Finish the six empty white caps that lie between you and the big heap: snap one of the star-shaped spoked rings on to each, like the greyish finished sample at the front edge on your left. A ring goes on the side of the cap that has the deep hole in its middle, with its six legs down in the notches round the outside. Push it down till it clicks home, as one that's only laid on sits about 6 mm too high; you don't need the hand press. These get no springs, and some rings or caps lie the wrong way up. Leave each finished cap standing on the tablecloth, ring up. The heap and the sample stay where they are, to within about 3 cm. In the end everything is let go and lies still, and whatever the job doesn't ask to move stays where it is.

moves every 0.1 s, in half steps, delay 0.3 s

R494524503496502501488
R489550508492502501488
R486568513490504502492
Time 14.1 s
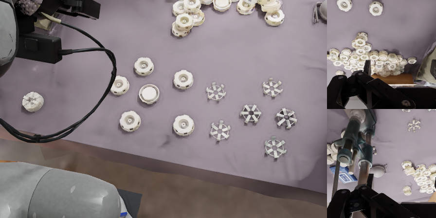C567 R591618321508588547402498521088e545575178 L443616355511587549403499523087e422576205

R487568517491504504500
R486566513491504504500
R486566515490504502500
R484566515490504502500
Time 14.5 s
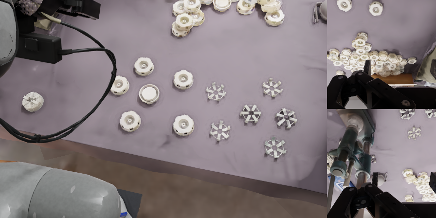C567 R589629322508591541403498523076e545572181 L443616355511587549403499523087e422576205

R484568515490504502500
R492540510
R492540510496502501500
R487552508492502503500
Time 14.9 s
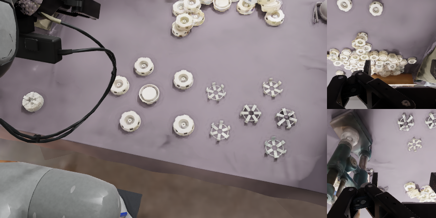C567 R586643324507594533403498526076e547565188 L443616355511587549403499523087e422576205

R484574515489504504500
R491544516494502501500
R492538512494502501500
R487550506492504503500
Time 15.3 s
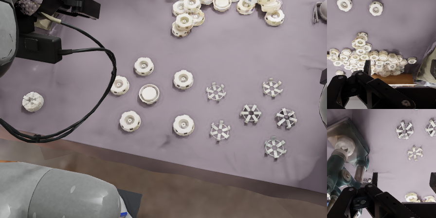C567 R583654325506596528404498528076e549560196 L443616355511587549403499523087e422576205

R484574511489504504500
R491544516
R492538512494502501500
R487548508492504501500
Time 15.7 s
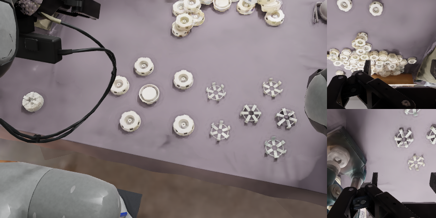C567 R581666327505598521405498530076e551554207 L443616355511587549403499523087e422576205

R482574513488504502500
R491546516
R492538514494502503500
R489548508492504503500
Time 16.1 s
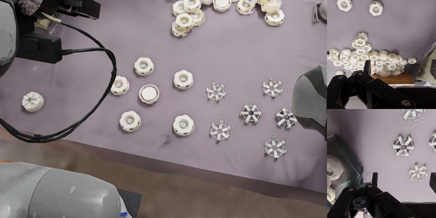C567 R579677328504599515405499532076e554550221 L443616355511587549403499523087e422576205

R484574513489504504500
R491548516
R492540512496502501500
R489542508494504501500
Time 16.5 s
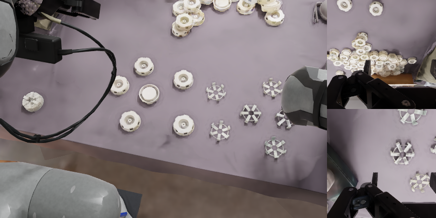C567 R576688330502600509406499534076e557548236 L443616355511587549403499523087e422576205

R488558510490504502500
R493548516494502501500
R497520509
R496516503498500500500
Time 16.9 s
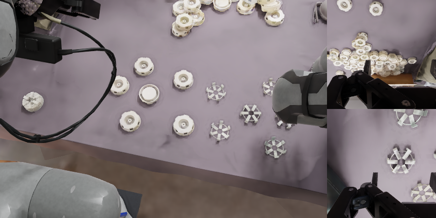C567 R574698332501600504407499536076e560549250 L443616355511587549403499523087e422576205

R496520503
R497524505
R499520506
R498514502
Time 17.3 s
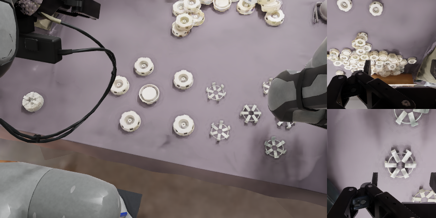C567 R573704333500600501407500536076e562551259 L443616355511587549403499523087e422576205

R498514502498502500500
R499514504
R499514504
R498510502
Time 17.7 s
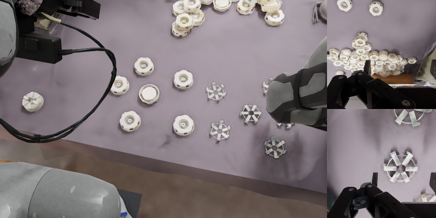C567 R573708333500600501407500537076e563552264 L443616355511587549403499523087e422576205

R498504502
hold
hold
hold
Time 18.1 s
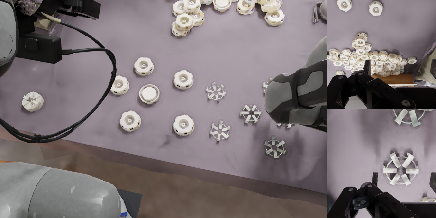C567 R573710333500600500407500537076e564553267 L443616355511587549403499523087e422576205

hold
R502508500
R502514498
R500522498
R500520500
R500516500
R500510502
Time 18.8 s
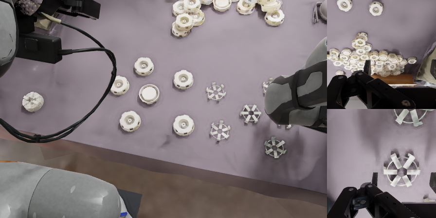C567 R573712333500600500407500537076e564554268 L443616355511587549403499523087e422576205

R500510502
R500514502
R500518500
R500512502
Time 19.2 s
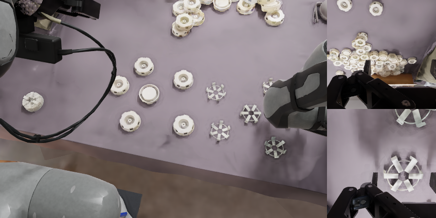C567 R573715333500600500407500537076e565555271 L443616355511587549403499523087e422576205

R500504502500502500460
R500498502500502500460
R500500498500500500460
R500500498500500500460
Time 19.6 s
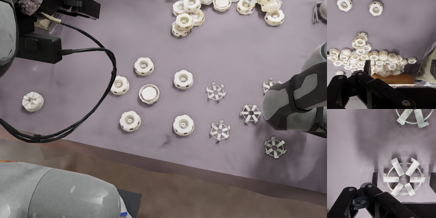C567 R573717333500600500407500537075e565556274 L443616355511587549403499523087e422576205

R500500498500500500460
R500500500500500500460
R500500500500500500460
R500474500500498500490 L496522501496500501488
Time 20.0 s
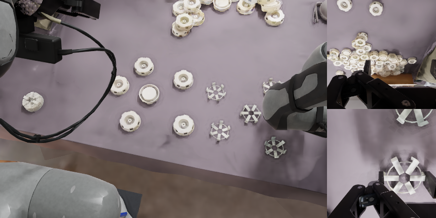C567 R573717333500600500407500538061e565556274 L443616355511587549403499523087e422576205

R500446500500496500490 L492542501492500501488
R477436508500494500490 L489562504488500502492
R454448516500492500490 L487564506489500504500
R449470521498494500490 L489558504491500504500
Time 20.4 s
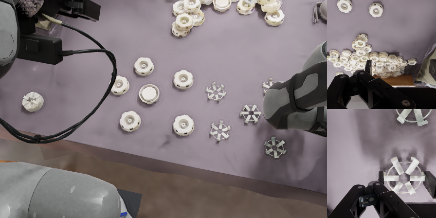C567 R573714334500600500407500537061e565555272 L443619355511588547403500523080e422575205

R450486525498496500490 L489554504492498501500
R447496530500494500490 L488556502490498502500
R433504533500494500490 L487562504491500504500
R455504522 L493540505494500503500
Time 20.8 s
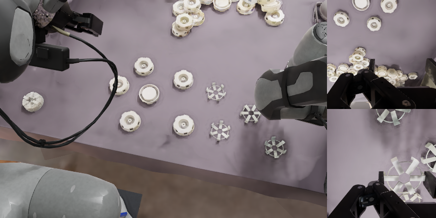C567 R565705337500600500405500532061e561552263 L441632355509591540403500523076e423570210

R462500523500496500490 L491538504494500501500
R452500525500494500490 L488546500490500502500
R431502533500494500490 L486564503488500502500
R455502522 L493542507494500503500
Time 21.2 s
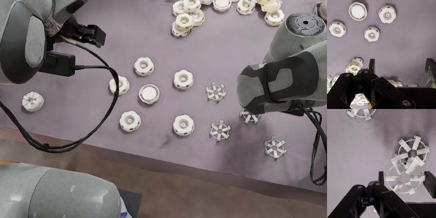C567 R554705342500600500404500529061e558553266 L439642356508594534403500523076e424565216

R464502523500496500490 L492538503494500503500
R452500527500494500490 L488546500490498502500
R429502533500494500490 L486564503488498502500
R453502523 L491542508494500501500
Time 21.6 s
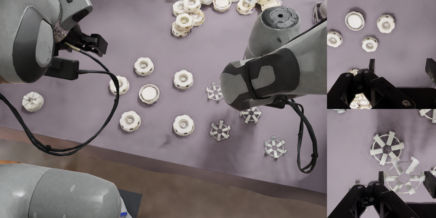C567 R543705347500600500403500525061e556554270 L437652356506596528403500523076e425560223

R464502523500496500490 L493538505494500501500
R454500527500494500490 L490546500492500501500
R431500535500492500490 L488564502489500504500
R453502523 L493542505494500503500
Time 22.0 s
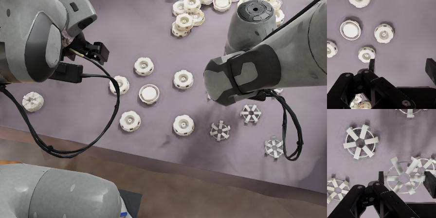C567 R532705352500600501402500521061e554557274 L435663356505598521402500522076e427555233

R462502523500498500490 L493538505494500501500
R452502527500496500490 L492546501490500502500
R429500535500494500490 L491566504488500502500
R453502523 L496542511494500501500
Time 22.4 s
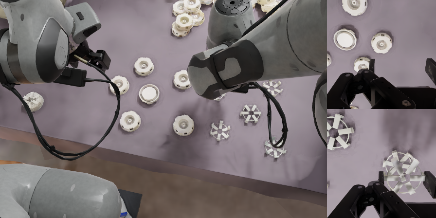C567 R522705357500600501402500517061e551559279 L433673356503599515402500522076e428551244

R464500523500496500490 L495534505494500501500
R460502524500494500490 L492536499492500501500
R446502526 L492546501490500502500
R457502520498496500490 L496538509
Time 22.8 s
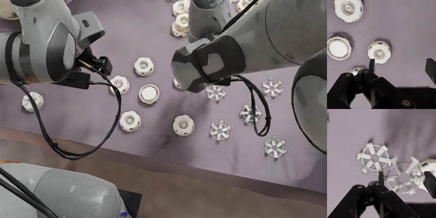C567 R511705362500600501401500514061e548562283 L432683356502600509402500522076e430548257

R477500516 L499522504496500501500
R484506511 L498518500
R483512509 L498516502496500501500
R483514509502498500490 L497516505
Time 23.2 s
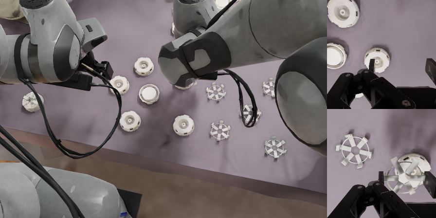C567 R502705367499600501401499510061e545565286 L430691356500600504402500522076e431548267

R488510510 L498514502
R489508508 L498512502498500500500
R489508508 L500512500
R487508508 L498512502
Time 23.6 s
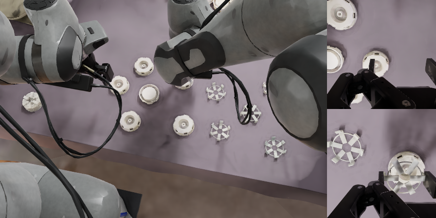C567 R499708368500600501400499509061e544567289 L430694357500600502402499522076e432548271

R491508506 L498510502498498498500
R495504505 L500506502
R499502504
R499500504
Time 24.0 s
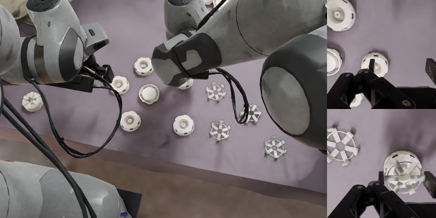C567 R497709369500600501400499509061e543569290 L429696356500600500402500521076e432548274

hold
hold
hold
hold
hold
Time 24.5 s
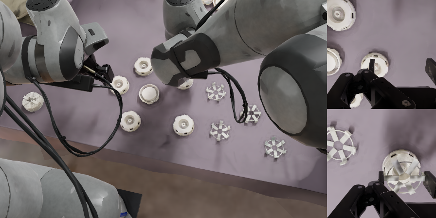C567 R497709369500600502400499509061e543569290 L429696357500600500402500521076e432548275

hold
R498506500
R498510500
R498514500
R500514502
R500510502
R500510502
R500510500
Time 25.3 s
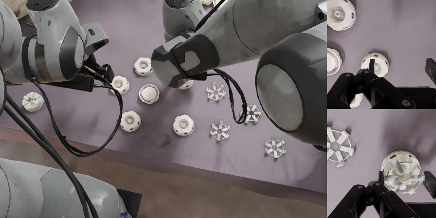C567 R496712369499600502400499509061e542570292 L430696357500600500402500521076e432548275

R500506500
hold
hold
hold
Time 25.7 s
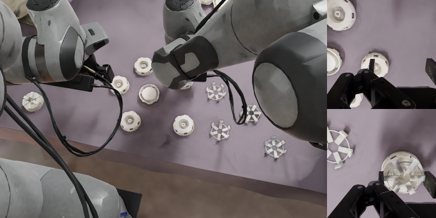C567 R496713370499600502400499509061e542572293 L430696357500600500402500521076e432548275

R502506500
R502512500
R500510500
R500506500
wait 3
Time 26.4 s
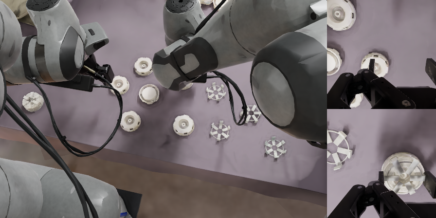C567 R496715370500600502400499509061e542572293 L430696357500600500402500521076e432548275

R500502500498500500516 L486500503
R500500500498500500516 L474500505
R493476497498506500521 L457500508
R487450494500512500514 L451500511
R464452480498518498506 L451500511
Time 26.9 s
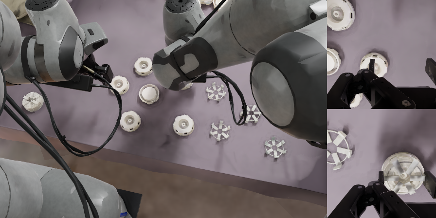C567 R496715370500600501400500509064e542572293 L428696357500600500402500521076e432548276

R443476466498522498500 L457500510
R430498464498522500500 L459500508
R463496484500514500500 L474500505
R467492488500514500500 L478500504
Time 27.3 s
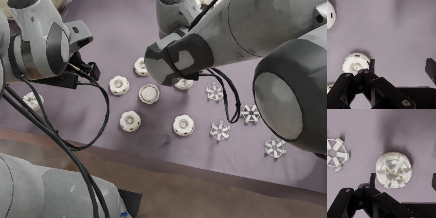C567 R491708367500600501402500520081e540569289 L418696359500600500402500521076e431549278

R462496480498518500500 L481500506
R446498471498516500500 L473500507
R458498479500514498500 L476500504
R481496493500510498500 L488498502
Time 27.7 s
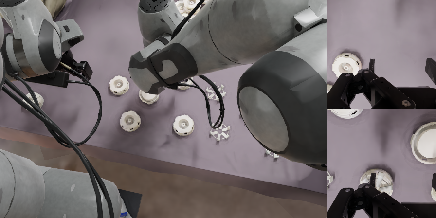C567 R482708363500600501405500532081e536569288 L413696360500600500402500521076e431549280

R484504493500506498500 L490500502
R484508493500506500500 L488500502
R484512493500506500500 L488500500
R487506496 L492500499
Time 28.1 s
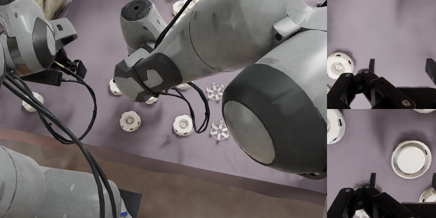C567 R474708359500600500408500540081e532570287 L409696361500600500402500521076e430550281

R489504498500504500500 L494500501
R489504498 L492500501
R489506496500504500500 L492500501
R491506496 L494500499
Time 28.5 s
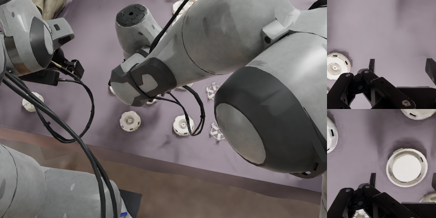C567 R471711357500600500410500543081e530572288 L407696362500600500402500521076e430550282

R496500499
hold
R500496502
hold
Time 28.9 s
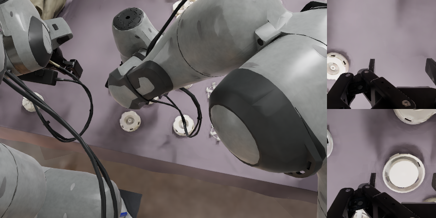C567 R469712356500600500411500545081e529572288 L406696362500600500402500521076e430550282

hold
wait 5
R498502498500502500500
R498504498500504500500
R498510498
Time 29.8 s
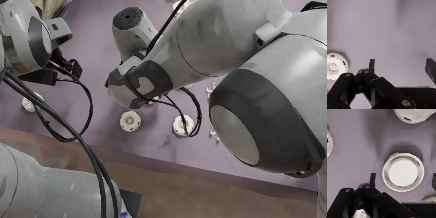C567 R469712357500600500411500545081e529572288 L406696362500600500402500521076e430550282

R498516502
R499518504
R499518504
R498516502
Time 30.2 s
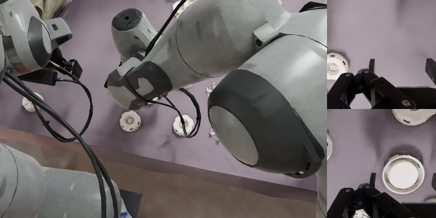C567 R469713356500600500412501547081e528573288 L406696362500600500402500521076e430550282

R499512504
R499508504500500500460
R501502504500502500460
R500502502500500500460
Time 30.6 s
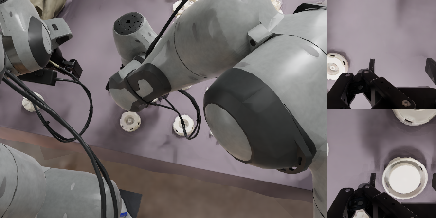C567 R469716356500600499412500547081e528574289 L406696362500600500402500521076e430550282

R500502502500500500460
R500502502500500500460
R500502502500500500460
R500480502500498500460
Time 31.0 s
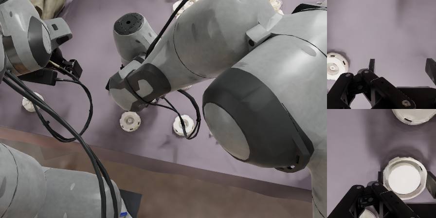C567 R469716356500600500412500547062e527575290 L406696362500600500402500521076e430550282

R500456500500494500490
R523434502500486500490
R545432500500478500490
R568466504498476500490
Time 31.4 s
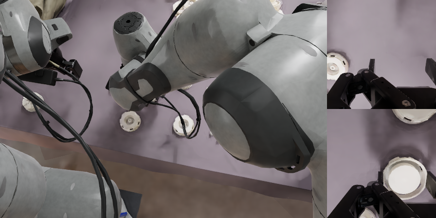C567 R468714357500600500411500546062e528574289 L406696362500600500402500521076e430550282

R570492504498476500490
R560506503498478500490
R560500505500478502490
R564494505502476502490
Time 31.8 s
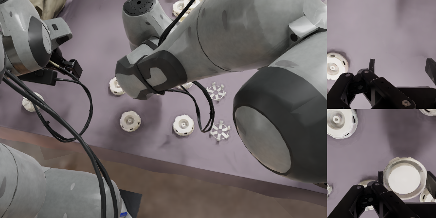C567 R479704358501600499405501532062e535567284 L406696362500600500402500521076e430550282

R564496507502478502490
R564498505500478500490
R562500507500476500490
R562498507500478500490
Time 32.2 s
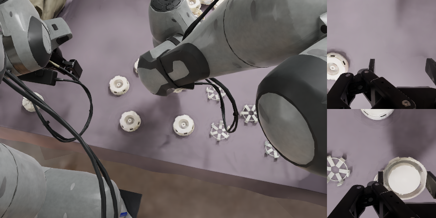C567 R492705360501600499401501515062e541565284 L406696362500600500402500521076e430550282

R560498505500480502490
R549498503500482500490
R543498502500484500490
R533498502500486500490
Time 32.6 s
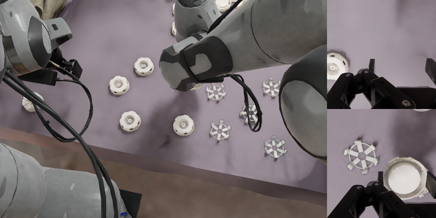C567 R506705362501600499400501499062e546563283 L406696362500600500402500521076e430550282

R523496502502492502490
R516504501502494502490
R512510498
R510512498500496500490
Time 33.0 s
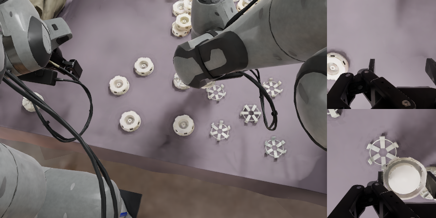C567 R514705363501600499401501488062e549562283 L406696362500600500402500521076e430550282

R511510502500494500490
R511510502
R511510502500496500490
R509510503
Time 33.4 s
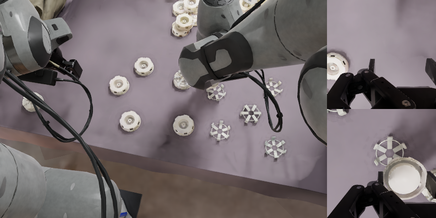C567 R517707363501600499401500485062e550562283 L406696362500600500402500521076e430550282

R505504503
hold
hold
hold
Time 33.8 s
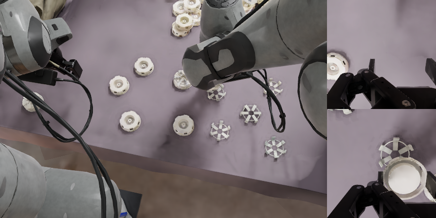C567 R519709363501600499402500483062e551563285 L406696362500600500402500521076e430550282

hold
R508504486
R514508475
R514508475
R509504482
R507504484
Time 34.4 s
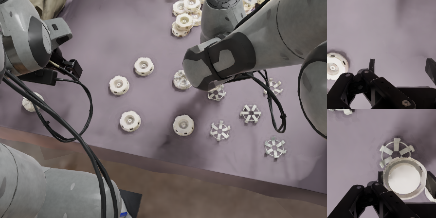C567 R519709362501600499402500482062e551563285 L406696362500600500402500521076e430550282

R509504484
R507508493
R502512500
R500512500
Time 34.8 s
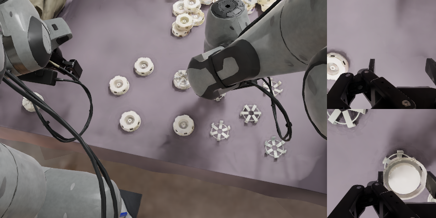C567 R521711358501600499402500482062e551562283 L406696362500600500402500521076e430550282

R500512502
R500510502
R498508502
R498504500
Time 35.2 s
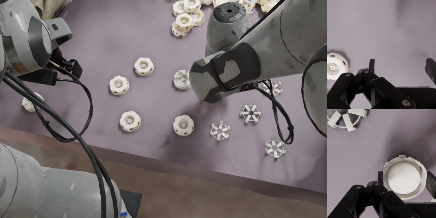C567 R522713357500600499402500482062e551563284 L406696362500600500402500521076e430550282

hold
hold
hold
R500506500
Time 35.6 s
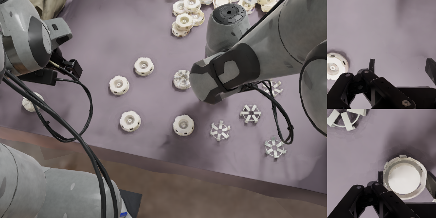C567 R522714357500600499402500482062e551563285 L406696362500600500402500521076e430550282

R500510500
R500510500
R500508500
hold
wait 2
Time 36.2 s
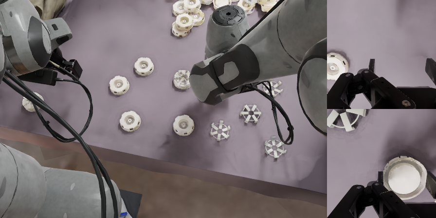C567 R522715357501600499402500482062e551564286 L406696362500600500402500521076e430550282

hold
R500474500503498504490 L516496497497500492500
R500448500503498508490 L533492494496498487500
R497426492505498517490 L556484494492496477500
R493426485507496525490 L566484492489496472500
R493456485506496519490 L548488497492498479500
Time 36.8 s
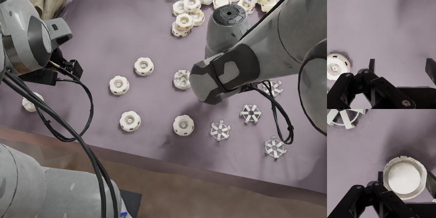C567 R522712358499600501402499482062e552563284 L408696361503600498402503520076e430550282

R493466485508496521490 L546488498492496479500
R483464485511496528490 L561488489489494474500
R492468487508496523490 L552488497494498477500
R493468483508496521490 L547488500494498479500
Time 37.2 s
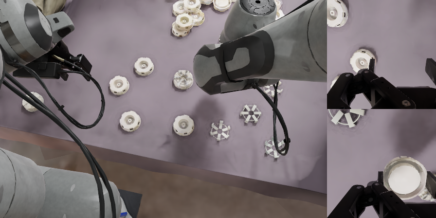C567 R521700356486599505403487479062e555556273 L419693359519598492403520517076e430549280

R481464487509494529490 L559490491489494474500
R492468487509496525490 L550490497492496479500
R494468487508496523490 L547490500492498481500
R483470487511494526490 L559486491489496474500
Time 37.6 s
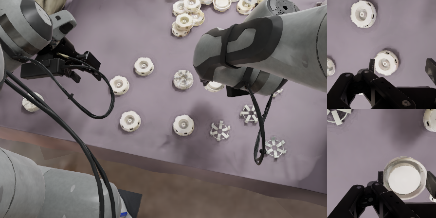C567 R518693354469594511407472476062e555553266 L430690357536592486408538512076e431549281

R490474488510496523490 L548488497492496479500
R496474489508496521490 L545492500494496481500
R488474488509494527490 L562486493491494473500
R492478491510496523490 L550490495494496477500
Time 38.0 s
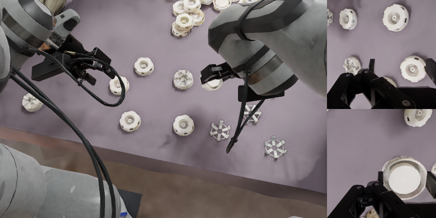C567 R516687352452586516414458470062e554551259 L441688355551584481415553506076e431550283

R498482490510498523490 L545492500492498481500
R485480486511496526490 L562484495489496474500
R492480491510496523490 L550488497492496479500
R499486494510496521490 L544494498494496481500
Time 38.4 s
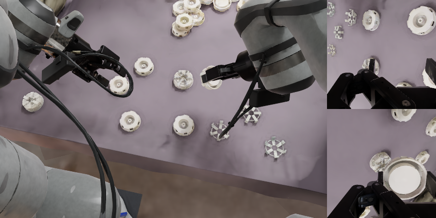C567 R515682350438576519423447465062e554550256 L451685353564574478424565500076e432551286

R486486492511494526490 L560484493491494473500
R493490493508498523490 L550490497492496479500
R501494494510498523490 L545496500494496481500
R488486492513494528490 L558482498491494473500
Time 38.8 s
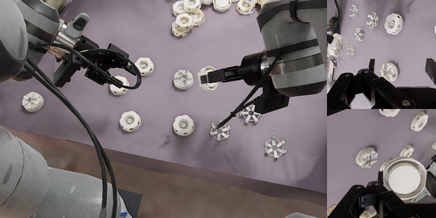C567 R512679349426564522434437459062e555550256 L462682351576561476436577492076e433552290

R491488494508498523490 L548488495492496479500
R501494496508498523490 L546496498494496481500
R489484494513496526490 L558482498491494473500
R493490495510498523490 L548490495492496479500
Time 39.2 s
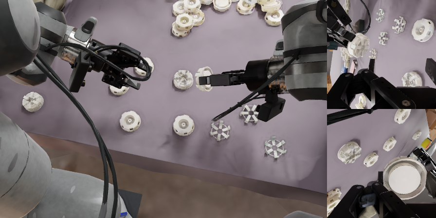C567 R511677347415548524447429454062e559551260 L473679349585545474450585485076e435553295

R501494496510498521490 L544498498494496481500
R491486494511494525490 L553482499491494475500
R493488495510496523490 L548490495492494479500
R502496498509498519490 L538500499495496485500
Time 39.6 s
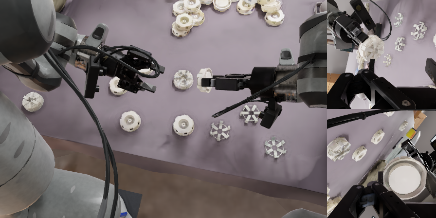C567 R510675346409532524460425448062e565553266 L483677347592530474464591478076e437556301

R495488495507498517490 L535488502495496485500
R493488497507496515490 L536492499495496485500
R500494498506498513490 L528500499498496488500
R500494500506500511490 L518498501498496490500
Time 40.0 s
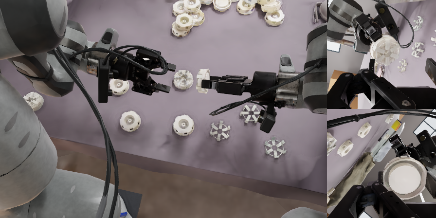C567 R509674344404517523473423443062e571557272 L492673346596515476478593472076e438559305

R500494498506500509490 L514496501499498492500
R498494498503498508490 L514498501499498494500
R500494500503498508490 L517500503499498494500
R500494500503500508490 L515500503499496494500
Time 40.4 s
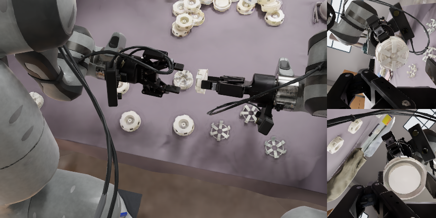C567 R508673343403508522480423440062e575559276 L497672345597507477486594469076e439560309

R500494498503500508490 L514500501499496492500
R500494498505500505490 L513500502499498494500
R500496502 L509500503
R502496502 L503502506
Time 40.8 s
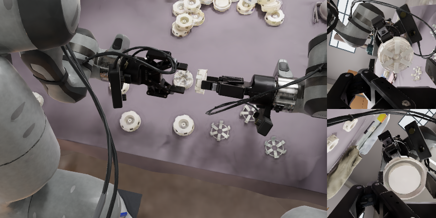C567 R508672343402503522484423439062e577561278 L500671344597502478490594467076e440561310

R500496502 L501502506
R500496500 L501502504
L501502504
L501502504
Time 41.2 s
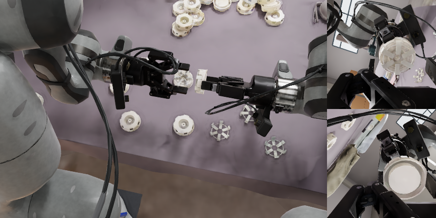C567 R507672343402501521485423438062e578562279 L501671344597500478492594467076e440562311

hold
hold
hold
hold
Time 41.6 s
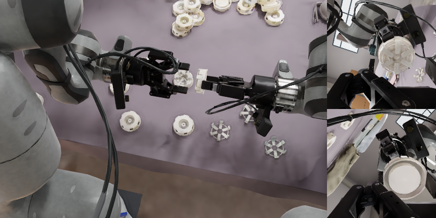C567 R508671343402501522486424437062e578562279 L501671344598500478492594467076e441562311

hold
L506498499
L513494496498498500500
L521496492
L521498492
L517498495
L510498498
L511498496
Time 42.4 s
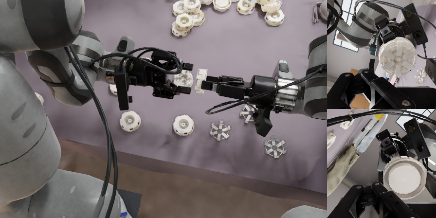C567 R508671343402501522486424437062e578562279 L504671344598500479493594466076e441562310

L513498496
L517498495
L512500498
L504498499500500500460
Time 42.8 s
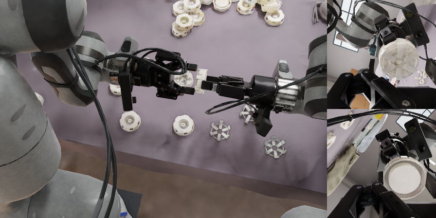C567 R508671343402501522486424437062e578562279 L507671343598500479493594466076e442562310

L500498500500500500460
L500498498500500500460
L500498498500500500460
L500498498500500500460
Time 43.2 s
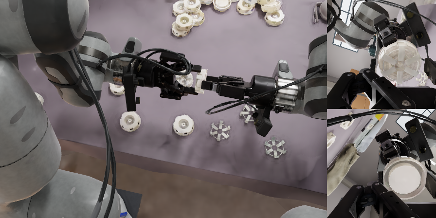C567 R508671343402501522486424437062e578562279 L509671343598500479493594466068e443561310

L500498498500500500460
R500500500500500500517 L500498498500500500460
R500500500498500500517
R526502497495504495517 L478500504501502506490
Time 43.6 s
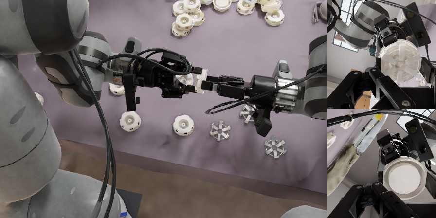C567 R508671343402501522486424437062e578562279 L509671343598500479493594466060e443561310

R550504493490506490511 L457502510504504511490
R556508494484512480500 L448510516508504521490
R542514498479514475500 L455518512511506526490
R525520506477514472500 L471524509512506532490
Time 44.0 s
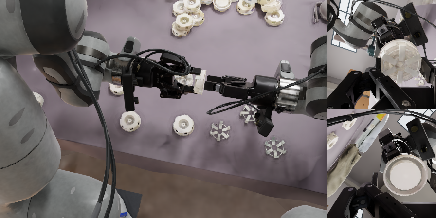C567 R510672343403503523483422439078e577560277 L506671343598503478490594467060e442560308

R522518510477514474500 L477524508512506532490
R525522512479516475500 L477526508512506530490
R526522509479516475500 L477526508512506530490
R526522508477516474500 L475526511512506530490
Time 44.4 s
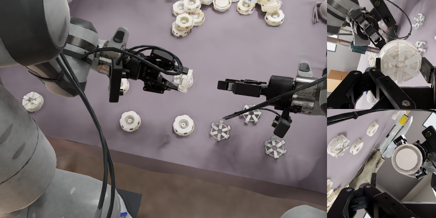C567 R520675343408524531463419454079e570554266 L498675346594524476470592476060e440556301

R526518509477514474500 L475524509512506532490
R524520510479514473500 L475526507512506530490
R526522509479516473500 L475526509514506530490
R528522509477516474500 L477526510512506530490
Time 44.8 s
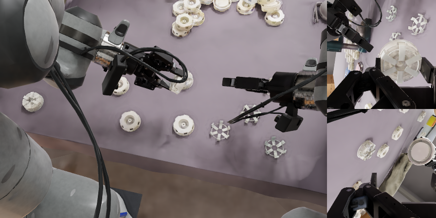C567 R526679346419546536444422472079e562550258 L493681348585547475449585486060e440553293

R526518509477514474500 L477524510512506532490
R528520511479514475500 L477524508512506532490
R528522511479516475500 L475524509512506532490
R530524511477516474500 L475526509512506530490
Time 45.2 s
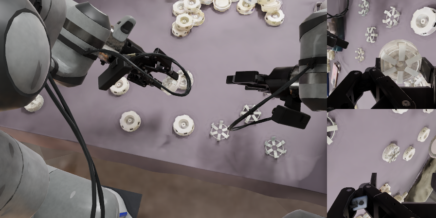C567 R531684348434566535427432492079e557549254 L487686350571567477431572496060e440551288

R531524515477514474500 L475526511512506530490
R537528516477514474500 L475526511514506532490
R546532516477516474500 L474524511514506532490
R550536519477516474500 L475524509512506532490
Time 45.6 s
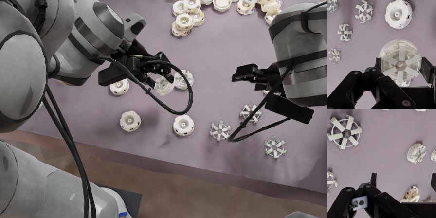C567 R538688350452582530416447511079e555549254 L482691352553583481416554505060e440550284

R551536521477514474500 L473524509512506530490
R559540522477514474500 L476524513512506530490
R563540523479516473500 L475524511512504530490
R542528517487510482500 L483516507508502521490
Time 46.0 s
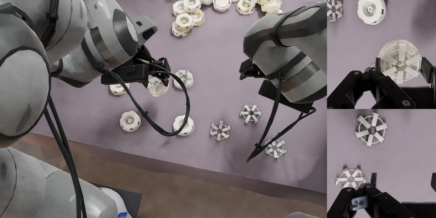C567 R547695353471594520410466528079e559551261 L477696354532594488407533514060e442550283

R535526514487508486500 L487514506507502517490
R535522514487508486500 L485514509507504517490
R540526517487508484500 L485516509508504519490
R527522513492506489500 L491512506504502513490
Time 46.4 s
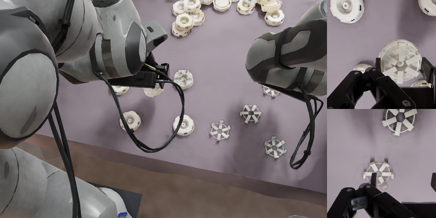C567 R557702356487599510409484539079e564555270 L473700356514599494403515519060e443550284

R516518507495504493500 L492512503503500508490
R511516504495502495500 L494516503
R509520504495502497500 L494518503503500504490
R511518504497502496500 L497516505
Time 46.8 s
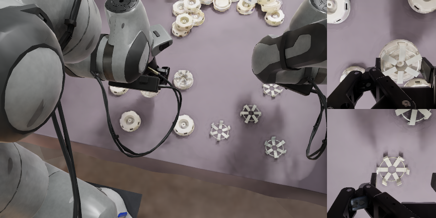C567 R563706358495600503411494545079e566558276 L470703357504600498402504521060e444551286

R509514503 L499512504501500504490
R507514503499502496500 L499512504501502504490
R507514505497502496500 L497512507
R509514504 L497510505503500504490
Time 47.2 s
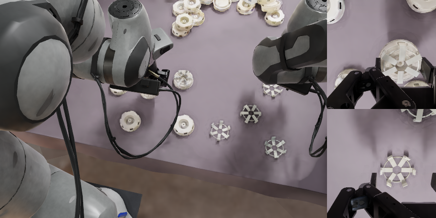C567 R565709359498600501411498546079e566559279 L469706357502600499402502521060e446552288

R505506503 L498506502
R504502501
hold
hold
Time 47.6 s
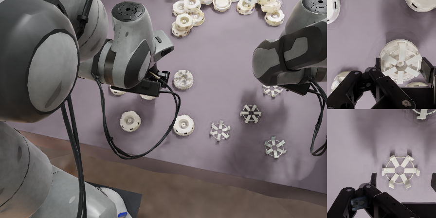C567 R566711359499600500412499547079e566561281 L469707357499600500403499522060e446552290

hold
hold
hold
hold
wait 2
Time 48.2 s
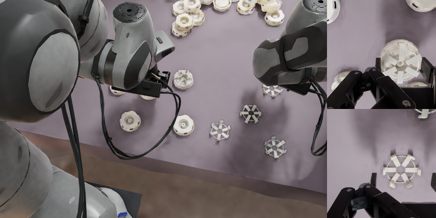C567 R566711359500600500412500547079e566561281 L469708357499600500403499522060e447552291

hold
R498508500 L500508502
R498514500 L500514502504500499490
R500518502 L500522502
R503514504 L500524498
R500510502 L500520498
R498506500 L502512502
R498506500 L502510500
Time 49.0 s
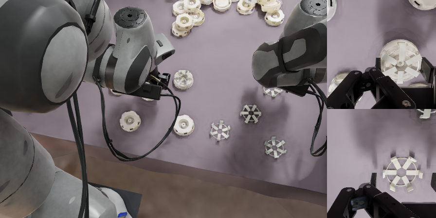C567 R566714359500600499412500547079e567562283 L469711358499600502403499522060e448554293

R502508502 L502512500
R500510502 L502516500
R500510502 L500516502
R498504500 L500508502
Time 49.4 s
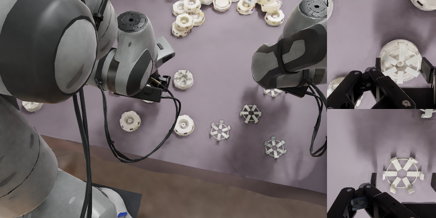C567 R566716359500600499412500547079e567563284 L469714358499600502402499522060e450555296

R500500500502502500460 L500504500
R500500500502500500460 L500504500
R500500500500500500460 L500504500
R500500500500500500460 L500504500
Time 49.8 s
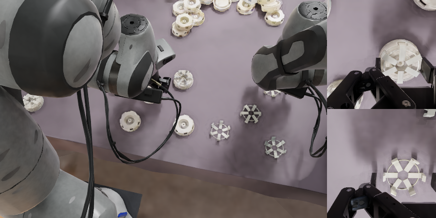C567 R566717359500600499412500547078e567564286 L469716358499600502403499522060e450556298

R500500500500500500460 L500504500
R500500500500500500460 L500504500
R500500500500500500460 L500504500
L500504500
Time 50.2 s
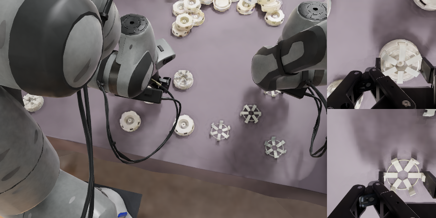C567 R566717359500600500412500547061e567564286 L469716358499600502403499522060e451556298

L500504500
L500504500
L500504500
L500504500
L500504500
L500504500
L500504500
R500478500502500502490 L500504500498500500519
R500456500503498504490 L500504500498500500519
R489426494506496511490 L500480500497498496519
R480416489507494517490 L502452498495496493512
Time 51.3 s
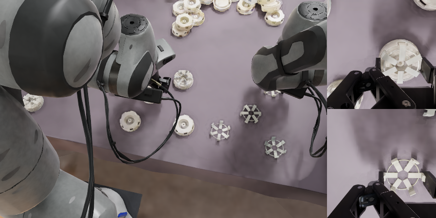C567 R566717360500600500412500547061e567563284 L469716358499600502403499522060e450556298

R461432485513492524490 L509436492487494482500
R448450481515490528490 L518442487481492473500
R440462482516490530490 L526462487480492469500
R444458484518490529490 L528470489480492469500
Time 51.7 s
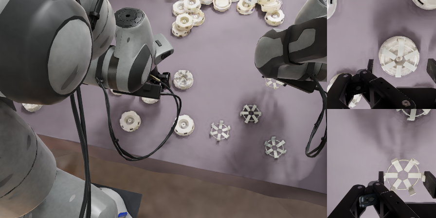C567 R563702359491599505411490544061e566557274 L469710358503600499402503520079e448554294

R443456486518490529490 L530472488480492469500
R444458482518490529490 L528470489480492469500
R446460483515490528490 L525470489478492469500
R448462485515490528490 L527470491478490469500
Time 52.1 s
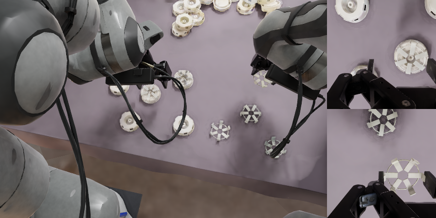C567 R552693356470594515412466535061e562552264 L474702355524596486404525511079e444552289

R451468487518490529490 L527472493480490469500
R453472486518490529490 L527472491482492469500
R459474487518490529490 L526470489480492469500
R459476487515490528490 L525470491480490469500
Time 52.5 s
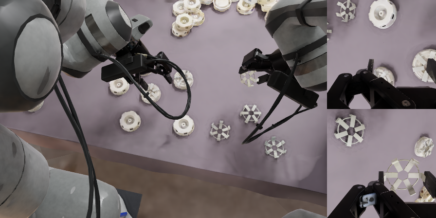C567 R540685353450584523419446523061e557550256 L480696353545585474411546498079e442552291

R459480487515490528490 L527472491480490469500
R461482487517490527490 L527470491480490469500
R464486490517490527490 L525468493481492471500
R466490490515490528490 L526468495482492471500
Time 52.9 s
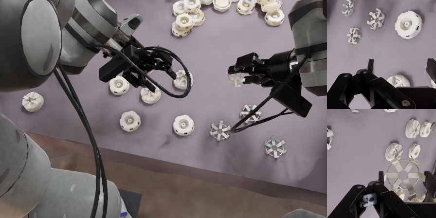C567 R530680351432568528432428510061e557549254 L485691351564569467424563484079e440554295

R464490490516490530490 L527470491482490469500
R464488490518492529490 L525470491480490469500
R466488490517492527490 L523470492480490469500
R466490490515490528490 L526468495480490469500
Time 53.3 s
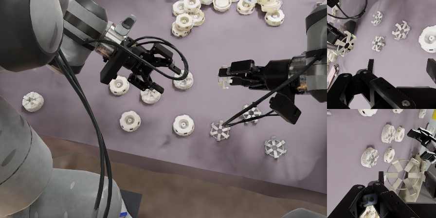C567 R522677348418549529448415496061e561550258 L490685349579549463440574469079e439556301

R464488490515488528490 L525470493482490469500
R470490493515490526490 L521472494485492472500
R481494495509494517490 L514478497491494483500
R485494495506496513490 L514480499491496485500
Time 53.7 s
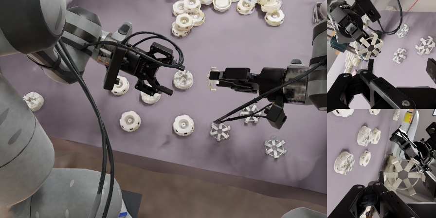C567 R514674346408528528467407482061e567553266 L495679347590524464460579453079e437560308

R483490495508494513490 L514478497491496485500
R483494495509494515490 L511484496491494483500
R487498496506496511490 L510488498494494487500
R493496497503498508490 L508488499494498491500
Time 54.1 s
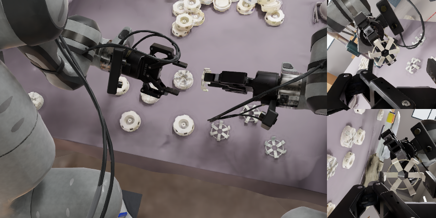C567 R510673345404514525480406474061e572557273 L498675346594509466473579445079e436563312

R493494495503496508490 L508488499494498491500
R489492496506494509490 L508484501494496489500
R487496494506494511490 L508486499494496489500
R493498497503498506490 L506490499497498492500
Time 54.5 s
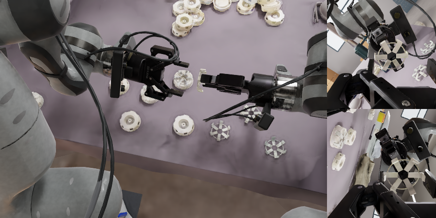C567 R507672344403506524487406469061e575560277 L500674345595500469480578440079e435565315

L504492501
R502496500 L500494502
L500494502
L500494502
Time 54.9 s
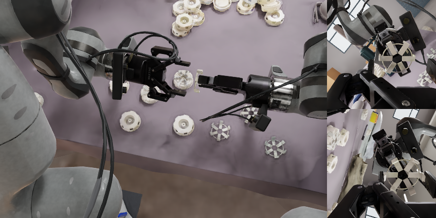C567 R505672344402500522492406466061e577562280 L501672344595494471485576437079e435567317

L500496502
hold
hold
hold
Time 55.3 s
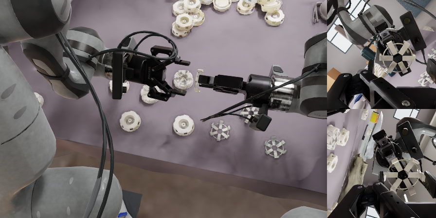C567 R505672344402501522492406466061e577562280 L501672345595493471486576437079e434567317

L508498497502500500500
L513496496504500497500
L517498495
L515502495
L513502496
L515502495
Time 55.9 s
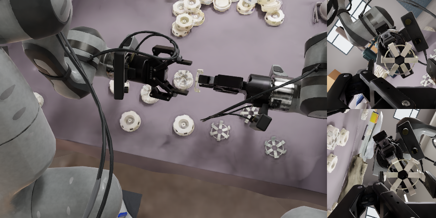C567 R505671344402500522492406466061e577562280 L503671344595492471487577438079e435567317

L516502497
L512502498
L506502499500500502460
L502502498500500502460
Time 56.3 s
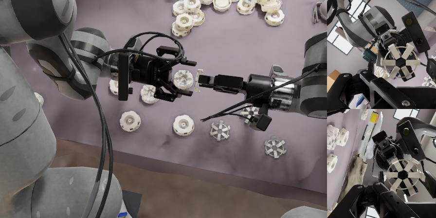C567 R505671344402500522492406466061e577562280 L506671344595492471487577438079e436566317

L502500498500500502460
L502500498500500500460
L502500500500500500460
L502500500500500500460
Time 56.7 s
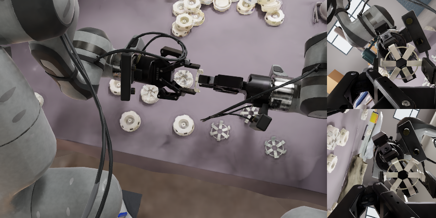C567 R506671344402500522492406466061e577562280 L507671343595493471487577438063e436566317

L502500500500500500460
R500502500500500500515
R500502500500500500515
R521504494499500494515 L474502505503502506490
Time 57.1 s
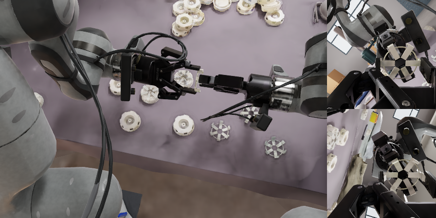C567 R506671344402500522492406466061e577562279 L507671343595493471487577438061e436566316

R547504491497498486509 L447506510508506513490
R552512493496498476500 L432512506516510521490
R534524496496498468500 L444518496519514527490
R510538498496496464500 L461526487520516531490
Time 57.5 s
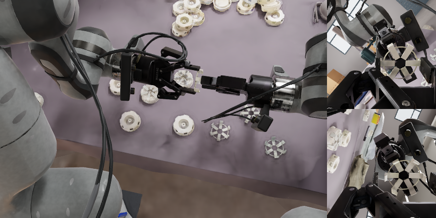C567 R508672343402504521489406467075e576561278 L505672344595496470484578440061e436565315

R508538501496496464500 L463528486520514531490
R513536504496498466500 L459528489520514531490
R513536502494498467500 L457528487520514531490
R510536498494496465500 L457528489520514531490
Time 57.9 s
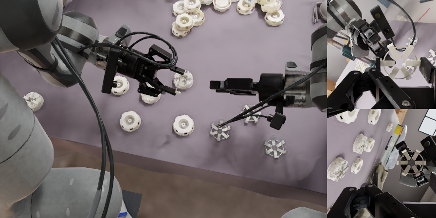C567 R514679342406527519468410469076e571556272 L494676344590519462463581454061e436560308

R510534500496496464500 L459528487520514531490
R512532498496498464500 L457528487520514531490
R511534492496498466500 L457528489520512531490
R510530488496498466500 L457528489520512531490
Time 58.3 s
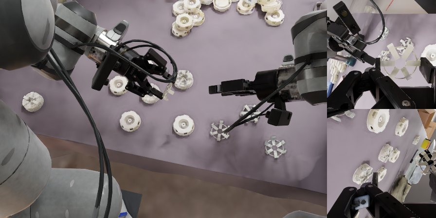C567 R517687343415551515447420471076e565554268 L486681342579544458442576471061e437555298

R510528488494498465500 L457528487520514531490
R509526484494498465500 L459528489520514531490
R507526482496496464500 L458528491520514531490
R508526478496496464500 L457528489520514531490
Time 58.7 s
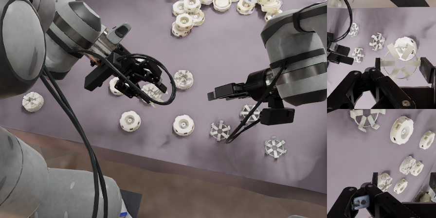C567 R519694341431571512429436472076e560552264 L478687340563566459424564488061e438551289

R510524476494498465500 L458526491520514531490
R508518474494498465500 L458526491522514531490
R509518470496498464500 L458528491522512531490
R509518470496498464500 L458526491522512531490
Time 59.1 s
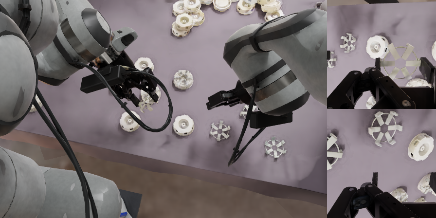C567 R520700337452587507415456472076e555552262 L470693338542583465412547506061e438549280

R508520468496498464500 L456526492520514531490
R509518472494498465500 L458524493519512529490
R510516476497500470500 L462520495517510525490
R511512484498500476500 L471514497514508520490
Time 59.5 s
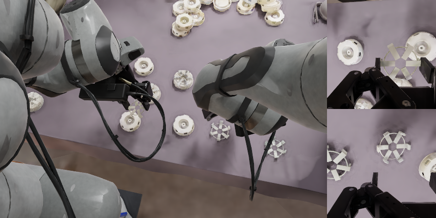C567 R521704331475597504407477471076e552551260 L462698336520595476405525520061e439548273

R508514490497500486500 L480514500508506513490
R506516497499500492500 L488516502505504507490
R506516499 L490518502503502506490
R504514499499500494500 L490516502503500506490
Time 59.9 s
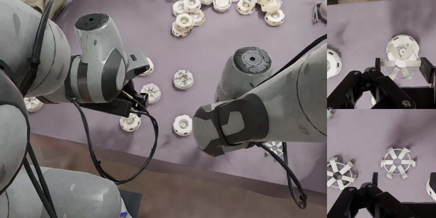C567 R522707326494600501405495470076e552551261 L456702335503599485405508529061e440548270

R504512497 L490514502503502506490
R502514500499502494500 L490516502503502506490
R504512499 L492514501
R502508502 L496508503
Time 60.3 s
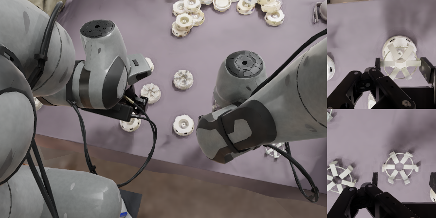C567 R522710325498600500405498469076e552552264 L455705334500599487405504531061e441548273

R504502501 L496502503
L496500503
L496500503
L496500503
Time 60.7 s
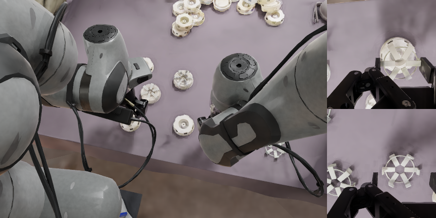C567 R522711325500600500405500470076e552553266 L454707334498599488405502531061e441548276

hold
hold
hold
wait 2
R500506500 L500506498502500502490
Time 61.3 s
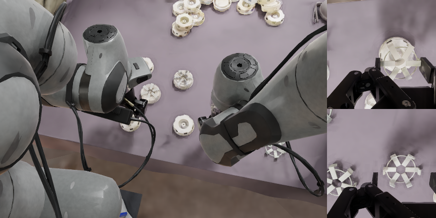C567 R523711325500600500405500470076e552553267 L453707335498599488405501531061e441549276

R500514498 L499514496
R498518500 L499520496
R498516502 L500518500
R499510504 L500514502
R498506502 L500508500
R498510502 L500510500
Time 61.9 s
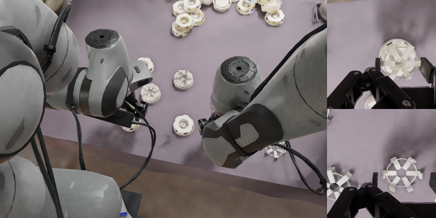C567 R523714324500600500405500470076e552554269 L453710334497599489405500531061e441549279

R498514502 L500510500
R498512502 L500510500
R498504502500502500460
R500498502500502500460
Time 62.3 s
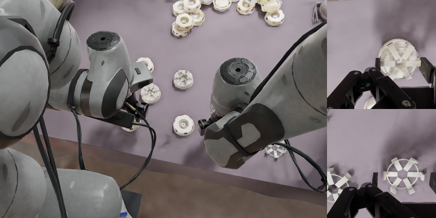C567 R523716324500600500405500470076e552555271 L453712334497599489405500531061e441550282

R500498500500500500460
R500500500500500500460
R500500500500500500460
R500500500500500500460
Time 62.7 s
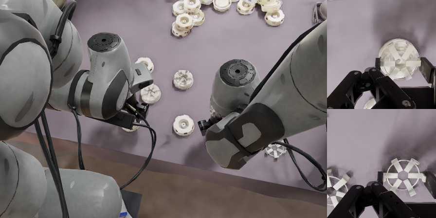C567 R523717324500600500404500471063e552556273 L454713334497599490405500531061e441550284

R500500500500500500460 L500504500
L500510500
L500510500
L500506500
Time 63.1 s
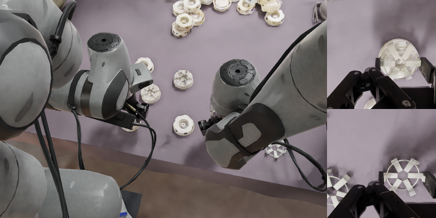C567 R523717324500600500404500470061e552556273 L454713334497599490405500531061e441550284

hold
hold
hold
R500474500500500502490 L500500502502500500515
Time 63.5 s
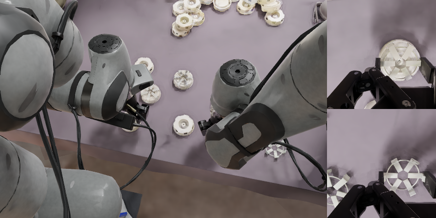C567 R523717324500600500404500470061e552556272 L454714334497599489405500531061e442551286

R498450500501500506490 L500498502502500500515
R498426502505498515490 L504472499499498492515
R492422503508496523490 L508446499493496485509
R487442508510496533490e477482421 L527438501489494472500
R482450513511494541490e485488442 L542452505486492466500
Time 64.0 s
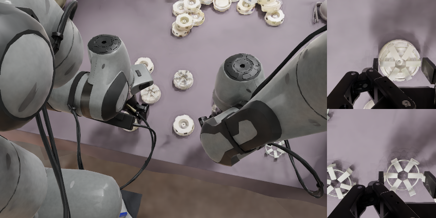C567 R523710325497600501404497471061e552553266 L453714334498599490405501531071e441550284

R479458516514494546490e495494462 L547470512485490462500
R475460521517494550490e503494473 L545470512485490464500
R474458525518496552490 L548468509485490464500
R474458525517496550490 L548468509485490464500
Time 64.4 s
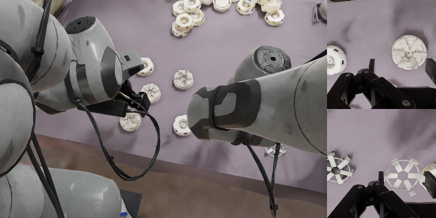C567 R521701327481598505407483468061e550550253 L459703335517597482405521524076e440548274

R480462524516496546490 L547468512487490464500
R487472519513496538490 L547468512487490464500
R489476516512496534490 L545468510487490462500
R487474519512496534490 L545466512487490462500
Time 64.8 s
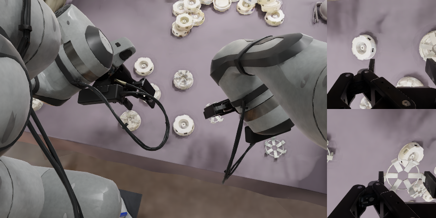C567 R516694331450586514417458463061e551549250 L468697337543587474413547513076e438549278

R487474519510496535490 L545466514487490464500
R487474517510496535490 L547466514487490464500
R489474518510496535490 L547466514487490464500
R489476516510498535490 L543468513487490464500
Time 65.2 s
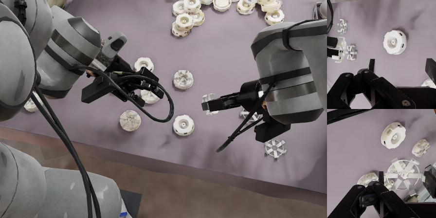C567 R513688334429568519432441456061e555549252 L477690339566569471428569500076e437550284

R489476516510496535490 L543466513487490464500
R489474516512496534490 L545466514487490464500
R489474518510496535490 L543466514487488464500
R489474518510498535490 L543466514487488464500
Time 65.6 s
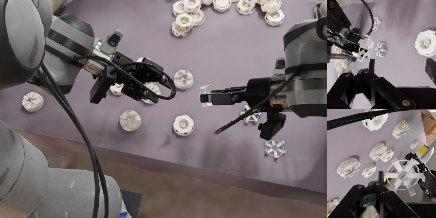C567 R510682338414546521450430450061e559551260 L486683341583547470448584487076e436553294

R489476516510496535490 L543466513487490464500
R488476514510496535490 L543466514488490466500
R494484511508498523490 L531476513491492475500
R497492505504498511490 L520484509496496487500
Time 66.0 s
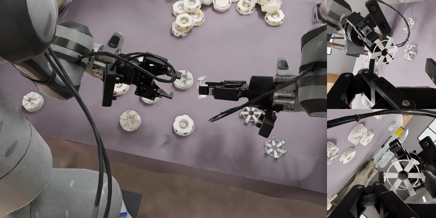C567 R507675341405521522470424443061e565555271 L495677343594520474473593474076e436557303

R496490503503498508490 L513484506498496490500
R496490503502498510490 L514484508498496488500
R500500502501498506490 L509492504499498492500
L505498503
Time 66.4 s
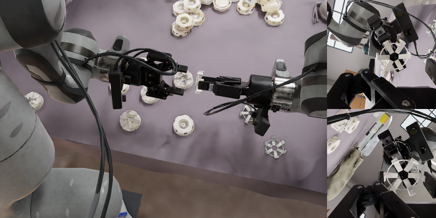C567 R506672343402505522483423438061e570560279 L500673344597504477488594467076e436561310

L503494504
L502494502
L502494502
L502496502
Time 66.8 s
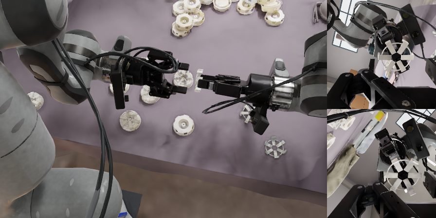C567 R506671344402501521486423437061e571561281 L501672345598500478492594466076e436562312

hold
hold
hold
L508496497
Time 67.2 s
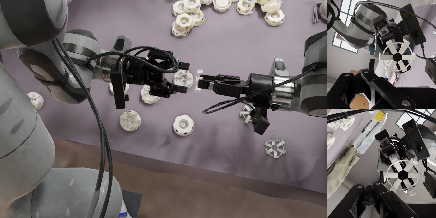C567 R506671344402501521486423438061e571561281 L501672345598500478492594466076e436562311

L513496494502498498500
L517496493
L517500495
L516502497
L516502499
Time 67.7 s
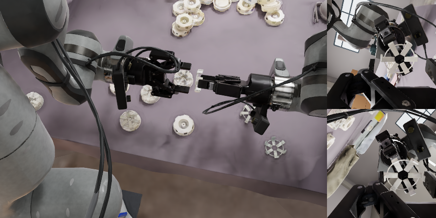C567 R506671344402501521486423438061e571561281 L503671344598499479494594467076e436562311

L514502497
L512500498
L506500499500500502460
L502500500500500502460
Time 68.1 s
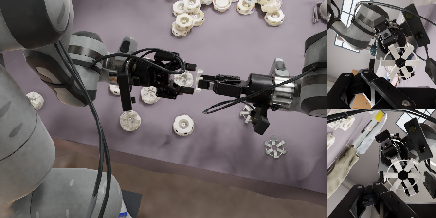C567 R506671344402501520486423438061e571561281 L506671344598499479494594467076e437562310

L502500500500500500460
L502500500500500500460
L502500500500500500460
L502500500500500500460
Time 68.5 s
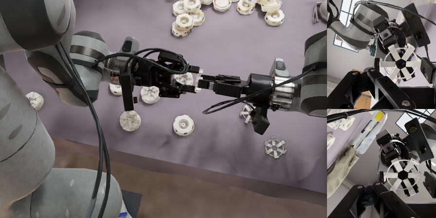C567 R506671344402501521486423438061e571561281 L507671343598500479493594467062e437561310

R498502500500500500516 L502500500500500500460
R498502498500500500515
R523502494495504495516 L479500506503504506490
R551504491490508488509 L453504513506506511490
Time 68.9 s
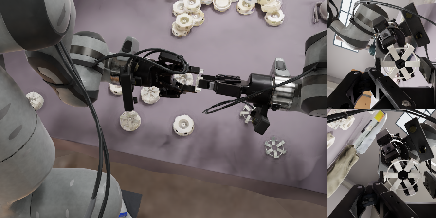C567 R506671344402501521486423438061e571561280 L507671343598500479493594467061e437561310

R561508489480510481500 L439510523512508520490
R547514489474510478500 L449518523517510525490
R529524493473510476500 L466526525518514529490
R529524493473510476500 L470526528516514530490
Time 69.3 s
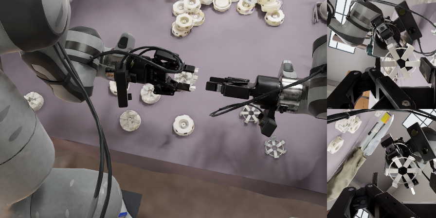C567 R512673343403509524479420443076e570559276 L502672345597506477487595471061e437560308

R533524492473510476500 L469530530518512529490
R531524492473510476500 L469528528518512529490
R530524495473510476500 L468526526518512529490
R529526493471510477500 L467526528518512529490
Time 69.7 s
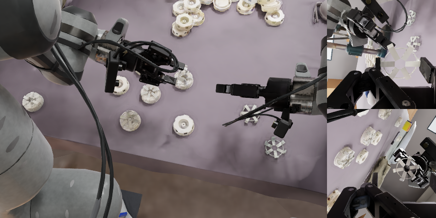C567 R519678341409530527461416462076e566553266 L495676351591529471466593485061e437558304

R531524492471510477500 L467526528518512529490
R531524492473510476500 L467528528518512529490
R531524492473510476500 L467526530518510531490
R529526493471512477500 L467526530518510529490
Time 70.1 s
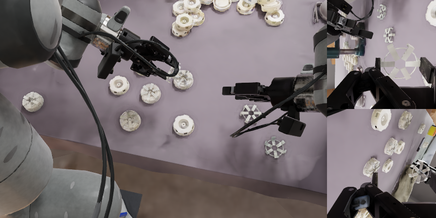C567 R526684339418551525444419483076e562551260 L489682357580551468447585502061e438556301

R533526490473512476500 L467526530518512529490
R532524488473510476500 L467528530518512529490
R535524479475512474500 L467528530518512531490
R538524475477512474500 L467526530518512529490
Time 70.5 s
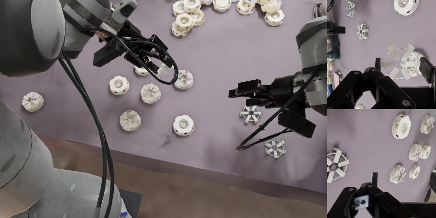C567 R533690338431569519430429504076e560550257 L483687363565570470431571518061e440555299

R539524467479512471500 L467524530518510529490
R542524464479512471500 L465524531518510529490
R545524457480512469500 L467526530518512531490
R544524453482512469500 L467526532518512531490
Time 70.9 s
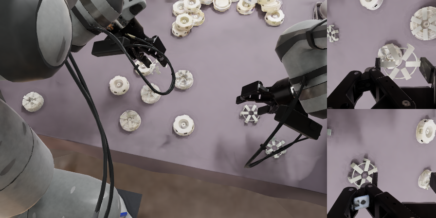C567 R540696333447584511419445522076e558549255 L477693369546585476421552533061e442555298

R546522449484514466500 L465526533518510529490
R545522447486514468500 L465526531517510527490
R530514464490508479500 L475516519511506518490
R528510473493506483500 L479512518511504516490
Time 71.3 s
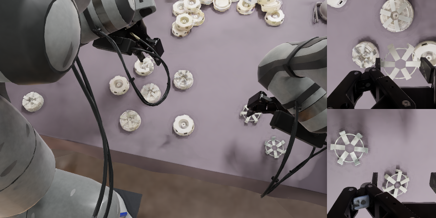C567 R549701325467594503412468536076e557549252 L471698376525596485416529545061e445555299

R528510475491508483500 L477512520511506516490
R530514466491508481500 L477514520511506516490
R522508476494506487500 L484512515506504513490
R516510487496504491500 L486512511506502509490
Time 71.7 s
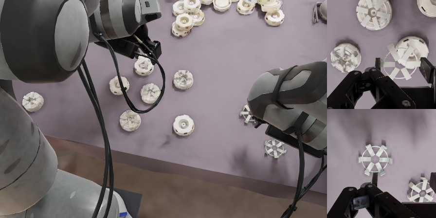C567 R556704317483598498411485543076e555549250 L467701380511599492415513552061e446556300

R510514490497502492500 L489514508503502506490
R509518492499502494500 L491518508503502504490
R507516493 L491514508503502506490
R509514492497502496500 L492512510505502505490
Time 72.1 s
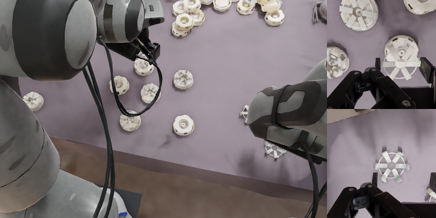C567 R559707313492599494412495546076e555549250 L465704382503600497416505555061e448557301

R507512493 L493512507
R507512495497502494500 L491514506503500504490
R506508497 L493508505
R504504497 L495502505
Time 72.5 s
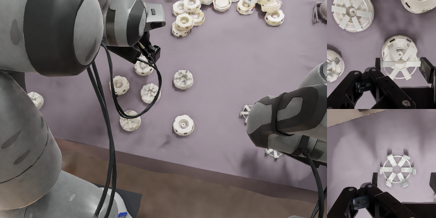C567 R561710311494600493412498547076e556549253 L464707383501600498417502556061e449558303

L497498505
L495500505
hold
hold
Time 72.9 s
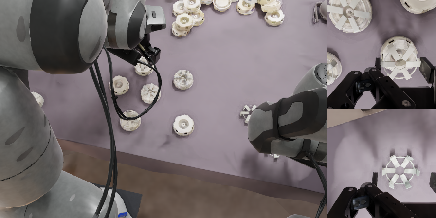C567 R561711311496600492412500548076e557550255 L463708383500600499417500556061e450559305

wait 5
R500508500 L500504500502502500490
R500514500500502500500 L500510500506502501490
R500518502 L500516498
R501516504 L501516496
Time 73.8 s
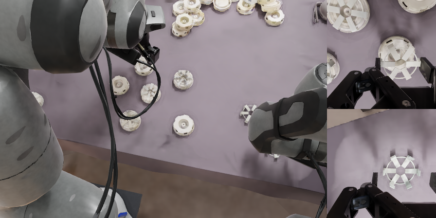C567 R561711311496600492412500548076e558550256 L463708384499600499417500556061e450559305

R501514504 L502510500
R500514502 L502508500
R500516502 L502510500
R500512502 L502508500
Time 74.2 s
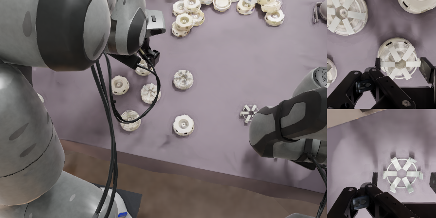C567 R561714310496600492413500549076e560551260 L463711383499600502418498557061e450560306

R501506504500500500460 L502508500
R500500502502500500460 L502508500
R500500502500500500460 L502506500
R500500500500500500460 L502506500
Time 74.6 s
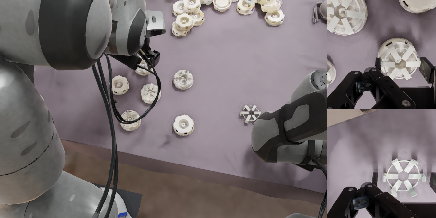C567 R561717310496600492413500549075e563552263 L463712384499600502418498557061e451561307

R500500500500500500460 L502506500
R500500500500500500460 L502506500
R500500500500500500460 L502506500
L502506500
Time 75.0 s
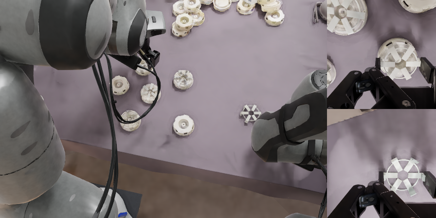C567 R561717311496600492413500549061e563552264 L463712384499600502418498557061e451561307

L502506500
L502506500
L502506500
L502506500
L502506500
L502506500
L502506500
L502498500
L502488500
L502490498
L501494496
L501506496
L502512498
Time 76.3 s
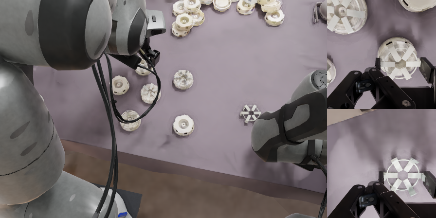C567 R561717311496600492413500549061e563552264 L463711384499600502418498557061e450561307

L502514500
L502508500
L502504500
hold
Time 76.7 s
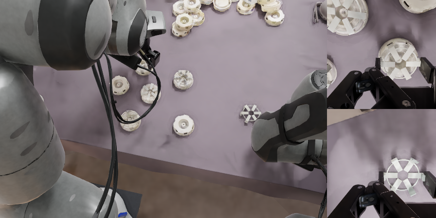C567 R561717311496600492413500549061e563552264 L463712383499600502418498557061e451561307

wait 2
L502506498
L502510498
L500510500
L500506500
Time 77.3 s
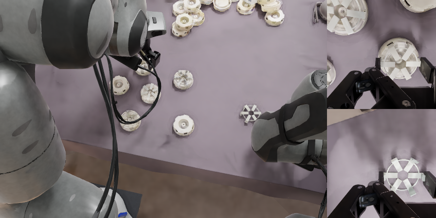C567 R561717311496600492413500549061e563552264 L463713384499600502418498557061e451561307

hold
hold
hold
R500478500502500502490 L500500498500500500515
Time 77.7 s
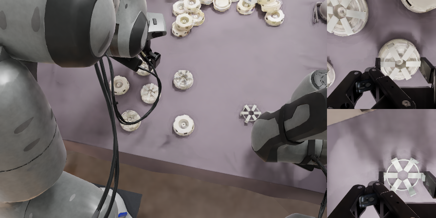C567 R561717311496600492413500549061e563552263 L463714384499600502418498557061e451562308

R498454500503498504490 L500500498500500500515
R491428504508494511490 L504474497495498495515
R479420510511492516490 L505450495492494489510
R466444516516490523490 L514442485484490480500
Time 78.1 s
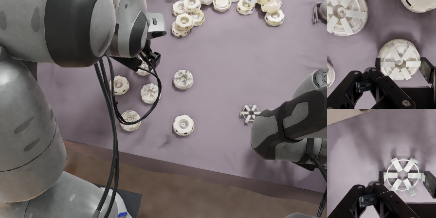C567 R562715311495600493412499548061e561551260 L463714383499600502418498557063e451561308

R463468519517488527490 L522456474479488475500
R461484521519488529490 L531476470479486471500
R460478526519488527490 L531474472479486471500
R456474528519488527490 L529472470479486473500
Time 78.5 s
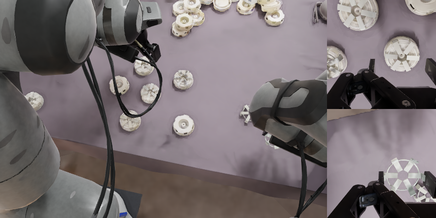C567 R556701314483598502410483541061e551548241 L465705381509599494415510551076e447558303

R456476526519488527490 L529470470479486473500
R462476525521488527490 L530474472481486473500
R460476526519488527490 L529474470479486473500
R458476526519488527490 L529472470479486473500
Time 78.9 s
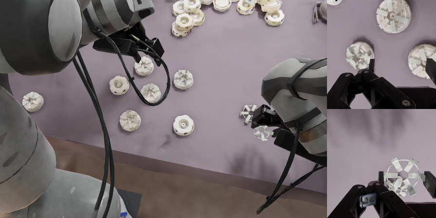C567 R548697319463592512413461529061e554548239 L471700375530594481414535538076e443557302

R460478528519486527490 L530472472479486473500
R462480525519488527490 L528474473481486473500
R462478525519488527490 L527474471479486473500
R462476525519488527490 L529474470479486473500
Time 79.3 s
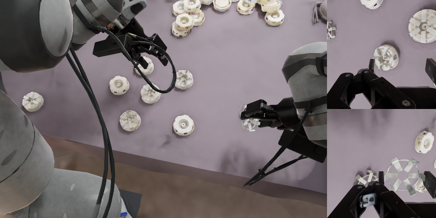C567 R539691324444580520421441514061e556548240 L478694369550582471420556522076e441557302

R462476525519488525490 L527476471479486473500
R462478525519488525490 L528476473481486473500
R460478526519488527490 L528474473481486473500
R462478525519486527490 L527474471479486473500
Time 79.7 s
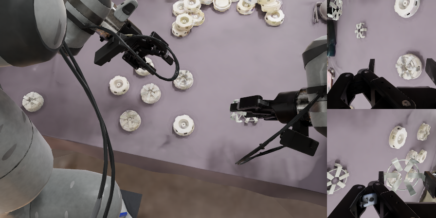C567 R530686329427564524433426498061e559548247 L484688362568565466432573503076e439557303

R464478527519488527490 L527474471479486473500
R462476525517488527490 L527476471479486475500
R462476523519488527490 L527474471479486475500
R464478525519486525490 L529474470479486473500
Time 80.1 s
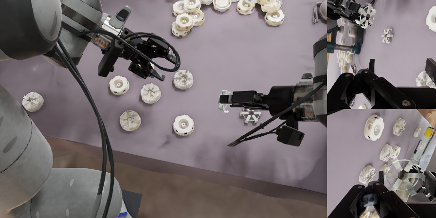C567 R522681334414545525450416480061e562550257 L490682357583544466449584485076e437558305

R467480522516488523490 L524478475481488475500
R479486516509492515490 L515488483487492486500
R482488511508494513490 L512488486490494490500
R481486509510494512490 L514484485490494488500
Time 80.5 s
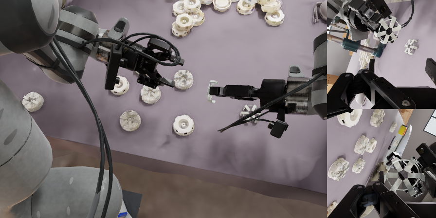C567 R514676339405525521469412465061e564554268 L496677351593522470468589467076e435560307

R482490511508494513490 L511486484490492488500
R487494508506496509490 L508494488492494491500
R491490506503496508490 L507494493495498493500
R491492504503496508490 L507494493495498493500
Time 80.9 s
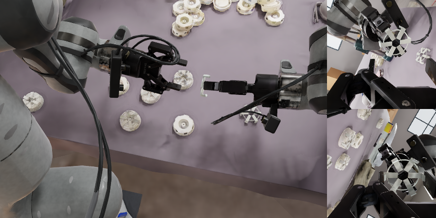C567 R509674341403514518479412457061e566557275 L499674348596511474479588458076e434561309

R489494506505496507490 L507494493493496493500
R489494506505496507490 L508492488493496493500
R491494506503496508490 L508492490495496493500
R494496503 L503496495
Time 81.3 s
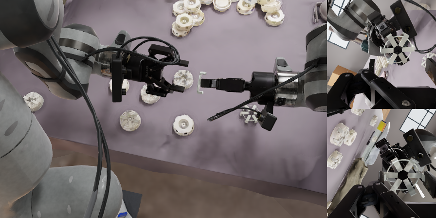C567 R507672343402509516484413454061e566559278 L500673347597505476484588455076e434562310

hold
hold
hold
hold
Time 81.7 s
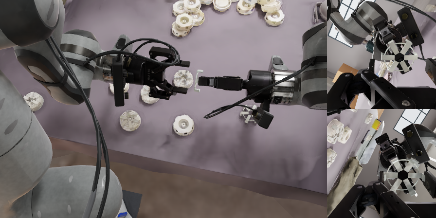C567 R505672344401504515489413451061e567561282 L501671345598500479490587451076e434562311

hold
hold
hold
L508500497
L513498494
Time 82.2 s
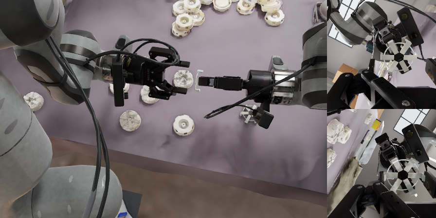C567 R505672344401504514490413451061e567561282 L501671345598500479490587451076e434562311

L519498492
L517500495
L514500497
L514502497
L516500497
L514502497
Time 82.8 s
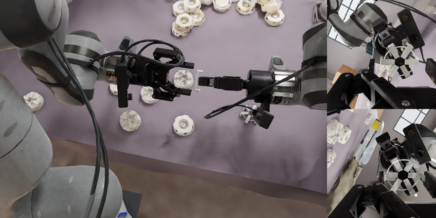C567 R505671344401504514490413451061e567561282 L504671344598499478490587451076e435562310

L506500499502500502460
L502500500502500502460
L500500500500500500460
L502500500500500500460
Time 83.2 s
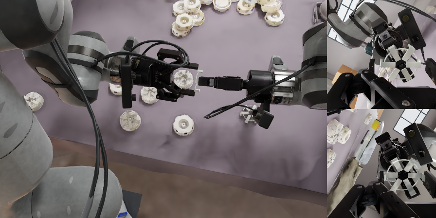C567 R505671344401504514490413451061e567561281 L507671343598500478490587451074e435561310

L502500500500500500460
L502500500500500500460
L502500500500500500460
R500500500500500500516
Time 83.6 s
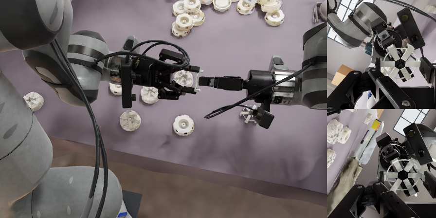C567 R506671344401504514490413451061e567561281 L507671343598500478489587452061e435561310

R500500500500500500516
R526502495499502492516 L475502507501500508490
R553506490495504485510 L446506514505500515490
R561512489489506474500 L428512517507502527490
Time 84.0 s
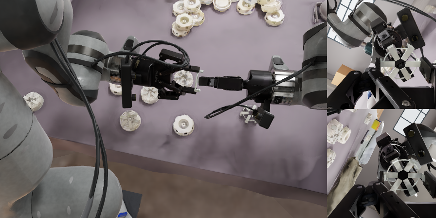C567 R506671344401504514490413451061e567561281 L507671343598500478489587452061e435561310

R547520491488508468500 L434520516508502533490
R527530493487508464500 L448530516511504537490
R525530493485508464500 L450530515509504537490
R531532494485508464500 L448532516509502539490
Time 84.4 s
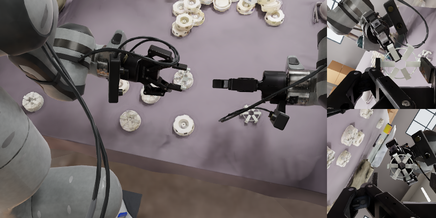C567 R515674342403518517476414456077e567557274 L497673346597514478477586455061e434558304

R530530497486508466500 L446530518509502539490
R528532495486508466500 L446530514509502537490
R530532495487508464500 L446530516509502537490
R532530496487510464500 L446532516511502537490
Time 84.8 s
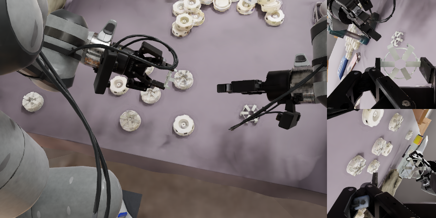C567 R521681341413545519451420466077e563552264 L486680350588542479453580462061e435554296

R530530495486510466500 L446530516511502539490
R530532495486508466500 L446530516509502539490
R532532496485508464500 L446530518509502539490
R531530494487510464500 L446530518509502537490
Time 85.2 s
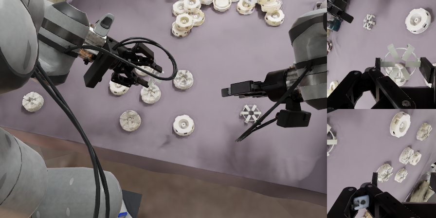C567 R528688340429568519430433477077e559550257 L475686354573565482433567469061e436551289

R531530492487510464500 L444532516509502537490
R531530492485508464500 L442530517509502539490
R532532496485508464500 L445528520511502539490
R532534498485510464500 L446528518511502539490
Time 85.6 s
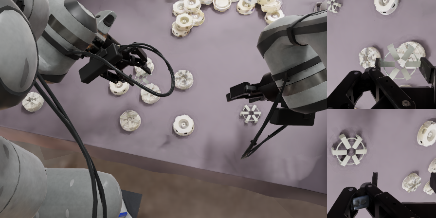C567 R534695339450585515413452487077e557550257 L465692358553584486416548474061e437550286

R534534496487510464500 L444528518509502539490
R520518496492506479500 L465518510504502524490
R520514496492506481500 L472516511504502520490
R524516498492506481500 L466516514506502521490
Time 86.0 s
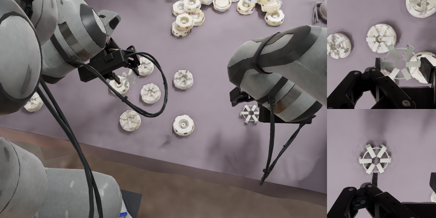C567 R540701338475596508403475496077e556551259 L454698362528596492406525478061e438550286

R522520496490506477500 L462520515507500525490
R512514500496504487500 L477512506504500513490
R511512502497502492500 L485512505503500508490
R510516500497504494500 L487514504501500506490
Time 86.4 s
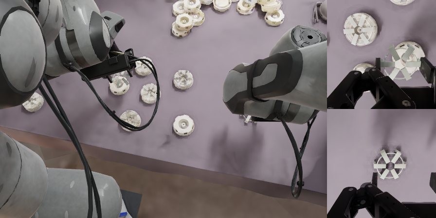C567 R544705337490599503401490501077e556552263 L447702365512599496403511480061e438551288

R508518501497504494500 L489518504501500508490
R507516503499502494500 L491516506501500506490
R506514501 L491512506503500506490
R506514501499502494500 L489512506
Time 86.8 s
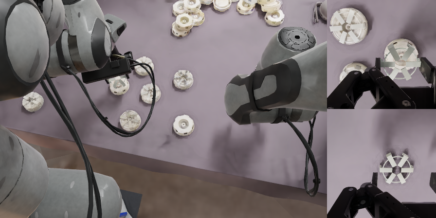C567 R546708337496600501400496502077e556553266 L445705365506600497402505480061e438552291

R506514501497502494500 L489514504503500506490
R504508501 L492510503
R504504501 L496504503
R504500501
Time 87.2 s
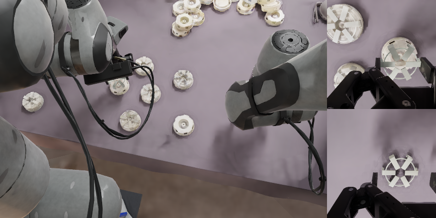C567 R547711337499600500400499503077e556554269 L443707366503600498402502480061e439553294

L496498503
L496498503
hold
hold
hold
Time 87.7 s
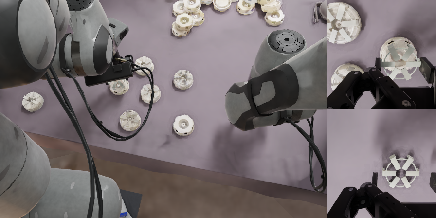C567 R547711337500600500400500503077e556554270 L443708366502600499402501480061e439553295

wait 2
R500508502 L498506500500502502490
R500514502 L498514500
R500518502 L500518500
R500516502 L502518500
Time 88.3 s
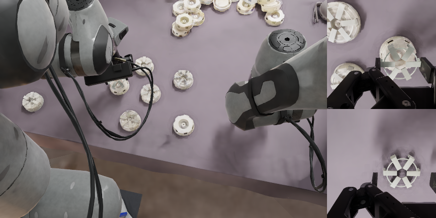C567 R547711337500600499400500503077e556555270 L443708366501600499402501481061e439554295

R500512502 L502512502
R500512502 L502512502
R500514500 L502514502
R500510500 L502510502
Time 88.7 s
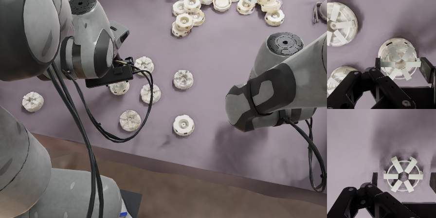C567 R547715337500600499400500503077e556556274 L442711366500600499402500481061e439554297

R500504502502500500460 L502508502
R500498502502500500460 L502508502
R500498500502500500460 L502508502
R500500500500500500460 L502508502
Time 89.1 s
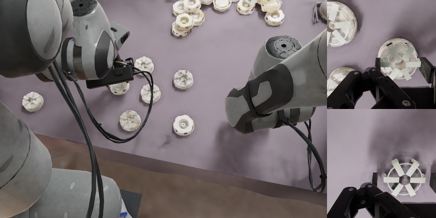C567 R547717337500600499400500503075e556557276 L442712366500600499402500481061e439555299

R500500498500500500460 L502506502
R500500500500500500460 L502506502
R500500500500500500460 L502506502
L502506502
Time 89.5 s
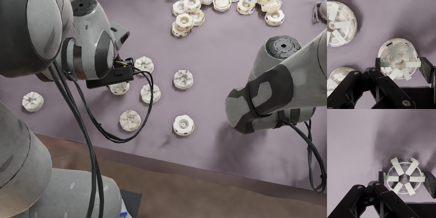C567 R547717337500600500400500503061e555557276 L442712366500600499402500481061e439555299

L502506500
L502506500
L502506500
L502506500
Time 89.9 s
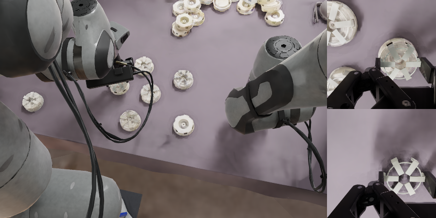C567 R547717337500600500400500503061e555557276 L442712366500600499402500481061e439555299

L502506500
L502506500
L502506500
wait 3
L500504500
L500510500
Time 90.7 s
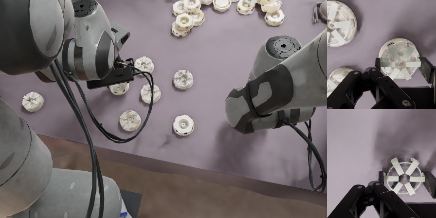C567 R547717337500600500400500503061e555557276 L442713366500600499402500481061e439556300

L500510500
L500508500
hold
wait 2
R500476500500502500490 L500500500502500500515
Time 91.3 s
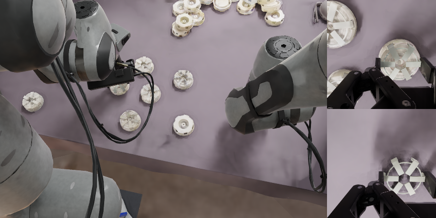C567 R547717337500600500400500503061e555557275 L443714366501600499402500481061e440556301

R500454500500504500490 L500500500502500500515
R481436495500508500490 L500488498500500500515
R460440491500510502490 L498474500500500500510
R460462491500506502490 L498472500
R453486490498506500490 L491470496
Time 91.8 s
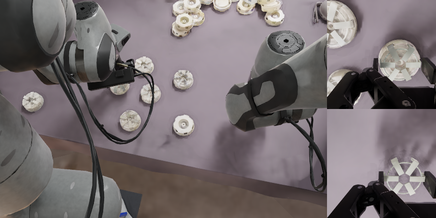C567 R547711338501600500400501506061e556555271 L443714366501600500402501481070e439556300

R445500490498510500490 L484468493
R427504489500510500490 L483460495
R431500490502510500490 L476460492
R435502491500510500490 L470464489
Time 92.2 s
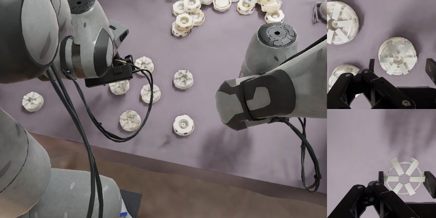C567 R540704336500600500401500511061e554552262 L442710366501600500402501481076e439554296

R436502493500508500490 L466466490
R431502492500508500490 L468462490
R431500490500510500490 L468464490
R433500490500510500490 L468464490
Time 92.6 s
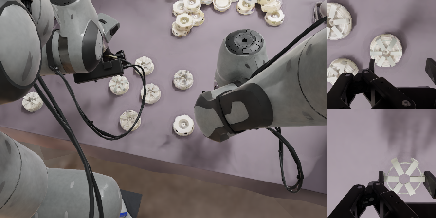C567 R524705333500600500402500519061e550552263 L437701365501600500402501481076e437551287

R438502493500508500490 L470468489
R448502493500508498490 L478474492
R454502494500506498490 L481480493
R460500495500506500490 L482484493
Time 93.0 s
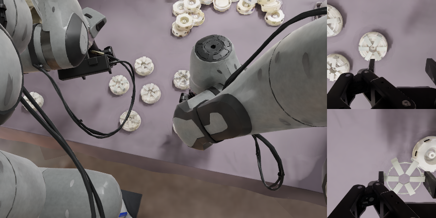C567 R510705331500600501403500525061e547553264 L431694364501600500402501481076e435549279

R473500499 L487488494
R482508499 L491490496
R486512499 L491490496
R486514499500502500490 L491490496
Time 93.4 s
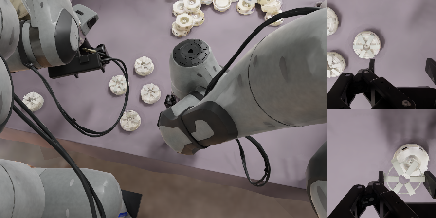C567 R501705330501600501405500530061e544554266 L427690363501600500402501481076e434548274

R488510500 L491490496
R488508502 L493492497
R488510502500502500490 L493492497
R488512500 L491492496
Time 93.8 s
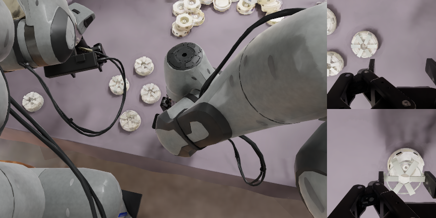C567 R498707329500600501405500531061e543555268 L426689362501600500402501481076e434548272

R492506501 L493494497
L495496497
hold
hold
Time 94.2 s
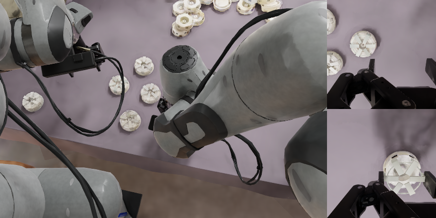C567 R496709329501600501405500532061e541556270 L425688362501600500402501481076e434548271

hold
R500506502
R501512504
R499512504
R496512503
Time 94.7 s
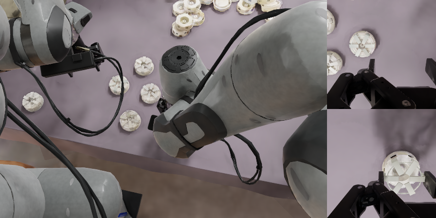C567 R496709329500600501405500532061e541557270 L424687362501600500402501481076e434548271

R498510500
R498512500
R500512502
R498512502
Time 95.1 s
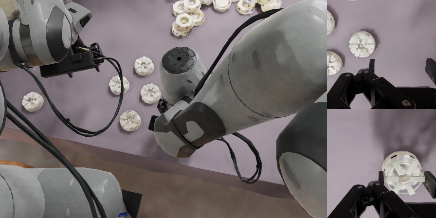C567 R496711330501600501405500532061e540557272 L424687362501600500402501481076e434548271

R500512500
R498508500
hold
hold
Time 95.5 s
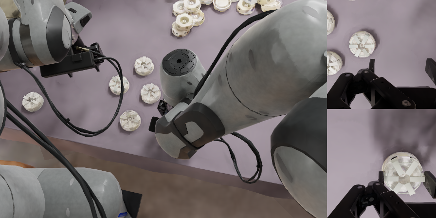C567 R496713330501600501405500532061e540558273 L424687362501600500402501481076e434548270

R500506500
R500512500
R500510500
R498506500
R498504500
hold
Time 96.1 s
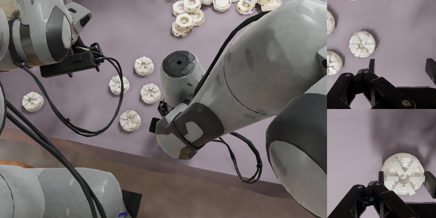C567 R496714330501600501405500532061e539559274 L424687362501600500402501481076e434548270

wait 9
R500502500500502500515
R500502500500502500515
R500478502500500500515
R501454504500500500509
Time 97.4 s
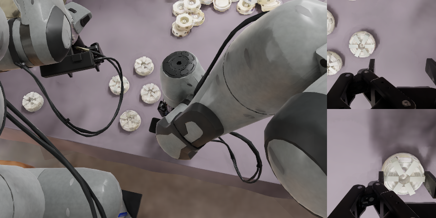C567 R496715330501600501405500532061e539559274 L424687362501600500402501481076e434548270

R504420511498500500513
R507406515498500500512
R509406525498500500509
R509410527
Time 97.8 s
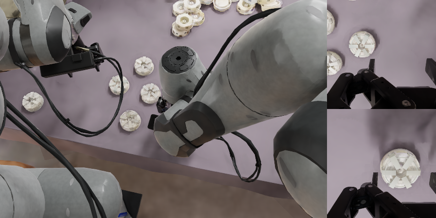C567 R495709331501600501405500533077e541557270 L424687362501600500402501481076e434548270

R506430521
R505444515
R503474504
R502492500
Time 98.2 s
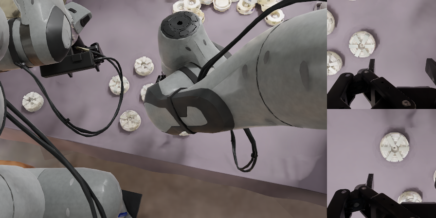C567 R497690337500600501405500533088e546552259 L424687362501600500402501481076e434548270

R501500496
hold
hold
hold
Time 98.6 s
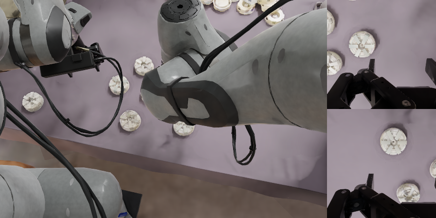C567 R497685338501600500405500533088e547551256 L424687362501600500402501481076e434548270

hold
hold
hold
hold
hold
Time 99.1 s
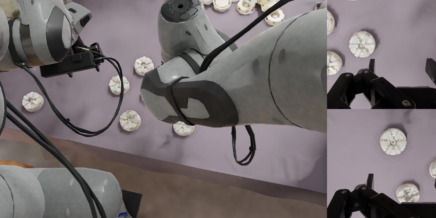C567 R497685338500600500405500532088e547551256 L424687362501600500402501481076e434548270

hold
hold
hold
hold
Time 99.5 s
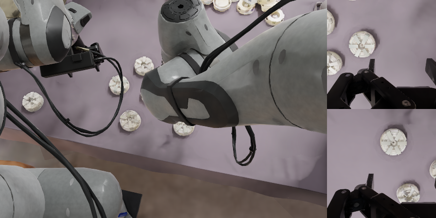C567 R497685338500600500405500532088e547551256 L424687362501600500402501481076e434548270

hold
hold
hold
hold
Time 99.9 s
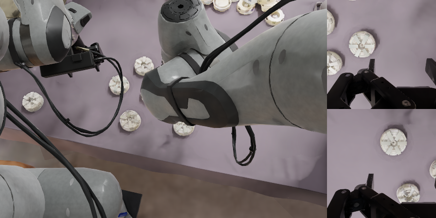C567 R497685338500600500405500532088e547551256 L424687362501600500402501481076e434548270

hold
hold
hold
hold
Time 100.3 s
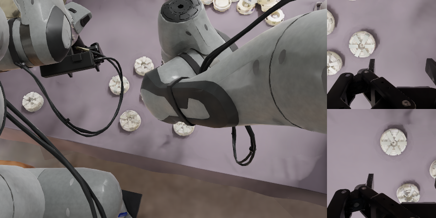C567 R497685338500600500405500532088e547551256 L424687362501600500402501481076e434548270

done
